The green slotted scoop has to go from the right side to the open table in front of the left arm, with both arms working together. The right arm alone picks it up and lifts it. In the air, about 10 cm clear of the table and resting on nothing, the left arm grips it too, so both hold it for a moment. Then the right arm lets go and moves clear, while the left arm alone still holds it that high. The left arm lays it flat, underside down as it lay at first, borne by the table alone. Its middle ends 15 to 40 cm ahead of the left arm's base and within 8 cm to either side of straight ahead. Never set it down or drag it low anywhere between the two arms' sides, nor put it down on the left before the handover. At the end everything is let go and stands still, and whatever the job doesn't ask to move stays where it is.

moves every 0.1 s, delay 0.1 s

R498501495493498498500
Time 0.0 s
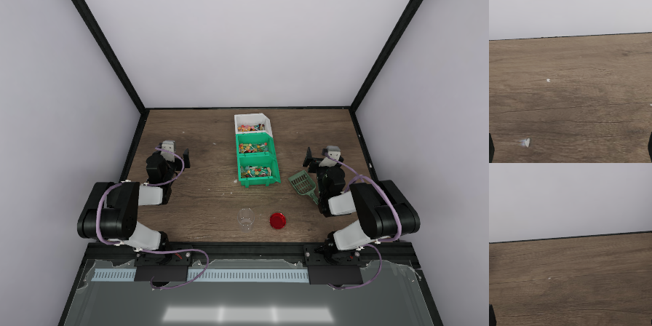C559 R574674374506508599600501494089 L426681378503527596600501496088

R495502490485497497500
R494502486479495495500
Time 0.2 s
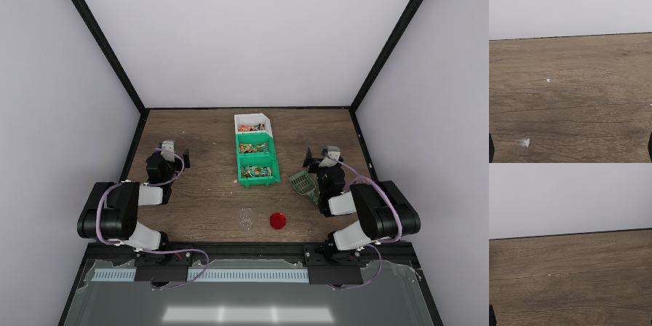C559 R574675374505511599600501494089 L426681378503527596600501496088

R493503485476494494500
R493520484469493493500
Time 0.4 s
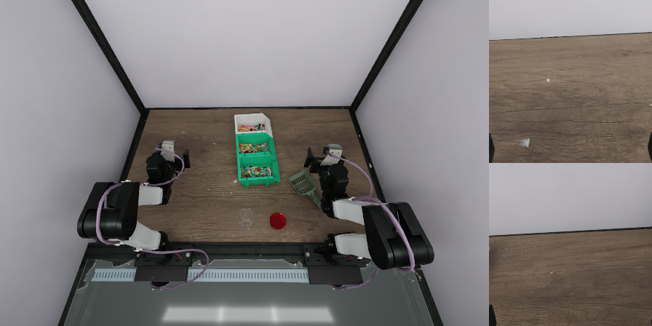C559 R573669372504514599600500496089 L426681378503527596600501496088

R493536481463493492500
R494539477462493492500
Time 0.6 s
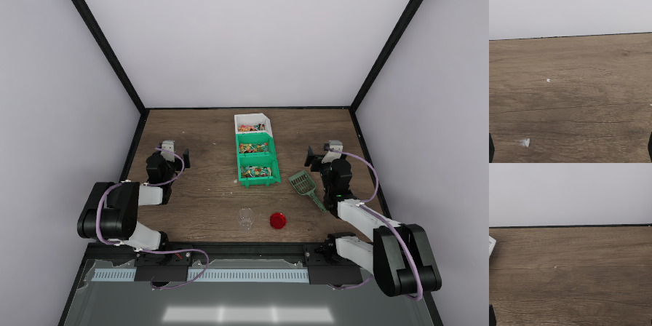C559 R572668371501524597600496500089 L426681378503527596600501496088

R494533475464493493500
R496527474466493493500
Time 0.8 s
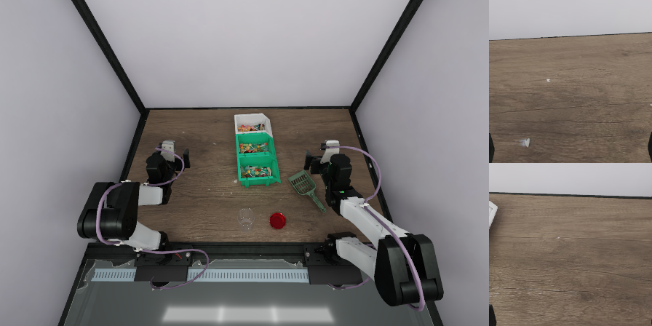C559 R571672369499539592600493504089 L426681378503527596600501496088

R496523474467493493500
R496521473468493493500
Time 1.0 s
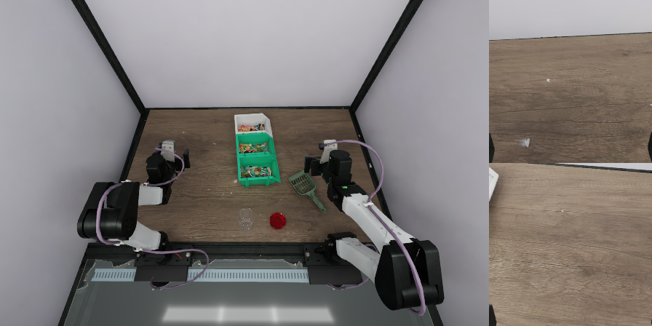C559 R570674366498552585599491508089 L426681378503527596600501496088

R496520473469493493500
R497521472468493493500
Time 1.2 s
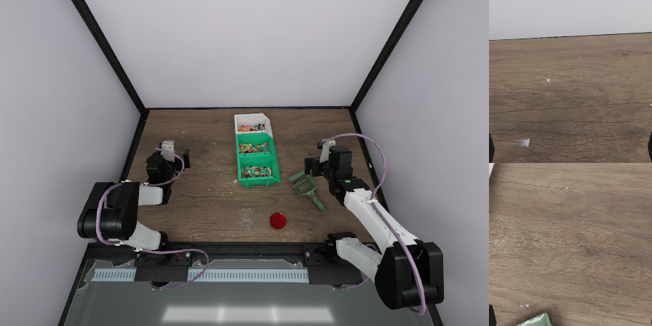C559 R570676364497563578599490512089 L426681378503527596600501496088

R497521471468493493500
R496518471469493493500
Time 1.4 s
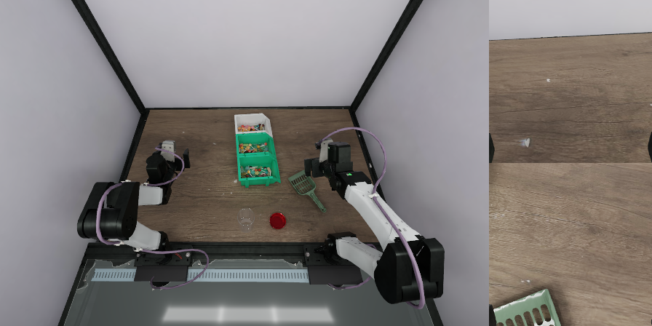C559 R569677362497571571598489515089 L426681378503527596600501496088

R496516471470492493500
R496515470470492493500
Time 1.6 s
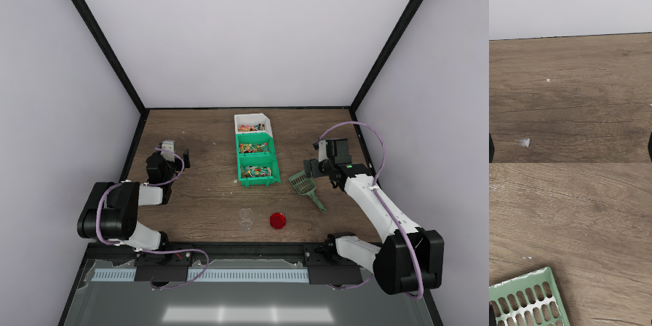C559 R569680358498582558597488520089 L426681378503527596600501496088

R497514470470492494500
R497513470470492494500
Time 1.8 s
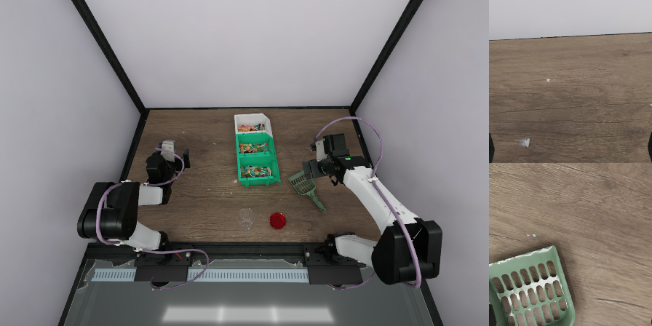C559 R568681356499588547596488525089 L426681378503527596600501496088

R498512469470493494500
R497511469470492493500
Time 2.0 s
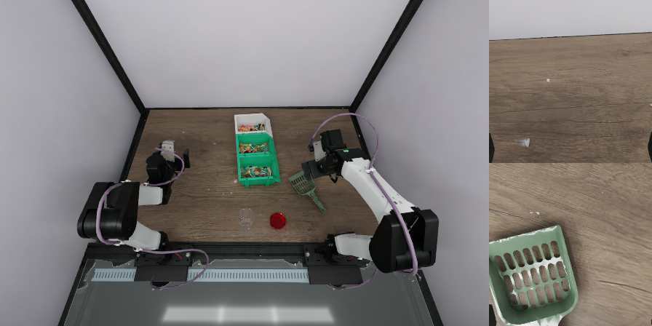C559 R568683353500594535595489529089 L426681378503527596600501496088

R498510468470492493500
R498509468470492493500
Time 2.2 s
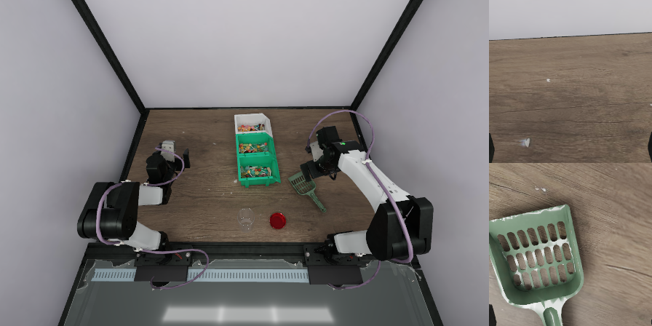C559 R567684351502597523594490534089 L426681378503527596600501496088

R500508467470493493500
R502504472477495494500
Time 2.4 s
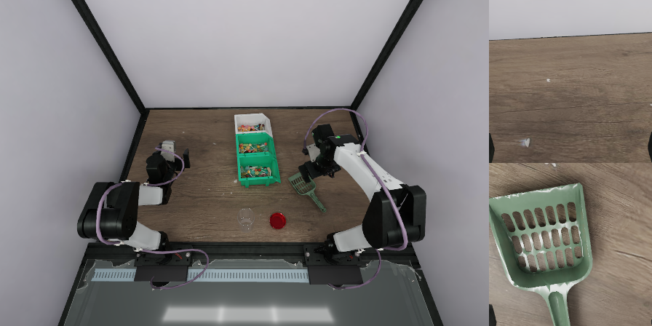C559 R567686349503599513593492537089 L426681378503527596600501496088

R502503473479495494500
R503501474480495494500
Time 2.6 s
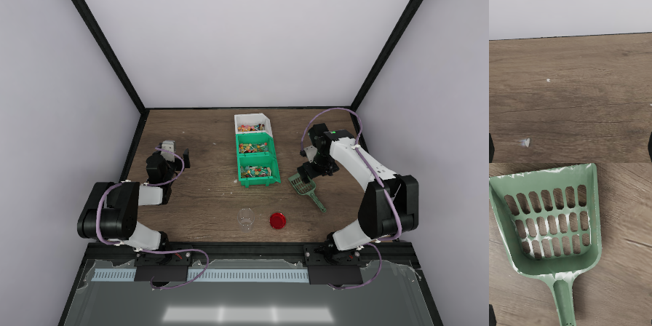C559 R566687346505600501591495541089 L426681378503527596600501496088

R503501476480495494500
R503502477480495494500
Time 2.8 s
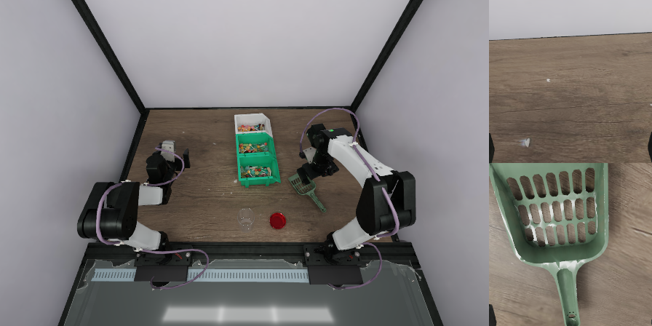C559 R566688344507600494590496542089 L426681378503527596600501496088

R504501476480495494500
R504500477480494494500
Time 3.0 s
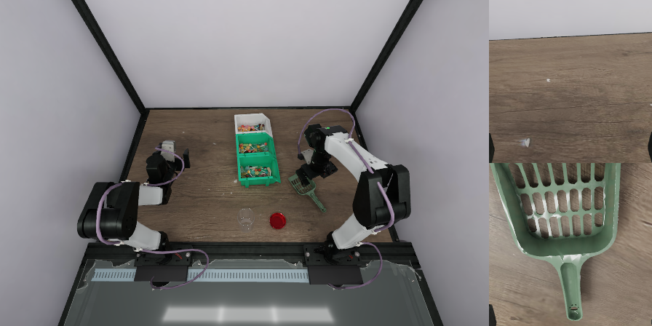C559 R566689343508599488590498544089 L426681378503527596600501496088

R504498478482495494500
R504497481486496495500
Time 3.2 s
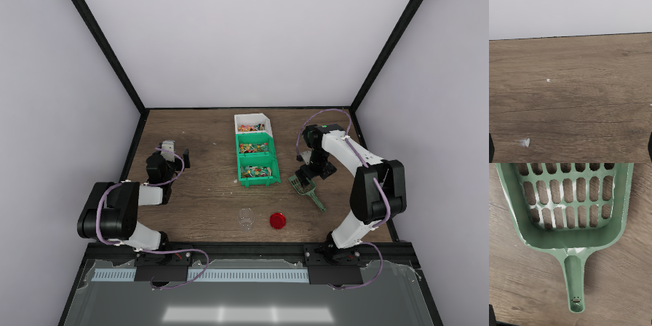C559 R566689341510597480589500546089 L426681378503527596600501496088

R505496483490497496500
R505494486493497496500
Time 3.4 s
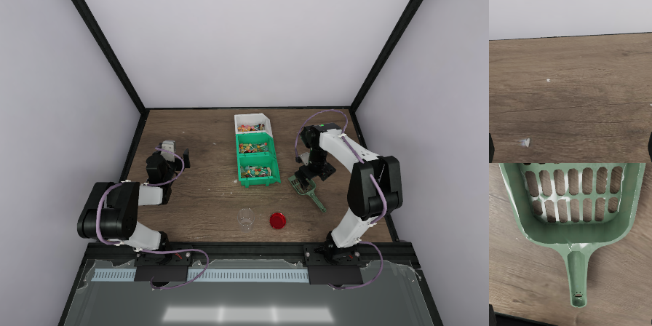C559 R565690340511596476589501546089 L426681378503527596600501496088

R505495488494497497500
R505495488494498497500
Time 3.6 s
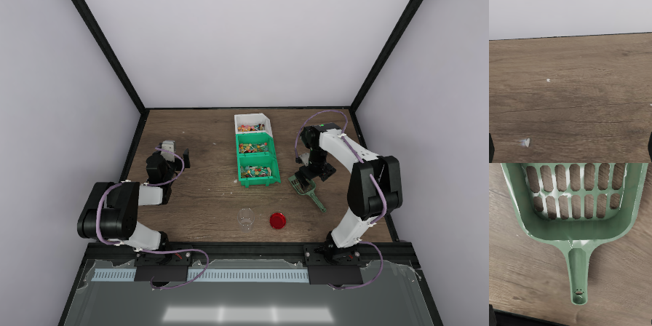C559 R566690339512596475588502547089 L426681378503527596600501496088

R505495488494498497500
R504495490495498497500
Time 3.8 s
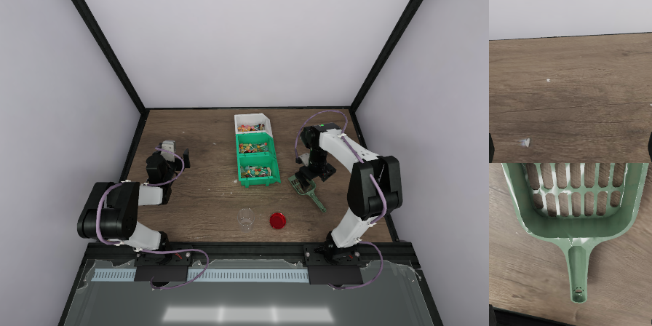C559 R566690339512596474588502547089 L426681378503527596600501496088

R503497492496498498500
R501498495497499498500
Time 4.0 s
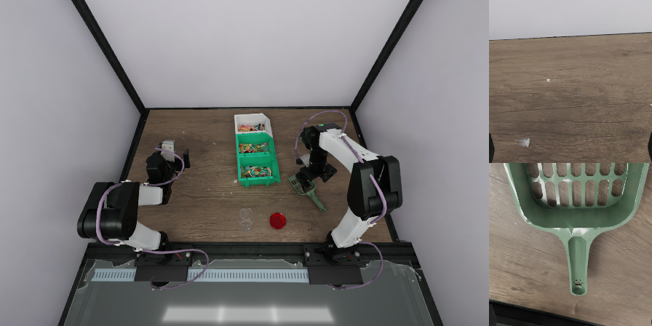C559 R566689337514595472588502548089 L426681378503527596600501496088

R501500498
hold
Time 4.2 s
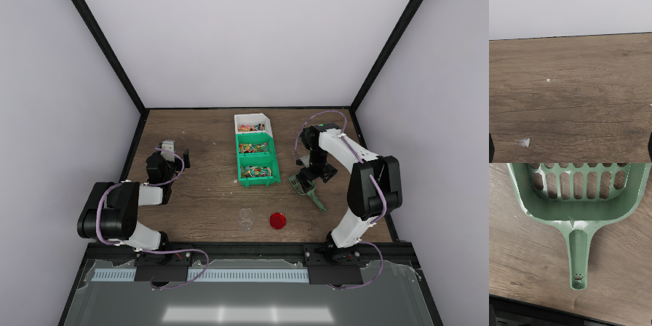C559 R567688336515594470587501549089 L426681378503527596600501496088

hold
hold
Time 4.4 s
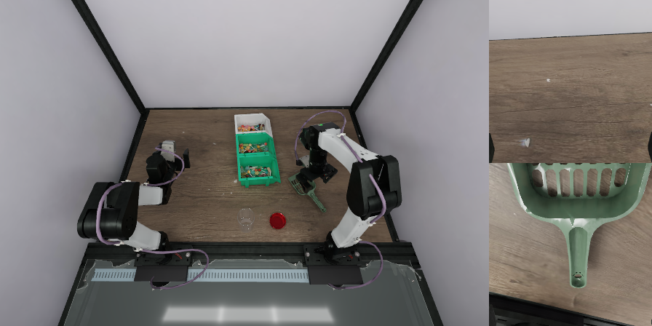C559 R567688336516594470587501549089 L426681378503527596600501496088

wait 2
R503512498501500501500
R506524496501499501500
R508536493
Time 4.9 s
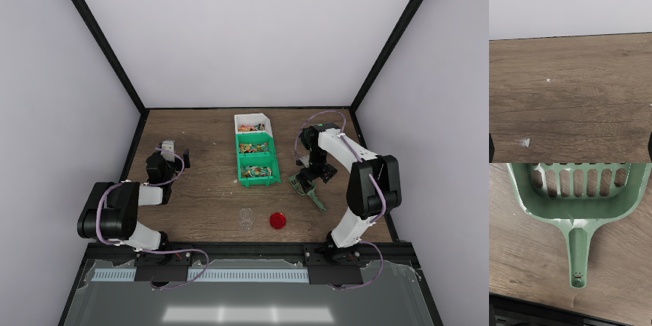C559 R567689336516594469587501549089 L426681378503527596600501496088

R508539492501498501500
R507531498503498501500
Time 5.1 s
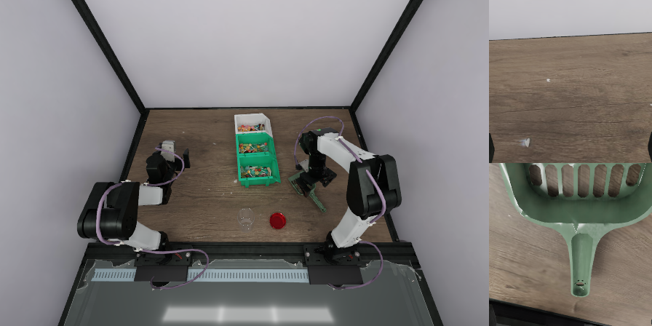C559 R568694333516593468587502550089 L426681378503527596600501496088

R506527501504499501500
R505524501503499501500
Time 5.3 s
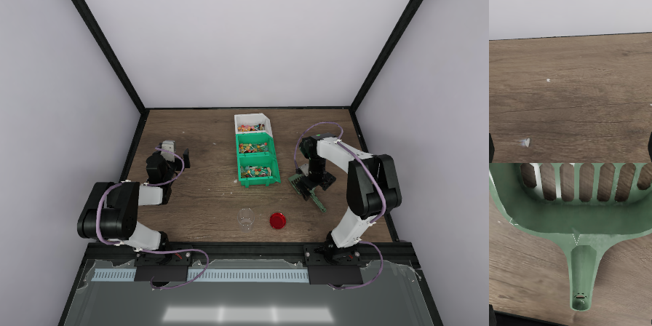C559 R569698332516593468586502551089 L426681378503527596600501496088

R506523499
R506521498
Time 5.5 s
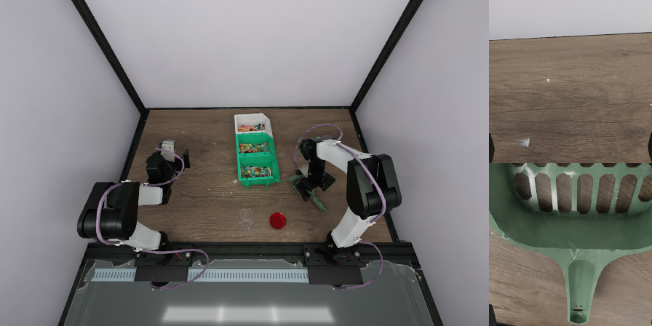C559 R569701332516594469586502551089 L426681378503527596600501496088

R505517498
R504515498
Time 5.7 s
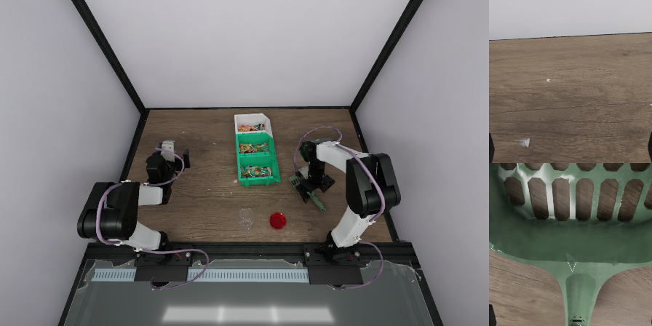C559 R569704332516594469586502552089 L426681378503527596600501496088

R504514497
R505515497
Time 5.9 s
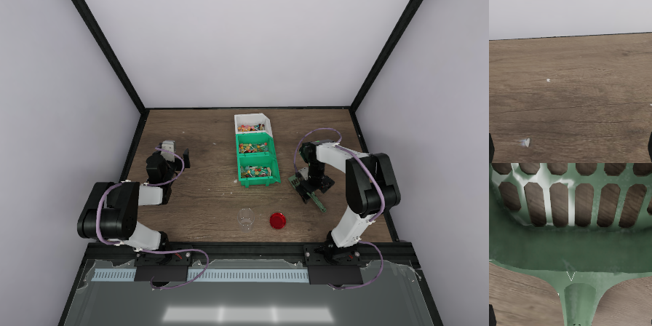C559 R569705332516594470586502552089 L426681378503527596600501496088

R505515496
R505513497
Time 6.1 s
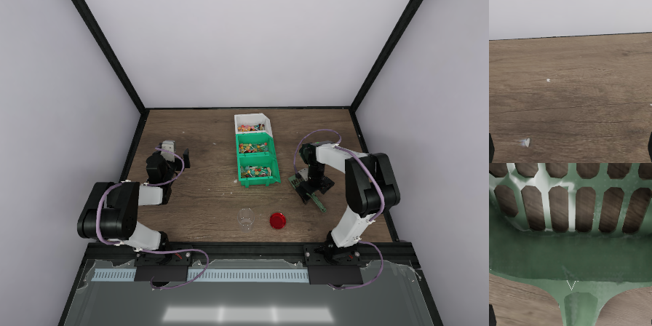C559 R570706332516594470586502552089 L426681378503527596600501496088

R504509497501501500488
R503507498501501500487
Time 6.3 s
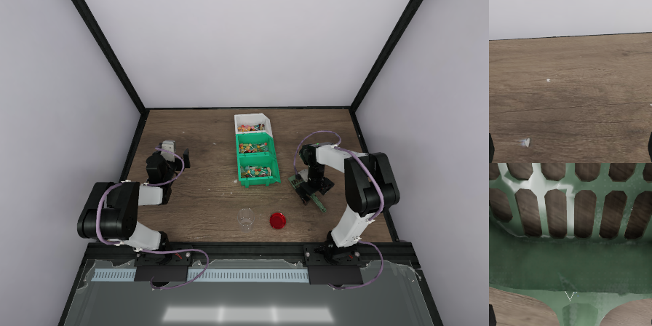C559 R570708332516594470586502552087 L426681378503527596600501496088

R503505498501501500491
R503505497
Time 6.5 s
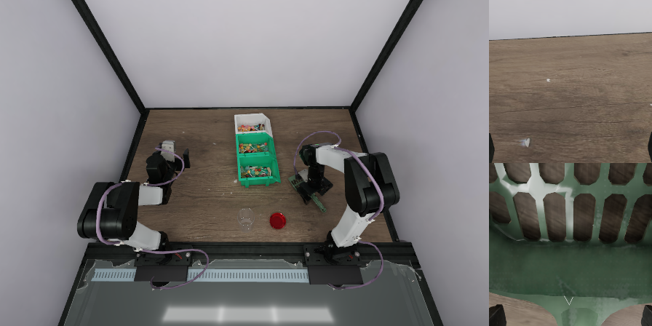C559 R570708332516594470586502552077 L426681378503527596600501496088

R503505497
R503504497
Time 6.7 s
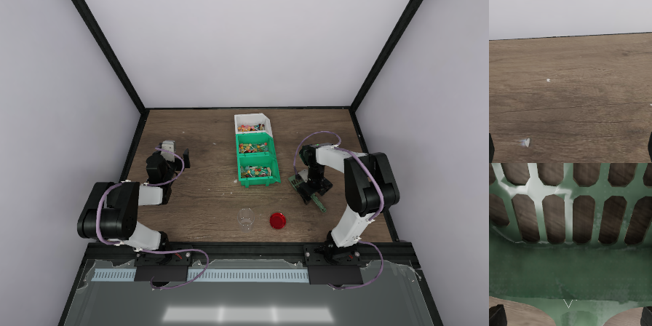C559 R570709331516594470586502552076 L426681378503527596600501496088

R502501500
R501500501501500500460
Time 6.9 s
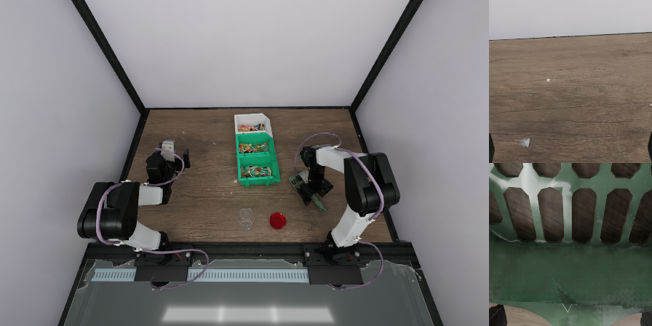C559 R571709331516594470586502551076 L426681378503527596600501496088

R500499501501500500460
R500499500500499500460
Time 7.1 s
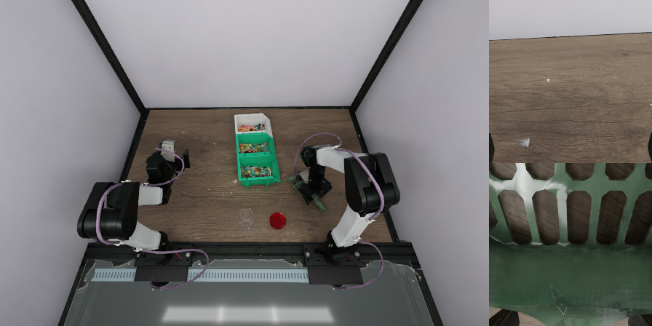C559 R571709331516594470586501551050 L426681378503527596600501496088

R500499500500499500462
R500499500500499500469
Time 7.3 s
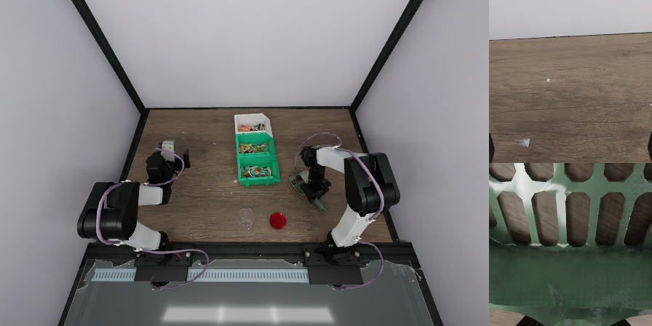C559 R571710331516594471586501551027 L426681378503527596600501496088

R500499500500500500478
R500499499500500500478
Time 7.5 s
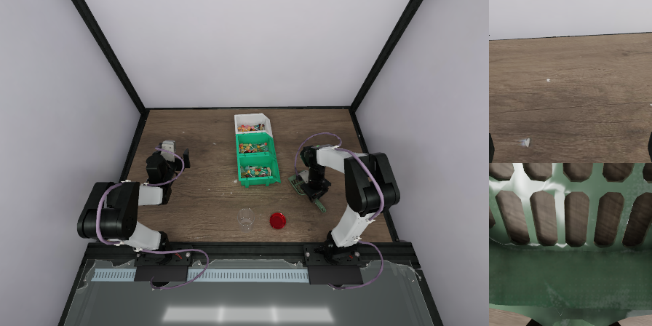C559 R571710331516594471586501551023 L426681378503527596600501496088

R500499500500500500478
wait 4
R498487500 L511498494499503501500
R497475500 L522496489497507502500
R494463501500504500490 L534494482496511503500
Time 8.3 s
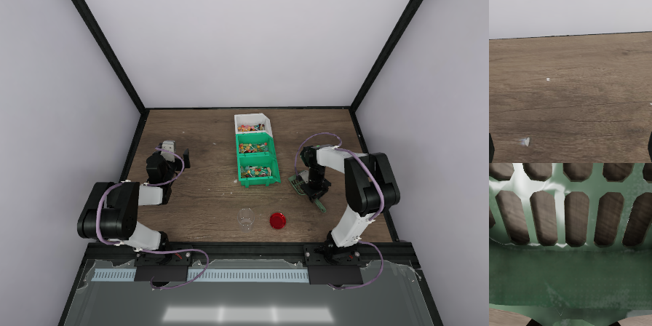C559 R571709331516594470586501551023 L427682377504528596600501495088

R491455504501509500490 L540492478495513504500
R491460502500517500490 L541495476494513504500
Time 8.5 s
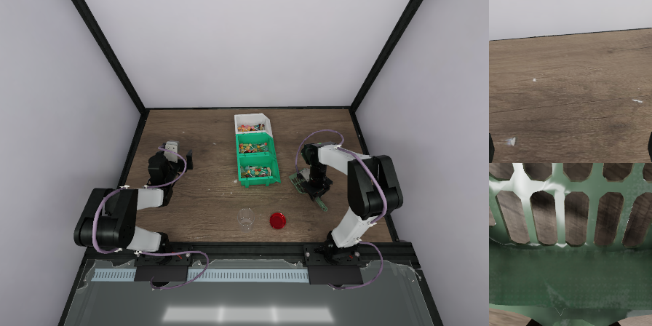C559 R571704332516595472586501551023 L433679375509529595599502490088

R490467497498524501490 L540501474491513505500
R488474494496528501490 L540505474490513505500
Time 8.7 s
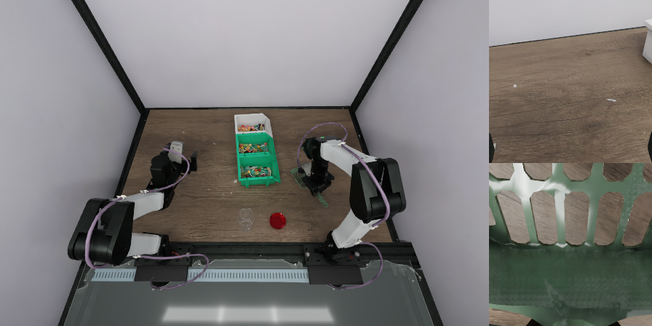C559 R570699333515595473588499547023 L438677373514529595599503484088

R486476495496531501490 L539505474490513505500
R485476498498532501490 L538503475491512506500
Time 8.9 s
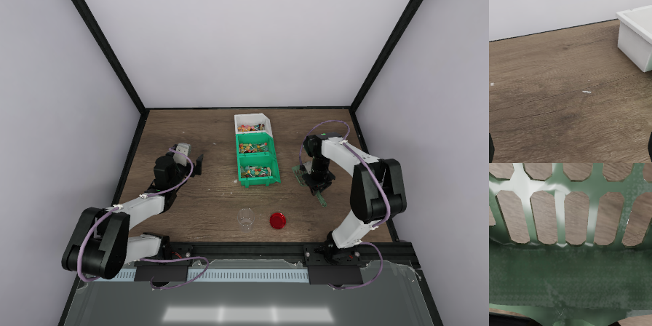C559 R569694333512595470593500536023 L446677368523533591596504474088

R484477499498533502490 L538499477492512506500
R482478499498534502490 L538493479493512505500
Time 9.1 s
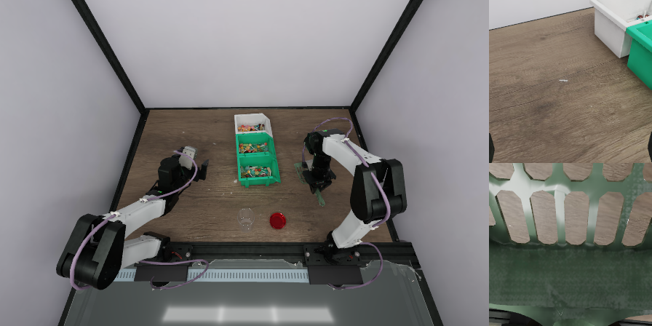C559 R567691333508595469597499523023 L453678364529539588594505467088

R480479501498534502490 L538489481494512505500
R478480502499534502490 L538488481495511505500
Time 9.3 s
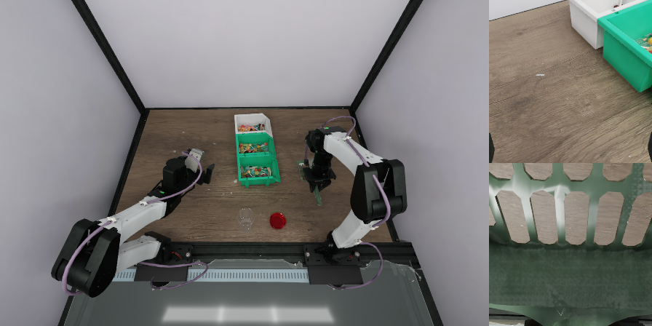C559 R566689333504595468600499509023 L459677360534542584591506460088

R477481503499534502490 L538490480495511505500
R475483503499534502490 L538490480495511505500
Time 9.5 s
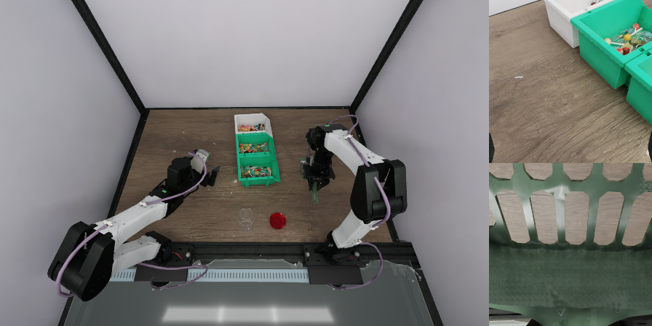C559 R563687334499595468600500495023 L466676357539545580588506453088

R473483504499534502490 L537489481495511505500
R472484505499534502490 L537487481495511504500
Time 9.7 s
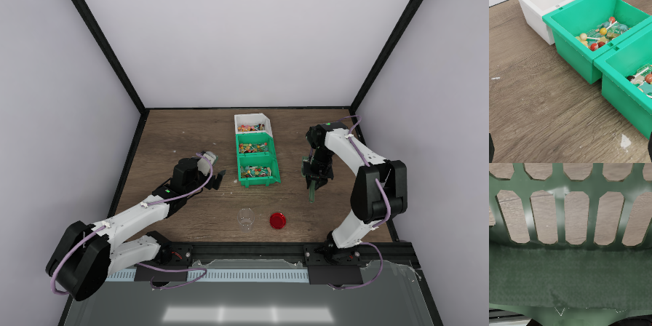C559 R561685334494595468598499481023 L472676353544549576584507447088

R471485505499534502490 L538488480495511504500
R470486505500533502490 L538491480494511504500
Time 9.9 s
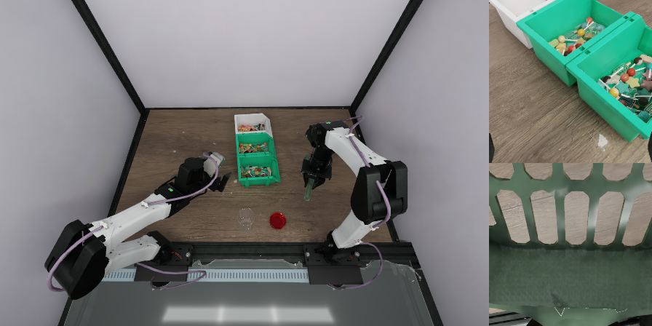C559 R558684335490595469594499466023 L478674350548551572580508441088

R470487506500533502490 L538493479493511505500
R469488508501533502490 L538493480493511504500
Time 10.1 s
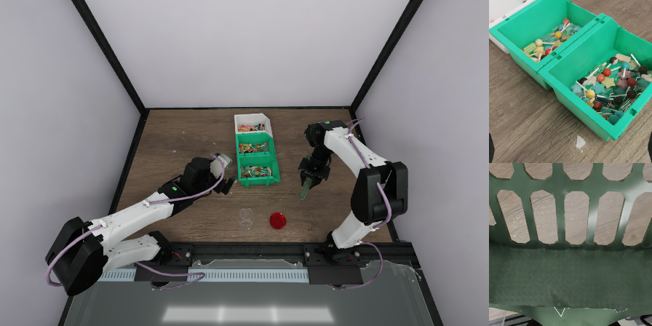C559 R555683334486594470589498454023 L484673347552554567575508435088

R468490511501534503490 L538492479493511504500
R468492513502534503490 L538492479493511504500
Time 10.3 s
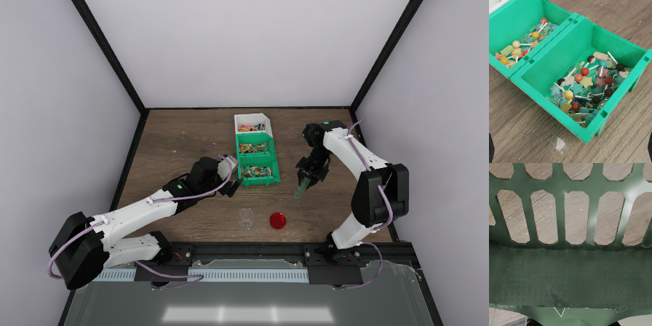C559 R552682334483594472581497442023 L490672344555557561571508430088

R468493514502534503490 L539491478493511504500
R468494513502534503490 L540491478493511503500
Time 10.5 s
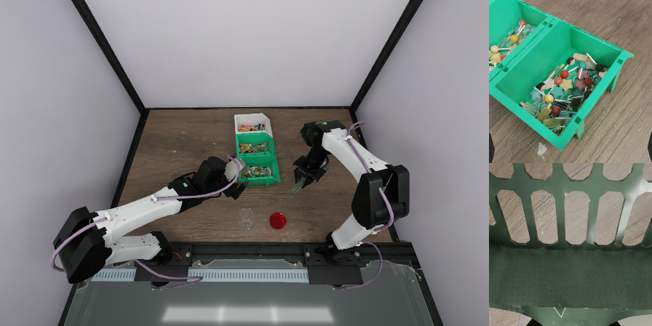C559 R549681335480595475572497431023 L496671341557560556566507425088

R468495512501534503490 L540491477493511503500
R475497509501526503490 L527493484494508502500
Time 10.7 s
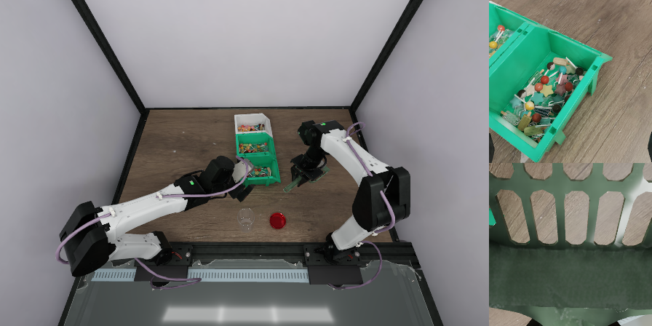C559 R546680337477595478564498424023 L501670338559562552562507422088

R482498506500517503490 L525494484495508502500
R488499504500510503490 L523494485495507501500
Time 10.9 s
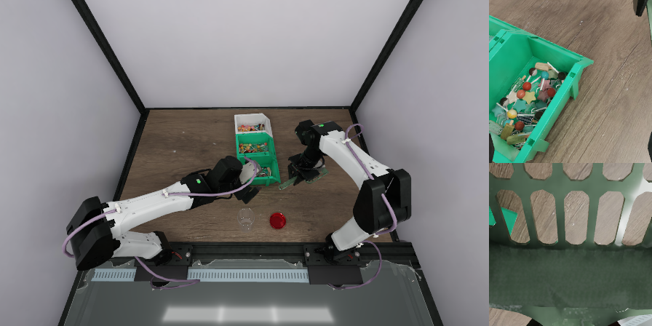C559 R543680338474595483552499415023 L507669335560565547557506418088

R491500503499506503490 L526493483495508501500
R491500502499504503490 L522493486496506500500
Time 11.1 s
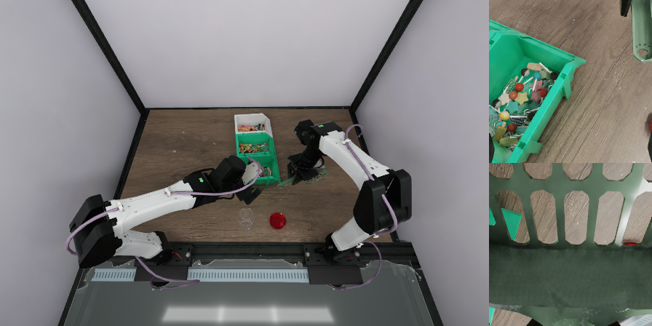C559 R542680338474595484549499413023 L510669334561566544555506416088

R491499501500503504490 L518493489496505500500
R492500501500502503490 L515493490496505500500
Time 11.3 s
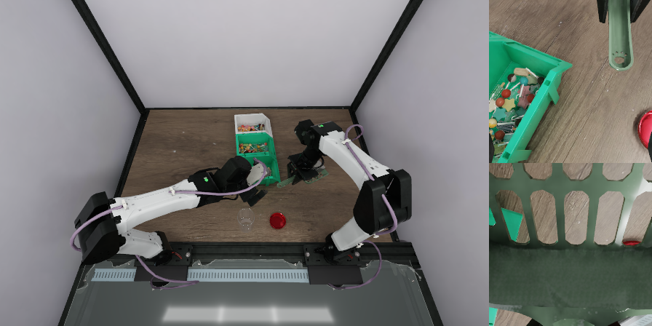C559 R542680339473595485547499412023 L513669332561567541552505415088

R495500501 L516492490496505500500
R497500500 L516493490497505500500
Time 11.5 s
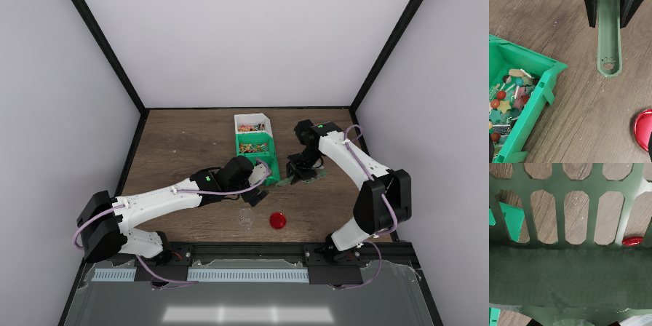C559 R541680339471595485546500411023 L514669331562568539551504414088

L515493490497505500500
L514494490497504500500
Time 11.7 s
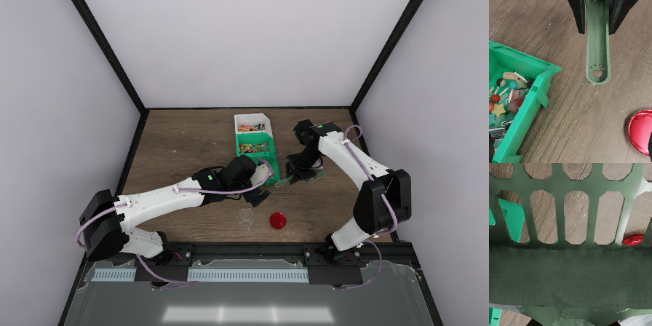C559 R540680339471594485546500411023 L516668330562569538549503413088

L513494491497504500500
L513493491498504499500
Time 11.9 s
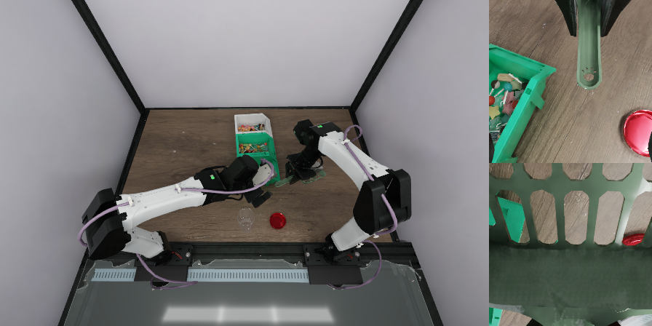C559 R540680339470594485546500411023 L517668330562570536548503412088

L510494493498503499500
L508494494498503499500
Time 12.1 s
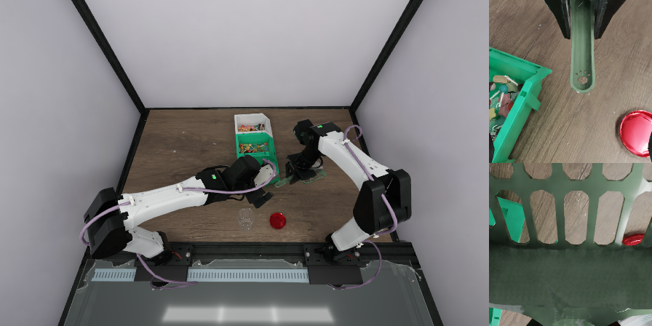C559 R540680339470594485546500411023 L518668329562570535547503412088

L507494495
L507493496
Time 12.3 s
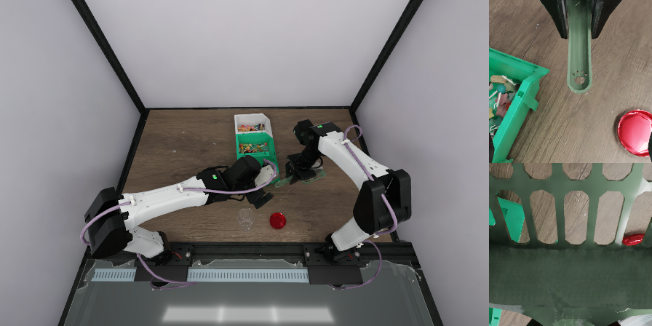C559 R540680339470594485546500411023 L519668329562570534546502411088

L506493496
L506494496
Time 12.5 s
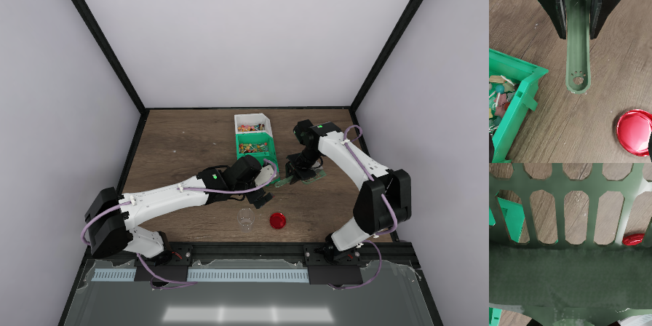C559 R540680339470594485546500411023 L519668328562571534546502411088

L505495497
L504497497
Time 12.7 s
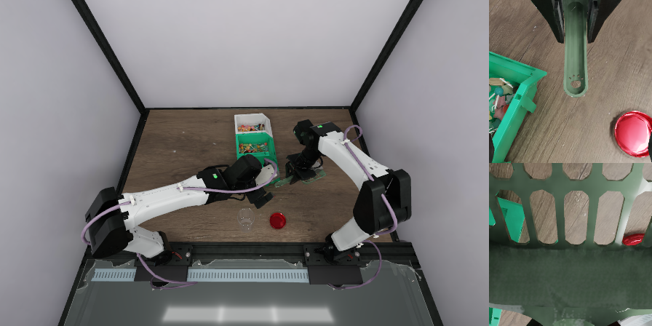C559 R540680339470594485546500411023 L519667328563570533545501411088

L502499499
hold
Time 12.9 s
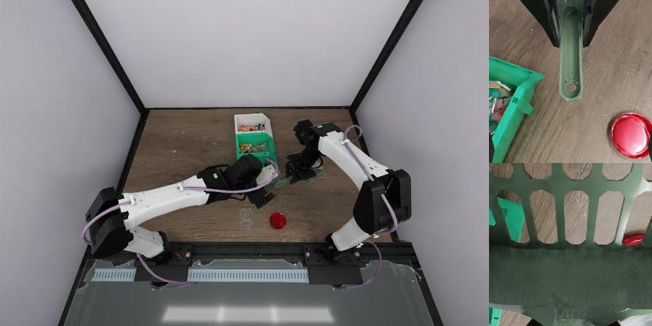C559 R540680339470594485546500411023 L520667328564570532545501410088

hold
hold
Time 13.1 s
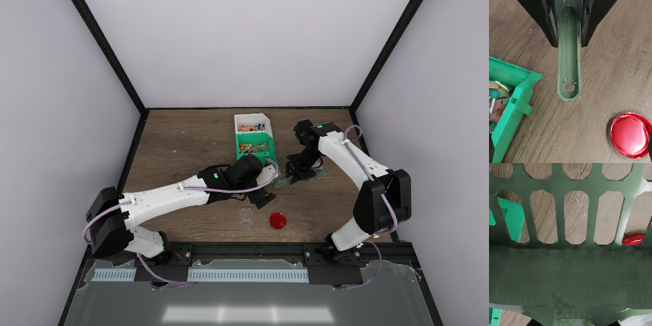C559 R540680339470594485546500411023 L520667328564570532544501410088

hold
L509509505
L517516509501500500500
L518516510
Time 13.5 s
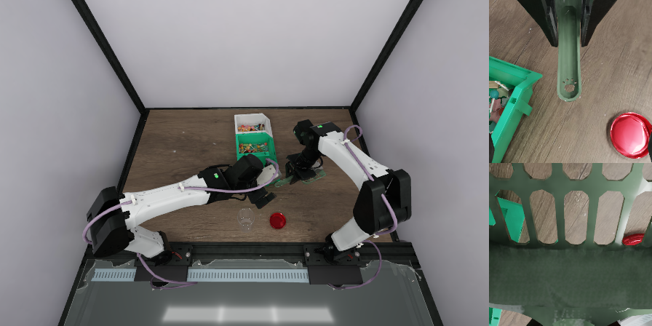C559 R540680339470594485546500411023 L521668328563571532544501410088

L520514511
L519505511503501496500
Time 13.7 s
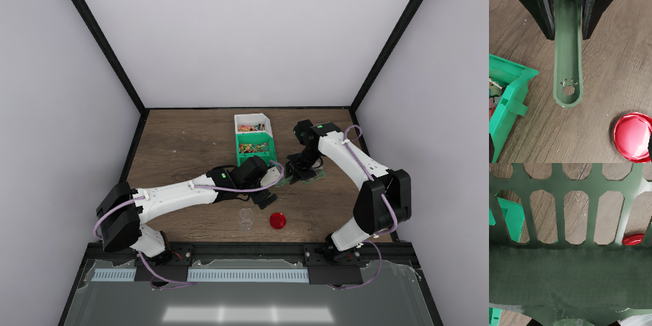C559 R540680339470594485546500411023 L523673329561574530544500410088

L521501511503501495500
L519501510503501495500
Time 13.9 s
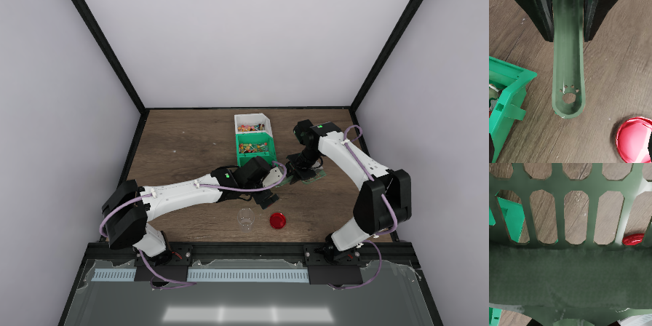C559 R540680339470594485546500411023 L524675330561574530544500410088

L515501508503501496500
L513499507503501496500
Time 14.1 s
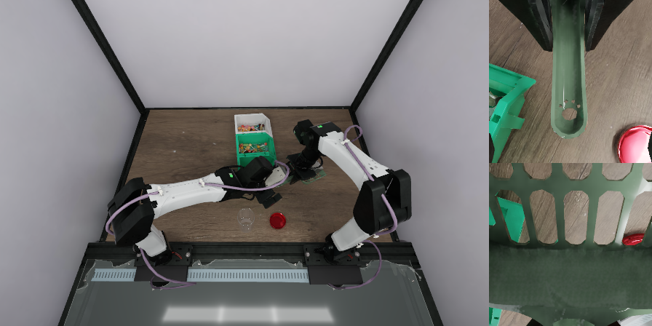C559 R540680339470594485546500411022 L527677331561573530544500410088

L512498507503501496500
L513498507503501496500
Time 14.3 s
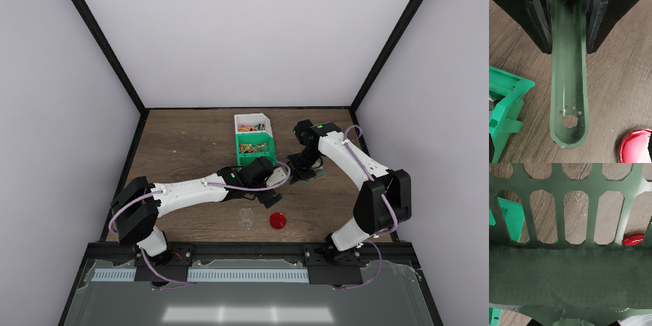C559 R540680339470594485546500411022 L528678332561573530544500410088

L512499506503501496500
L512500506503500497500
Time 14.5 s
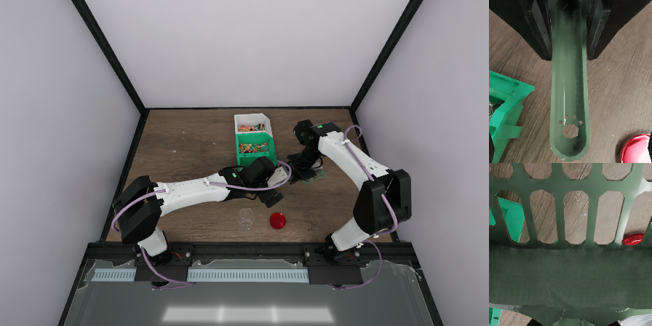C559 R540680339470594485546500411022 L529679332562573530544500410088

L510498505503500497488
L508496504503500497488
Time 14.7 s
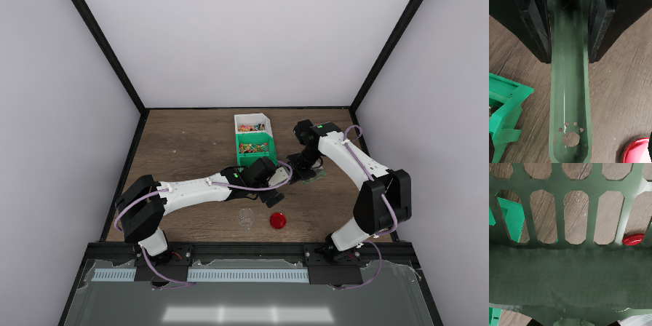C559 R540680339470594485546500411022 L530680332562573530543500410086

L506494504503500497491
L505494505503500497500
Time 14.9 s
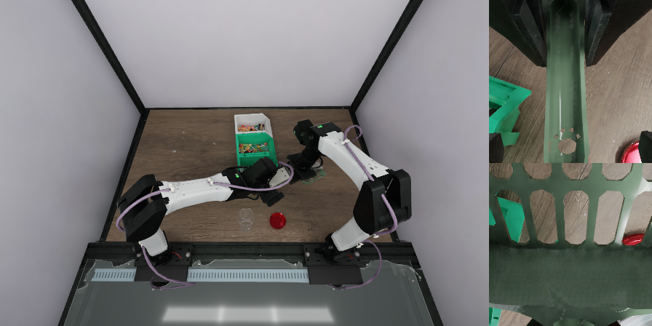C559 R540680339470594485546500411022 L531680332562573530543500410077

L504494504503500497500
L504494504503500497500
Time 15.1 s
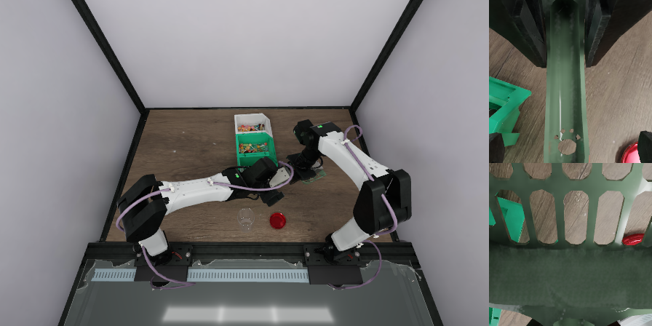C559 R540680339470594485546500411022 L531680332562573530543500410076

L504495504502500497460
L502497503502500498460
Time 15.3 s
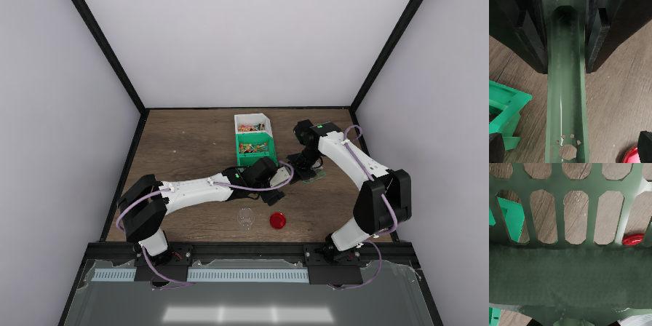C559 R540680339470594485546500411022 L531679333563571530543500410069

L500499502501500499460
L499500501501500500462
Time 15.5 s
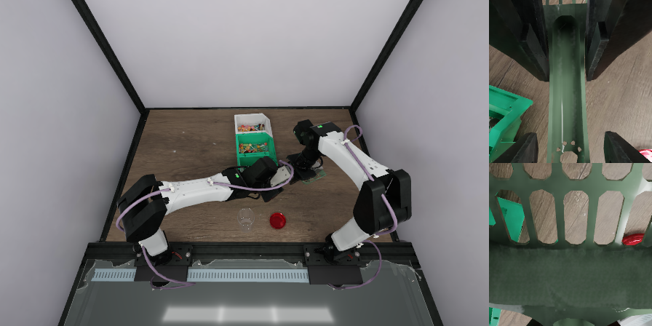C559 R540680339470594485546500411022 L532678333564570531543501410034

L498501501500500501468
L498502500500500501481
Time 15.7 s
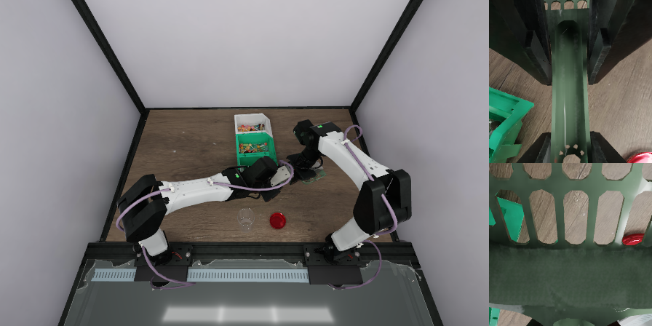C559 R540680338471594485546500411022 L532678333564570531543501410019

L498502500500500501481
L498502500500500501481
L498502500
L498502500
L498502500
L498502500
L498502500
L498502500
L498502499
L498502499
L498502499
L498502499
L499502499
L499502499
L498502499
R500500501500500500538 L498502499
R500500501500500500538 L498502499
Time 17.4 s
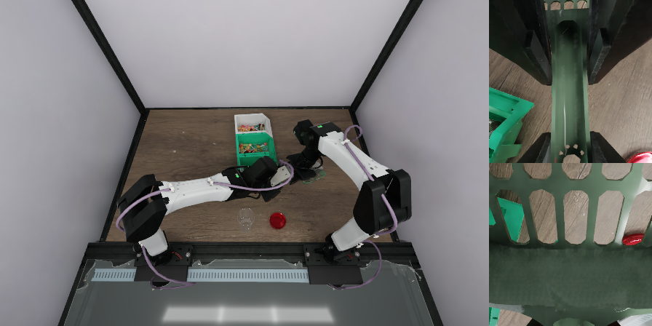C559 R540680338471594485546500411024 L532678333564570531543501410019

R500500501500500500534 L499501499
hold
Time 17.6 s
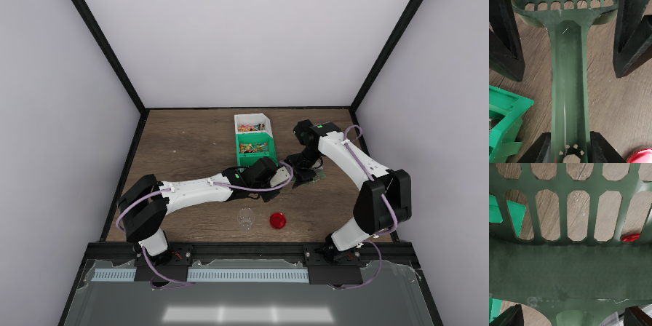C559 R540680338471594485546500411058 L532679333564571531542502409019

L501497501
L502496501
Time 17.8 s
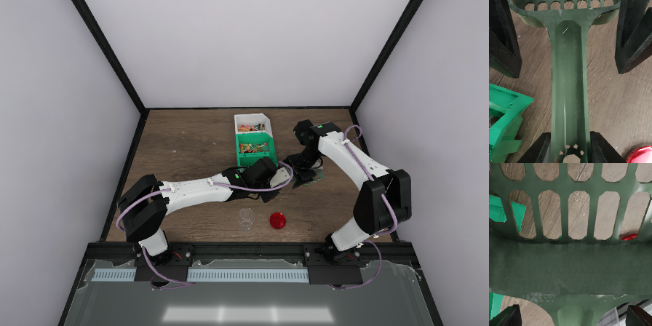C559 R540680338471594485546500411059 L531679333563571531542502409019

L502496501
R505489503502500500508 L502496501
R510477506504500500508 L502496501
R521463512511500500512 L502496501
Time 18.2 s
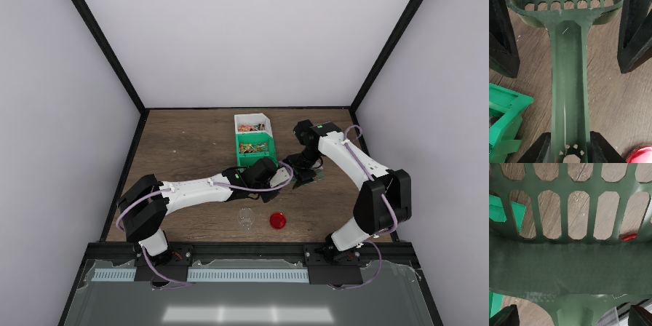C559 R540679338471594485546500411064 L531680333563571531542502409019

R531452517518500501508 L502496501
R541450519523500500512 L502496501
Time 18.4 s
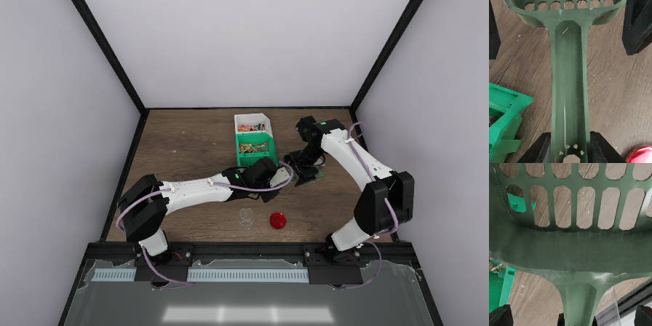C559 R542674341470595489546505411071 L531679333563571531543501410019

R545452519524499499508 L502497501
R547457521524498498512 L502497501
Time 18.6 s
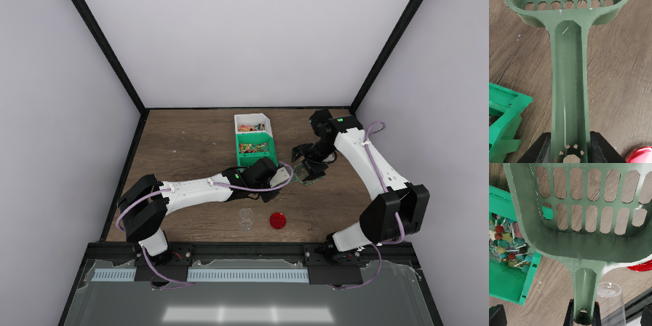C559 R548666344468595502544516412078 L531679333563571531543501410019

R547462524524497498508 L501497501
R533475518517496498505 L501497501
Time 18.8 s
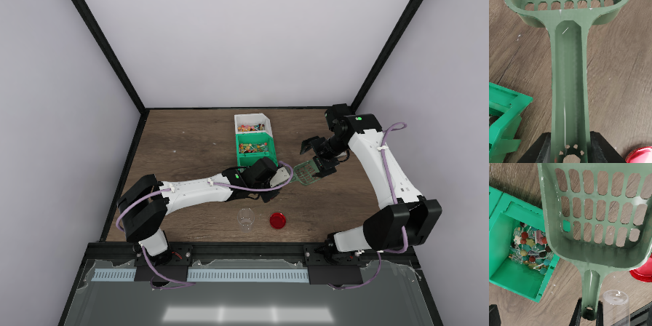C559 R555660347469594513543526413085 L531679333563571531543501410019

R517484512511496499500 L501497501
R504492508507495499500 L501497501
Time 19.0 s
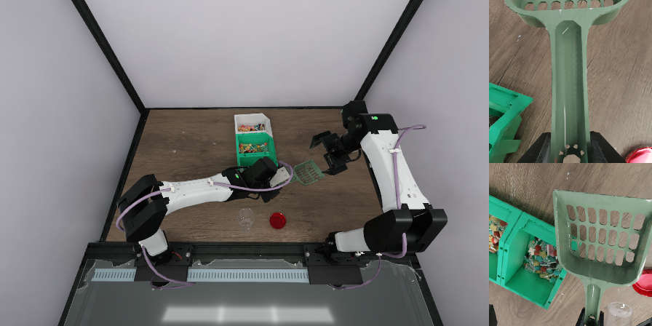C559 R562657349470593520542532415088 L532679333563571531543501410019

R500494507505496500500 L501498500
R500494507504498500500
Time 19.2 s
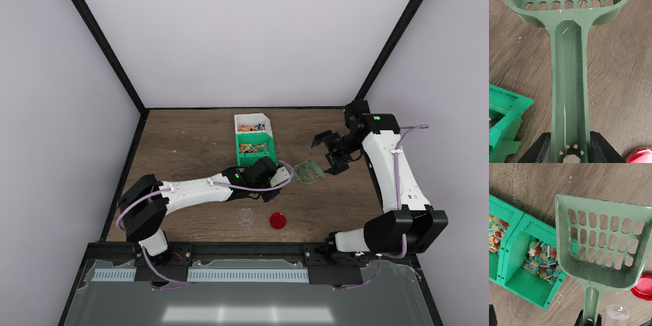C559 R562656349470593521544533417088 L532679333564570531543501410019

R500494507504499500500
R500495507504499500500
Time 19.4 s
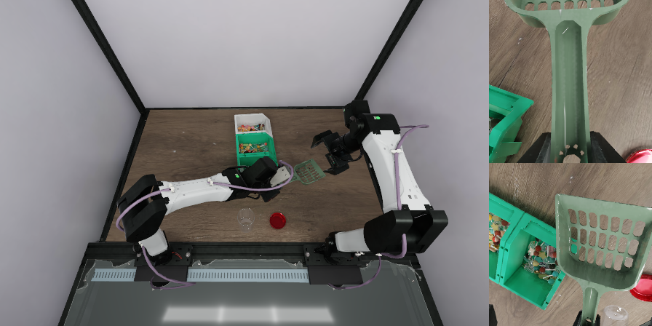C559 R562656349470593521545533417088 L532679333564570531543501410019

R500496506503500501500
R500498504
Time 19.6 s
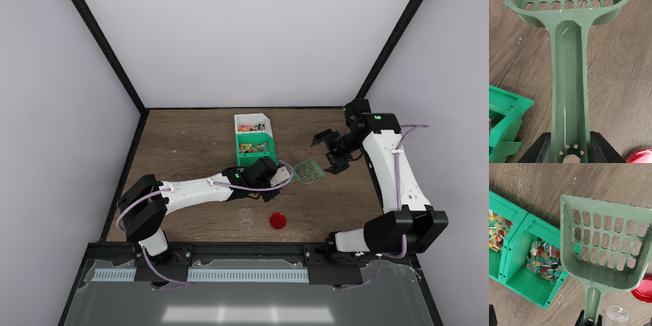C559 R562655350470593522546534418088 L532679333564570531543501410019

R499498503
R499499502
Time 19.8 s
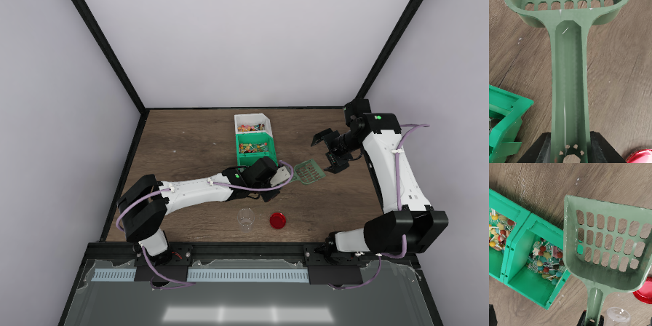C559 R562655350470592523546535419088 L532679333564570531543501410019

hold
hold
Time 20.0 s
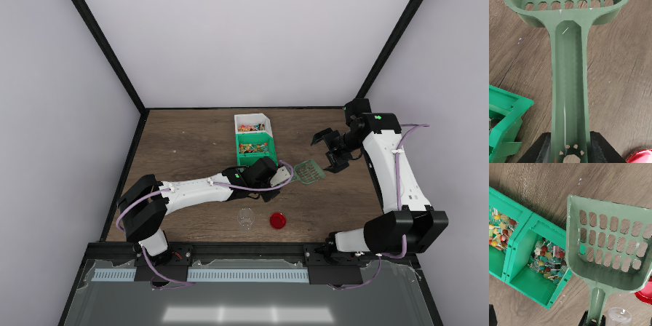C559 R562655351469592524546536419088 L532679333564570531543501410019

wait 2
L489494501500498500490
L478488502500495500490
L465484502500492500490
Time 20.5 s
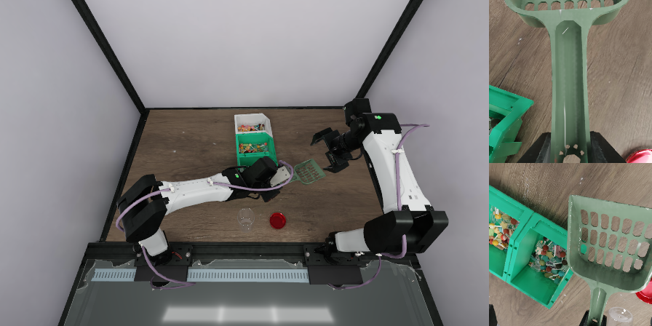C559 R562655351469592524546536419088 L532678333564570531543501410019

L455486502500490501490
L449494503499489503490
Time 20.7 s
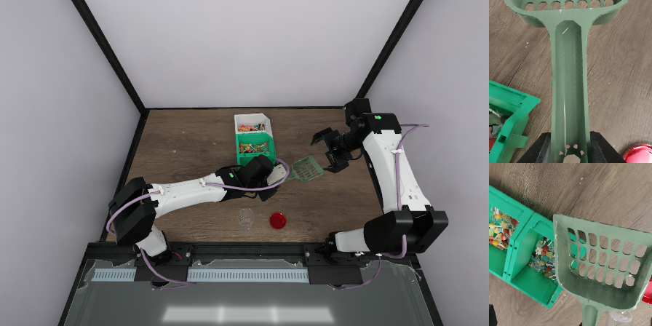C559 R562655351469592524546536419088 L528673333565568534545501411019

L447502503498489504490
L447509503497489505490
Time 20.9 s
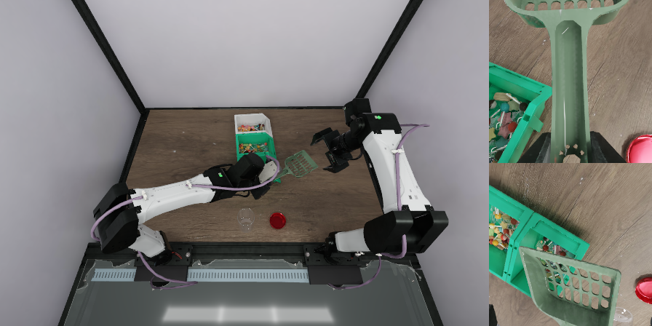C559 R562655351469592524546536419088 L523669334565567537549502413019

L447511502497489505490
L448512502497489504490
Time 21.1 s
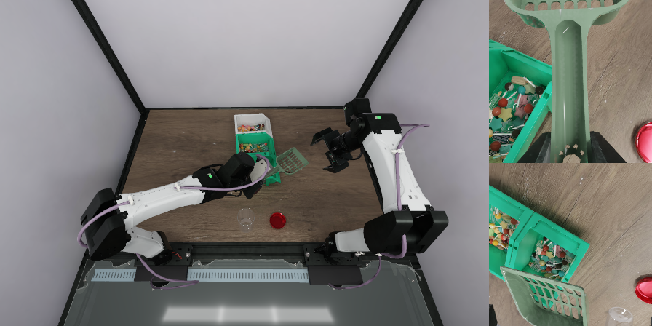C559 R562655351469592524546536419088 L514668335562567541554502416019

L448512502497489504490
L448513502497489504490
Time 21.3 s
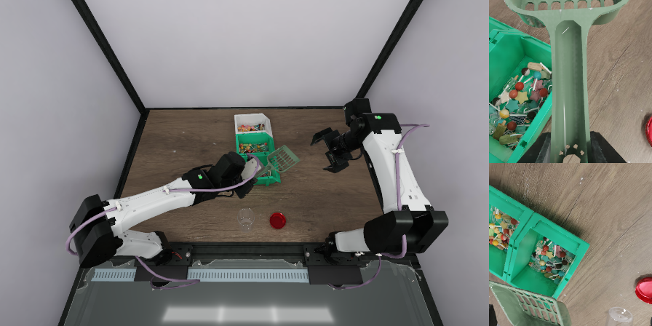C559 R562655351469592524546536419088 L506667335560567544558502419019

L449514502497489504490
L449516501497489504490
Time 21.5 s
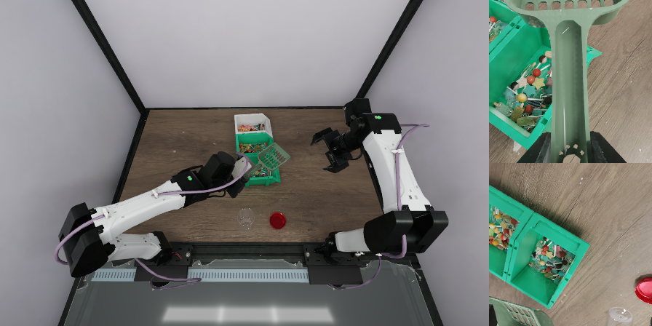C559 R562655351469592524546536419088 L499667336557566548563502422019

L449517500496490504490
L449517500496490504490
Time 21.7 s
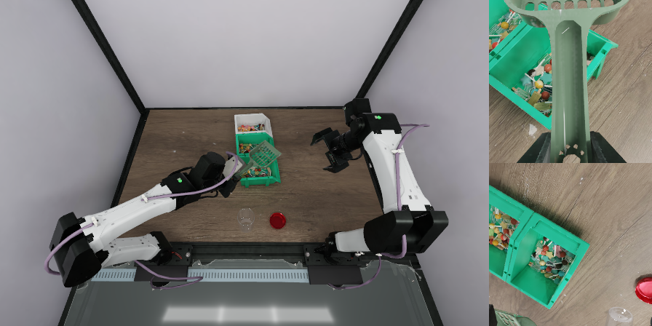C559 R562655351469592524546536419088 L492667337555566552567502426019

L450516499496491504490
L451517498496492505490
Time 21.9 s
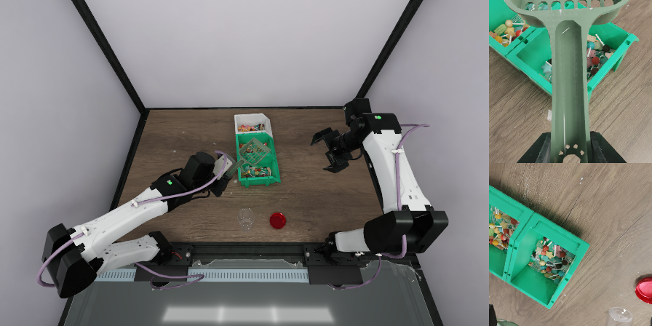C559 R562655351469592524546536419088 L486666338552566555571502430019

L453518496495493505490
L454519496495494505490
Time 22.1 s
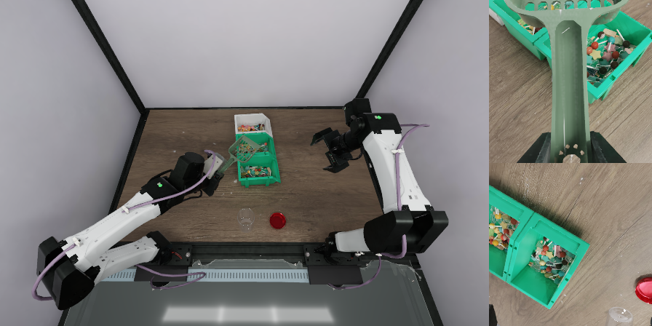C559 R562655351469592524546536419088 L476666340547565560577502436019

L455520495494495504490
L455521494494495504490
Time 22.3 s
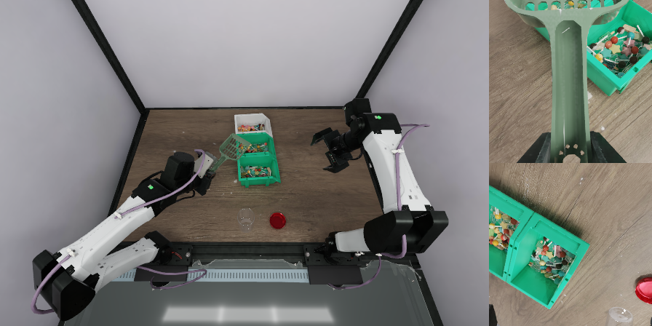C559 R562655351469592524546536419088 L468666340543565563581503441019

L457521494494496503490
L459523493494496503490
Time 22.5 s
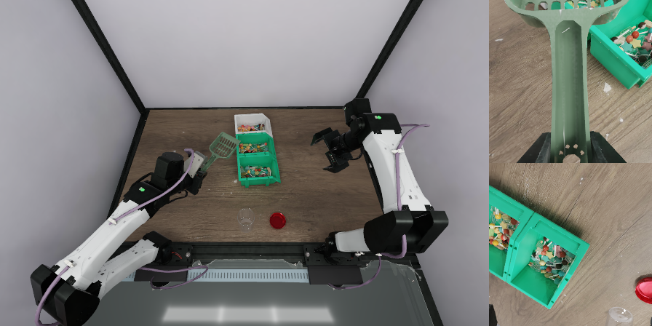C559 R562655351469592524546536419088 L460666341539565565584503446019

L460525493494497503490
L462528494494497502490
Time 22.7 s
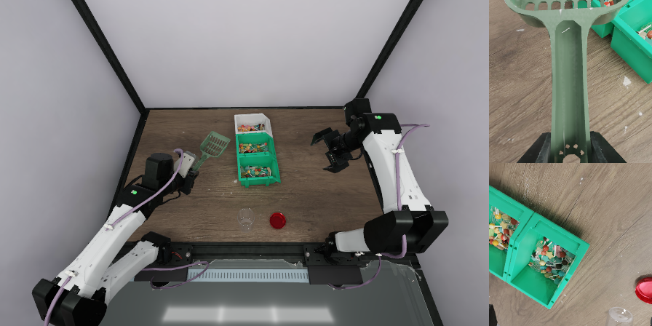C559 R562655351469592524546536419088 L453667342535565568587504451019

L463530494494498501490
L466533494494498501490
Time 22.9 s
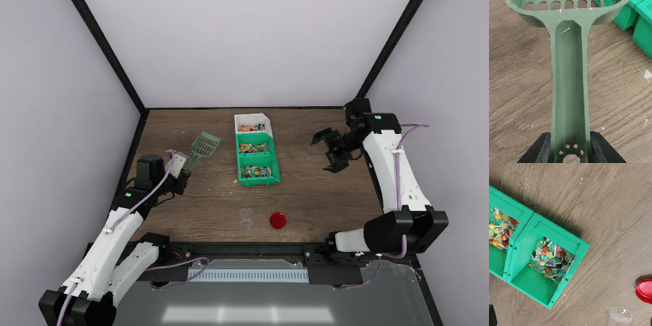C559 R562655351469592524546536419088 L445668342530565569590504457019

L469534494494499500490
L472536495495499499490
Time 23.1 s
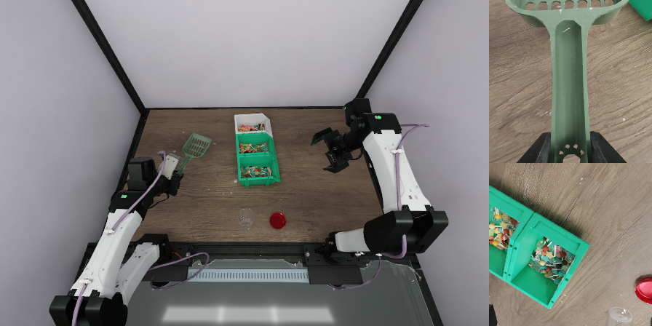C559 R562655351469592524546536419088 L439671342527566570592505461019

L473537497497498499490
L476539499498499499490
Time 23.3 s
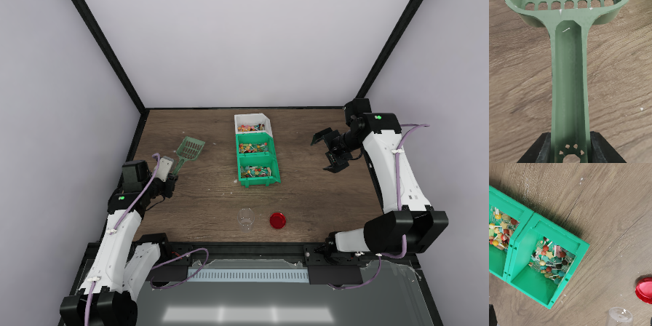C559 R562655351469592524546536419088 L431676341522568570594504466019

L478539502500501499490
L480540504500503498490
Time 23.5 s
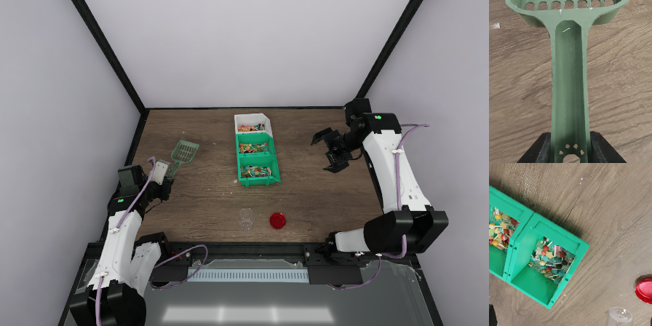C559 R562655351469592524546536419088 L426681341519569570595504470019

L481541504501505498490
L486540504502507499490
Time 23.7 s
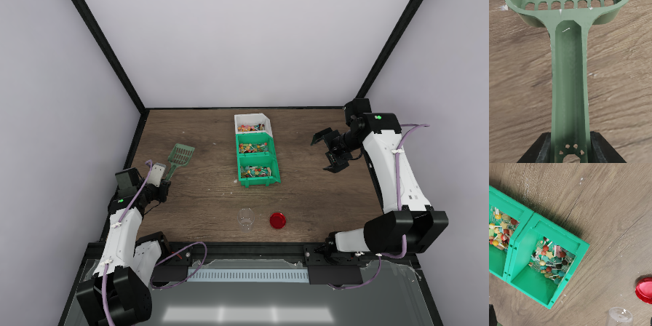C559 R562655351469592524546536419088 L422687341518570569596503472019

L490537504504508499490
L496528504504508499490
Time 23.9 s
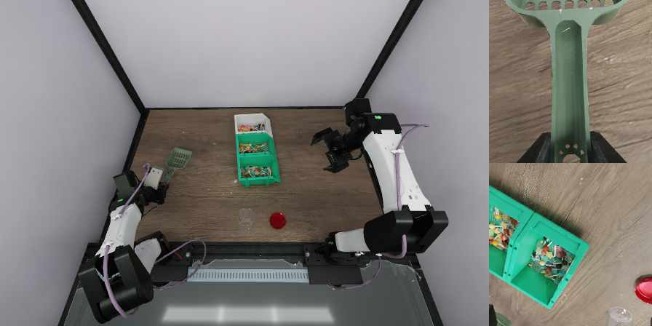C559 R562655351469592524546536419088 L418694341519572567596501472019

L499522505505507500490
L502518505505506500490
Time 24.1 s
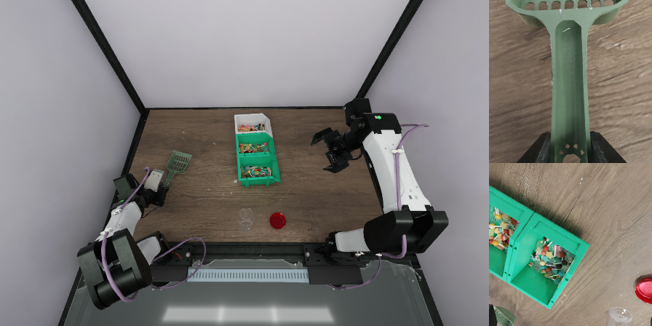C559 R562655351469592524546536419088 L416699341519571567596501471019

L503520502504505499490
L503520499502504498490
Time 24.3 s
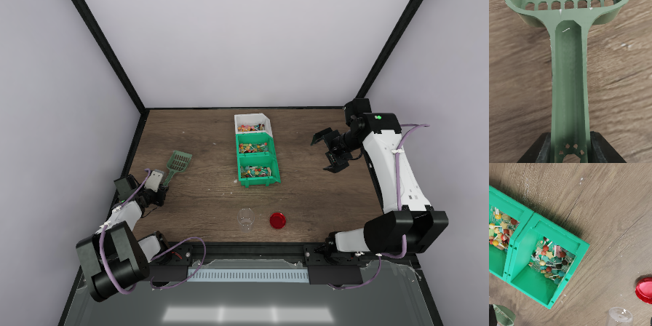C559 R562655351469592524546536419088 L416701342520570568595503469019

L503517499502504497490
L505514499502504497490
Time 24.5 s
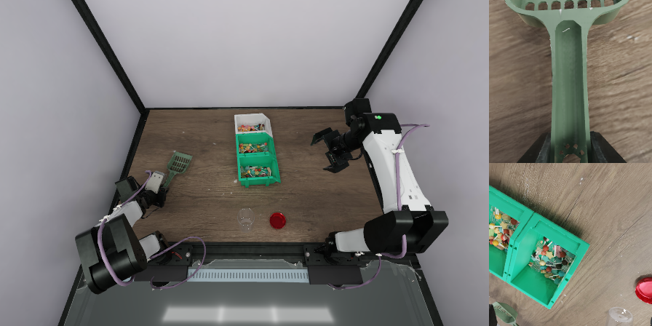C559 R562655351469592524546536419088 L415704342519570569595503469019

L507514498502504497490
L508514496501504497490
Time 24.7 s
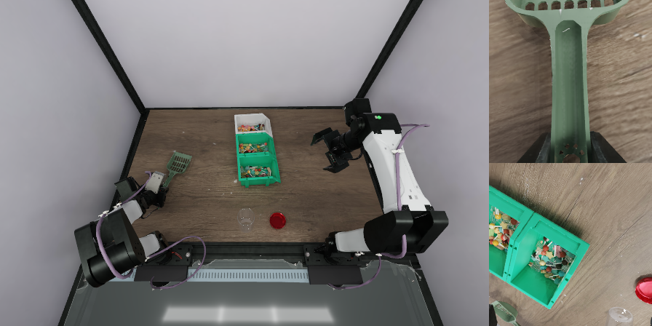C559 R562655351469592524546536419088 L414705343519570569595504469019

L508515496500504497490
L508514496500503497490
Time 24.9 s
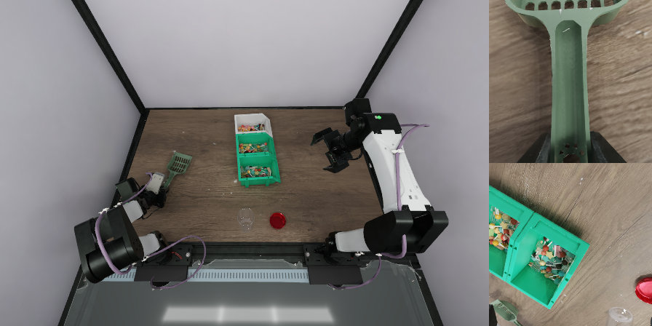C559 R562655351469592524546536419088 L414706343520569570595504469019

L509512495500503497490
L509509494500503497490
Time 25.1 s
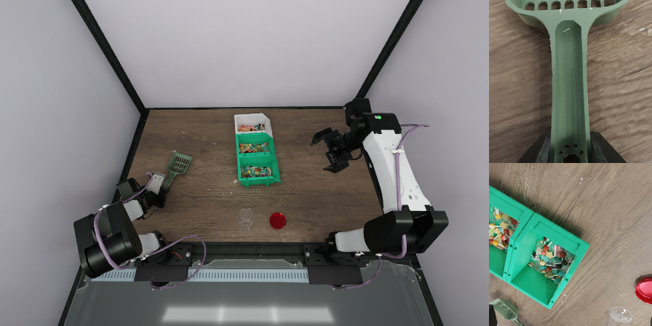C559 R562655351469592524546536419088 L414707343520569570595505469019

L509507494499503496490
L509507494499503496490
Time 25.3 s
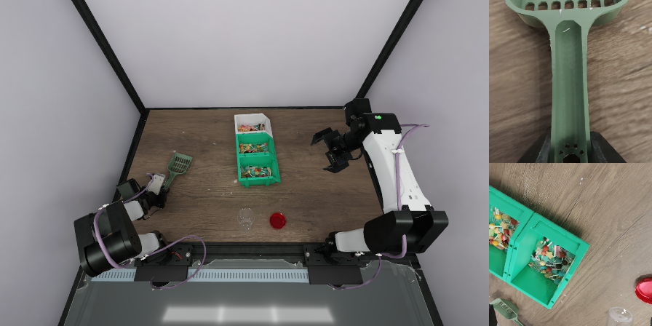C559 R562655351469592524546536419088 L414708343519569570595505469019

L509508494499503496490
L509508494499503496490
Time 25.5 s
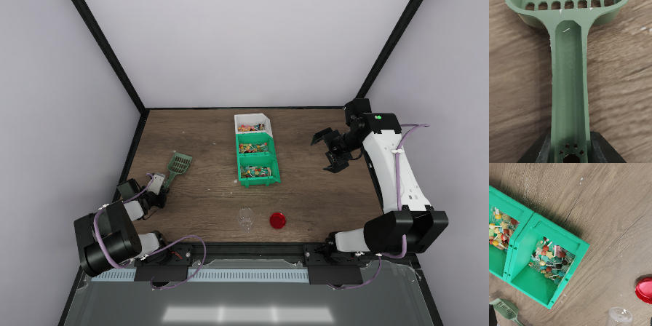C559 R562655351469592524546536419088 L414708343519568570595505469019

L508507494498503496490
L506504495499502497490
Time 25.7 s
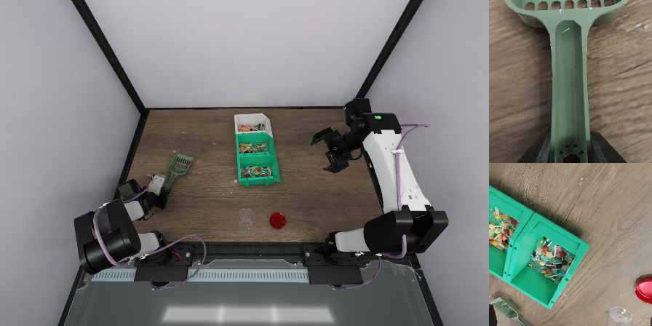C559 R562655351469592524546536419088 L415709343521568570595504468019

L504503496
L503503496
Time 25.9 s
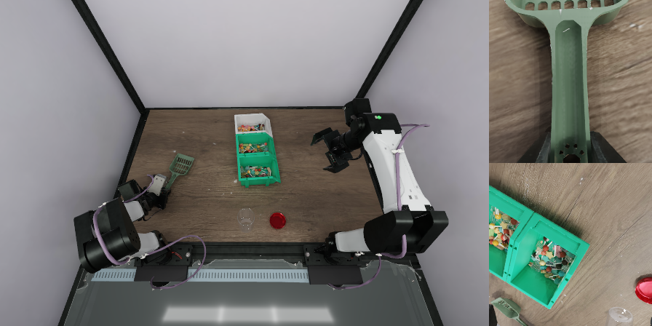C559 R562655351469592524546536419088 L416709342523568570594503466019

L501502497
L501502498
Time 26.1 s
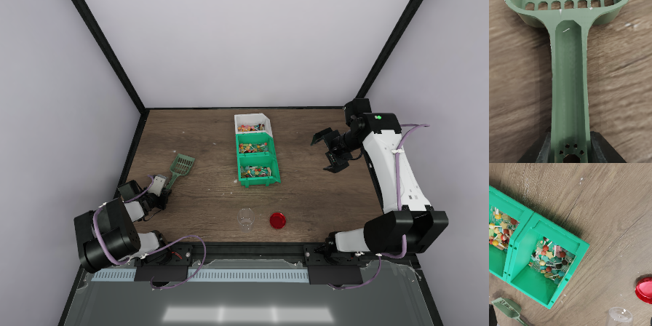C559 R562655351469592524546536419088 L416709342524567570594502466019

L500502498
L500502498
L500502498
L500502498
L500502498
L500502498
L500502498
L500502499
L500502499
L500502499499500500540
L500501499499500500540
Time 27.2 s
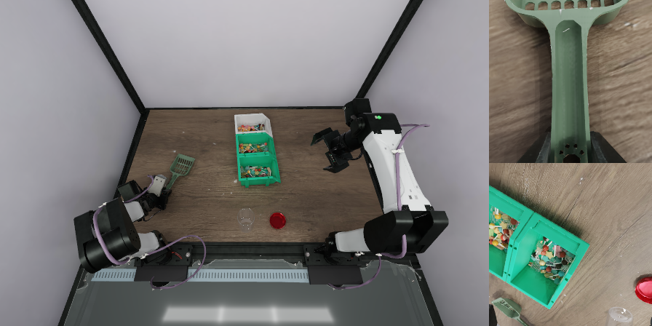C559 R562655351469592524546536419088 L416709342524568570594502466021

L500501499499500501536
hold
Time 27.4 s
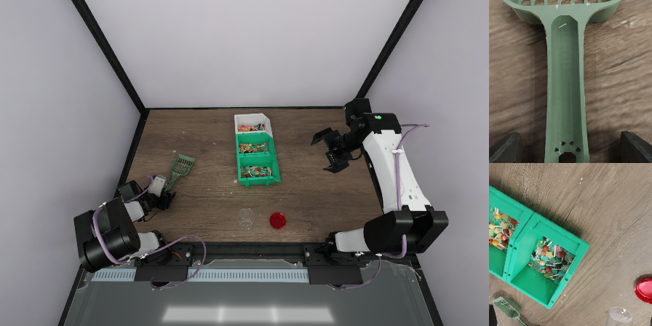C559 R562655351469592524546536419088 L417709342525568569594501466056

hold
L497500501
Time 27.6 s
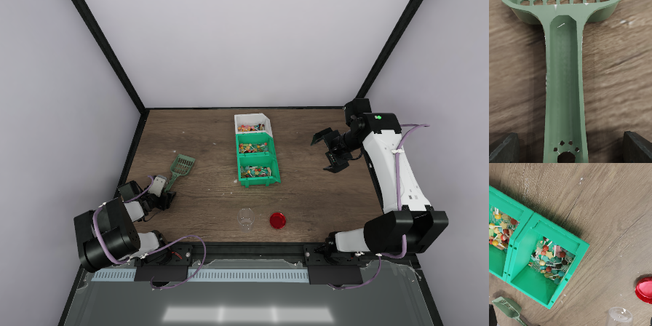C559 R562655351469592524546536419088 L417709342525568569594501465058

L497500500
L497488499500499501511
L497477497500499501510
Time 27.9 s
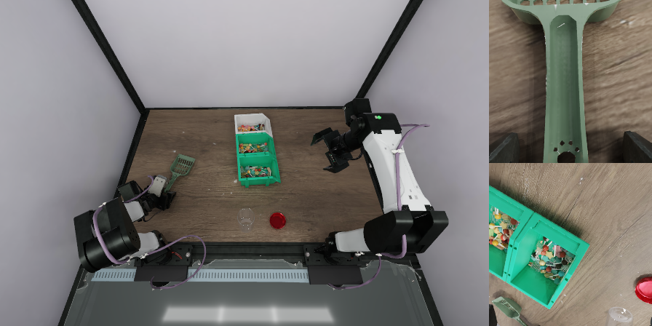C559 R562655351469592524546536419088 L417709342525568569594501465058

L496459496500499501516
L496444498502500500510
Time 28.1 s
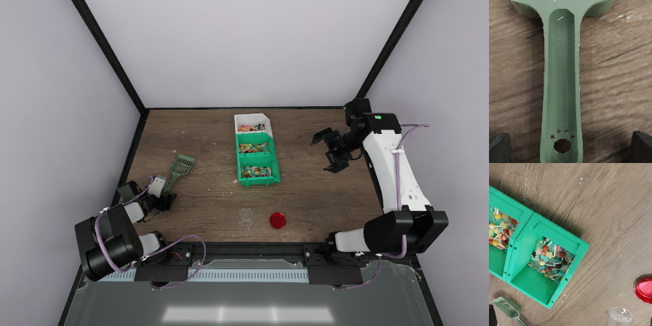C559 R562655351469592524546536419088 L416707340523570568594501467070

L496435497502501499516
L500436492500502498510
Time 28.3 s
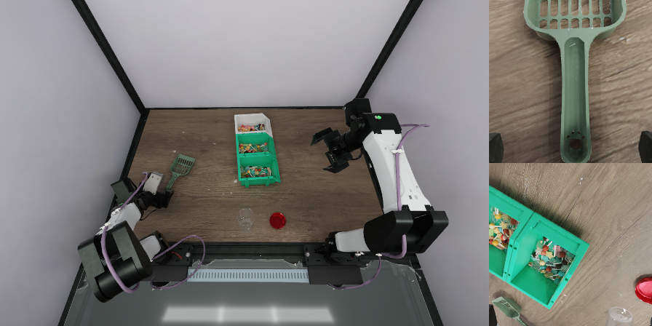C559 R562655351469592524546536419088 L415701340521569570595504468077

L506459491498503496507
L510479493498504495500
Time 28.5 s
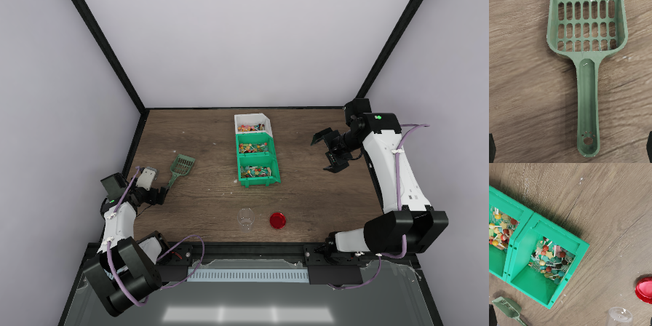C559 R562655351469592524546536419088 L412688340518568571595507470087

L511494495498504495500
L508495500501504496500
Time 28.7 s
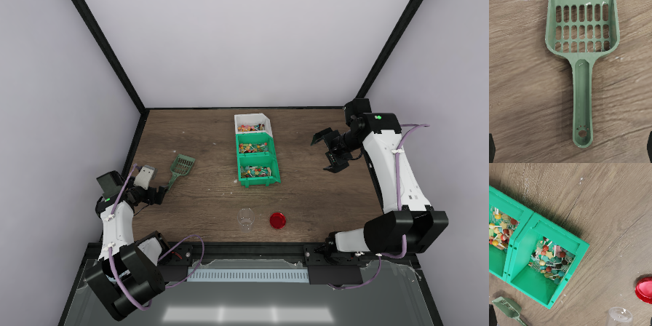C559 R562655351469592524546536419088 L413687338519570568595504469087

L505491505504504497500
L503489508505504498500
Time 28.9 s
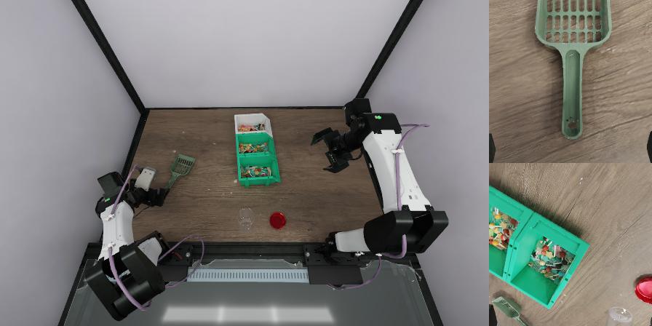C559 R562655351469592524546536419088 L414688337521572566595501469087

L502489508505503499500
L501489507505502500500
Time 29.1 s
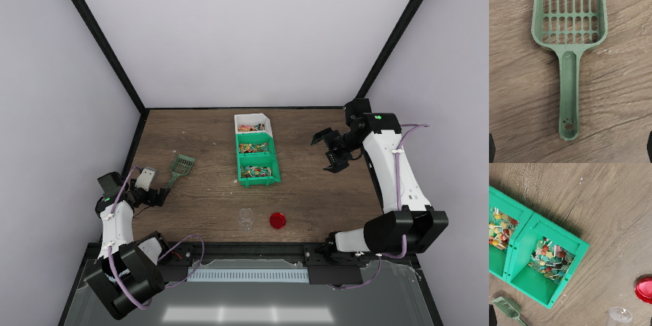C559 R562655351469592524546536419088 L415687337522571566595500468087

L500492505504501500500
L500495504503501501500
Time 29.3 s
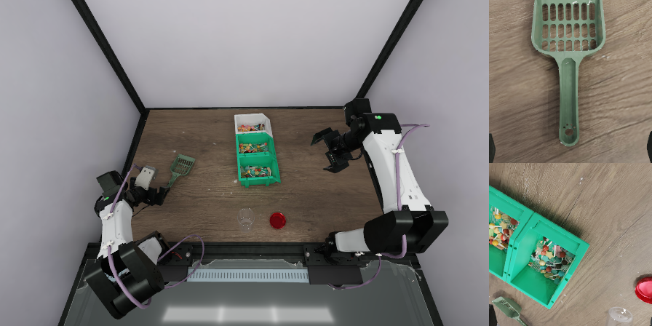C559 R562655351469592524546536419088 L415686338524570567594500467087

L499496503
L498497503
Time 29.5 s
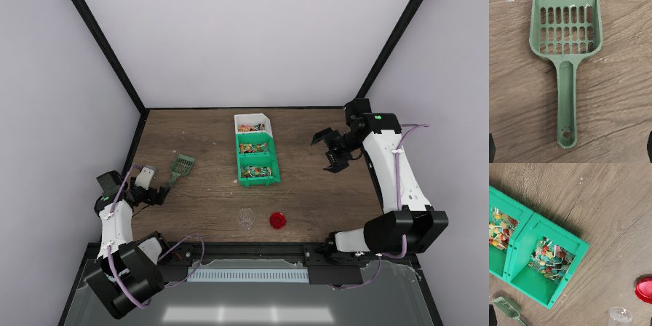C559 R562655351469592524546536419088 L415686338525569568594500466087

L498497502
L498498502
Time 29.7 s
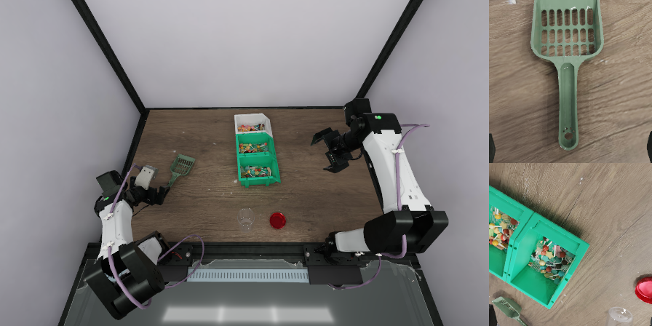C559 R562655351469592524546536419088 L415685338524569568594501466087

L498499501
hold
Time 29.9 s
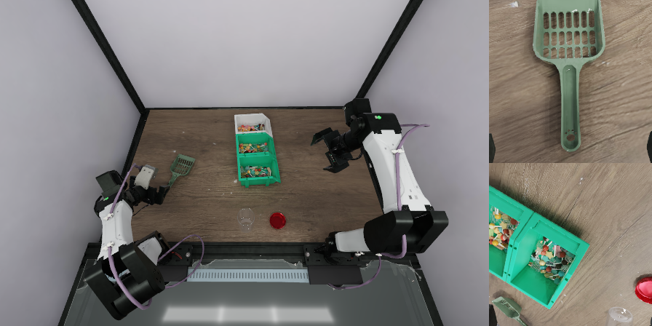C559 R562655351469592524546536419088 L415685338524568569594502466087

hold
hold
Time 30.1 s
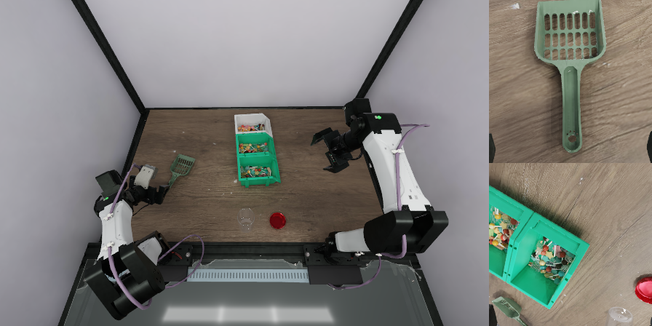C559 R562655351469592524546536419088 L415684339524568569594502466087

hold
hold
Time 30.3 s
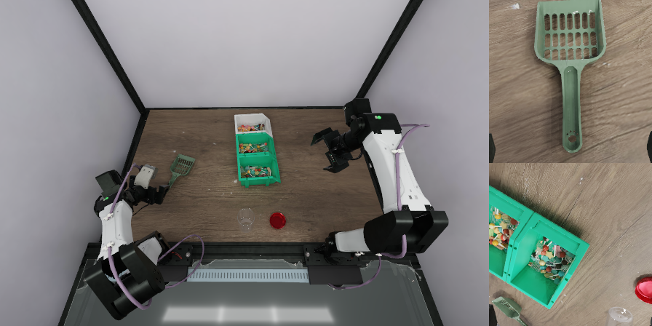C559 R562655351469592524546536419088 L415684339524568569594502466087

hold
hold
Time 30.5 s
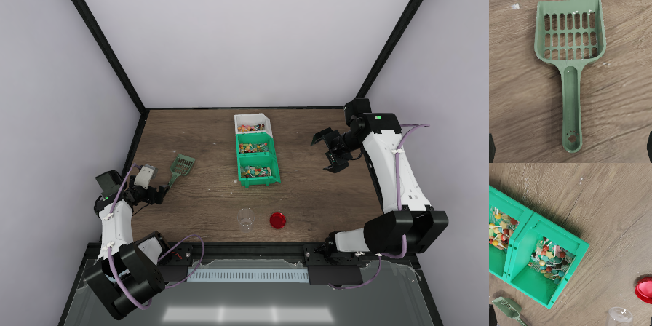C559 R562655351469592524546536419088 L415684339524568569594502466087

hold
hold
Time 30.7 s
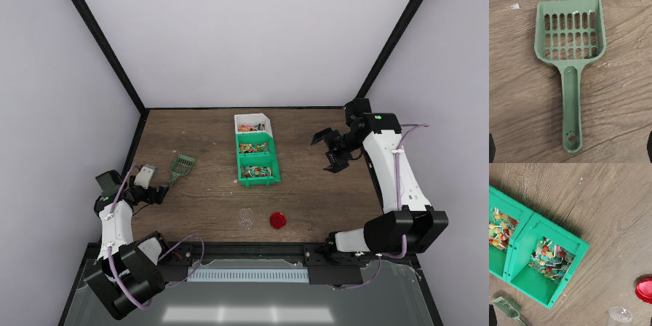C559 R562655351469592524546536419088 L415684339524568569594502466087

hold
hold
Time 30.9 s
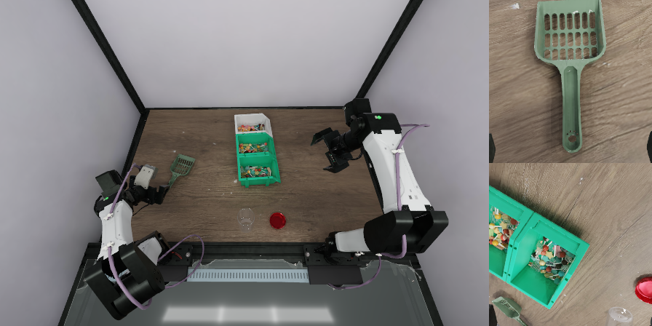C559 R562655351469592524546536419088 L415684339524568569594502466087

hold
hold
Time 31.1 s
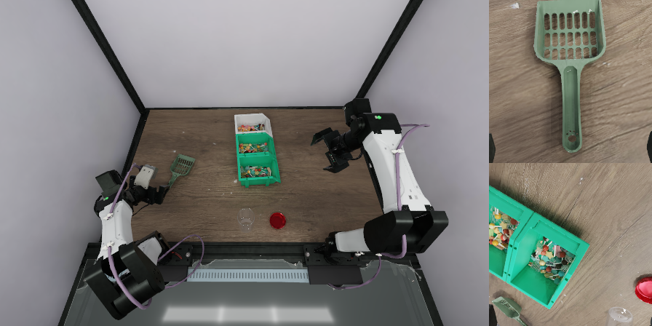C559 R562655351469592524546536419088 L415685339524568569594502466087

done
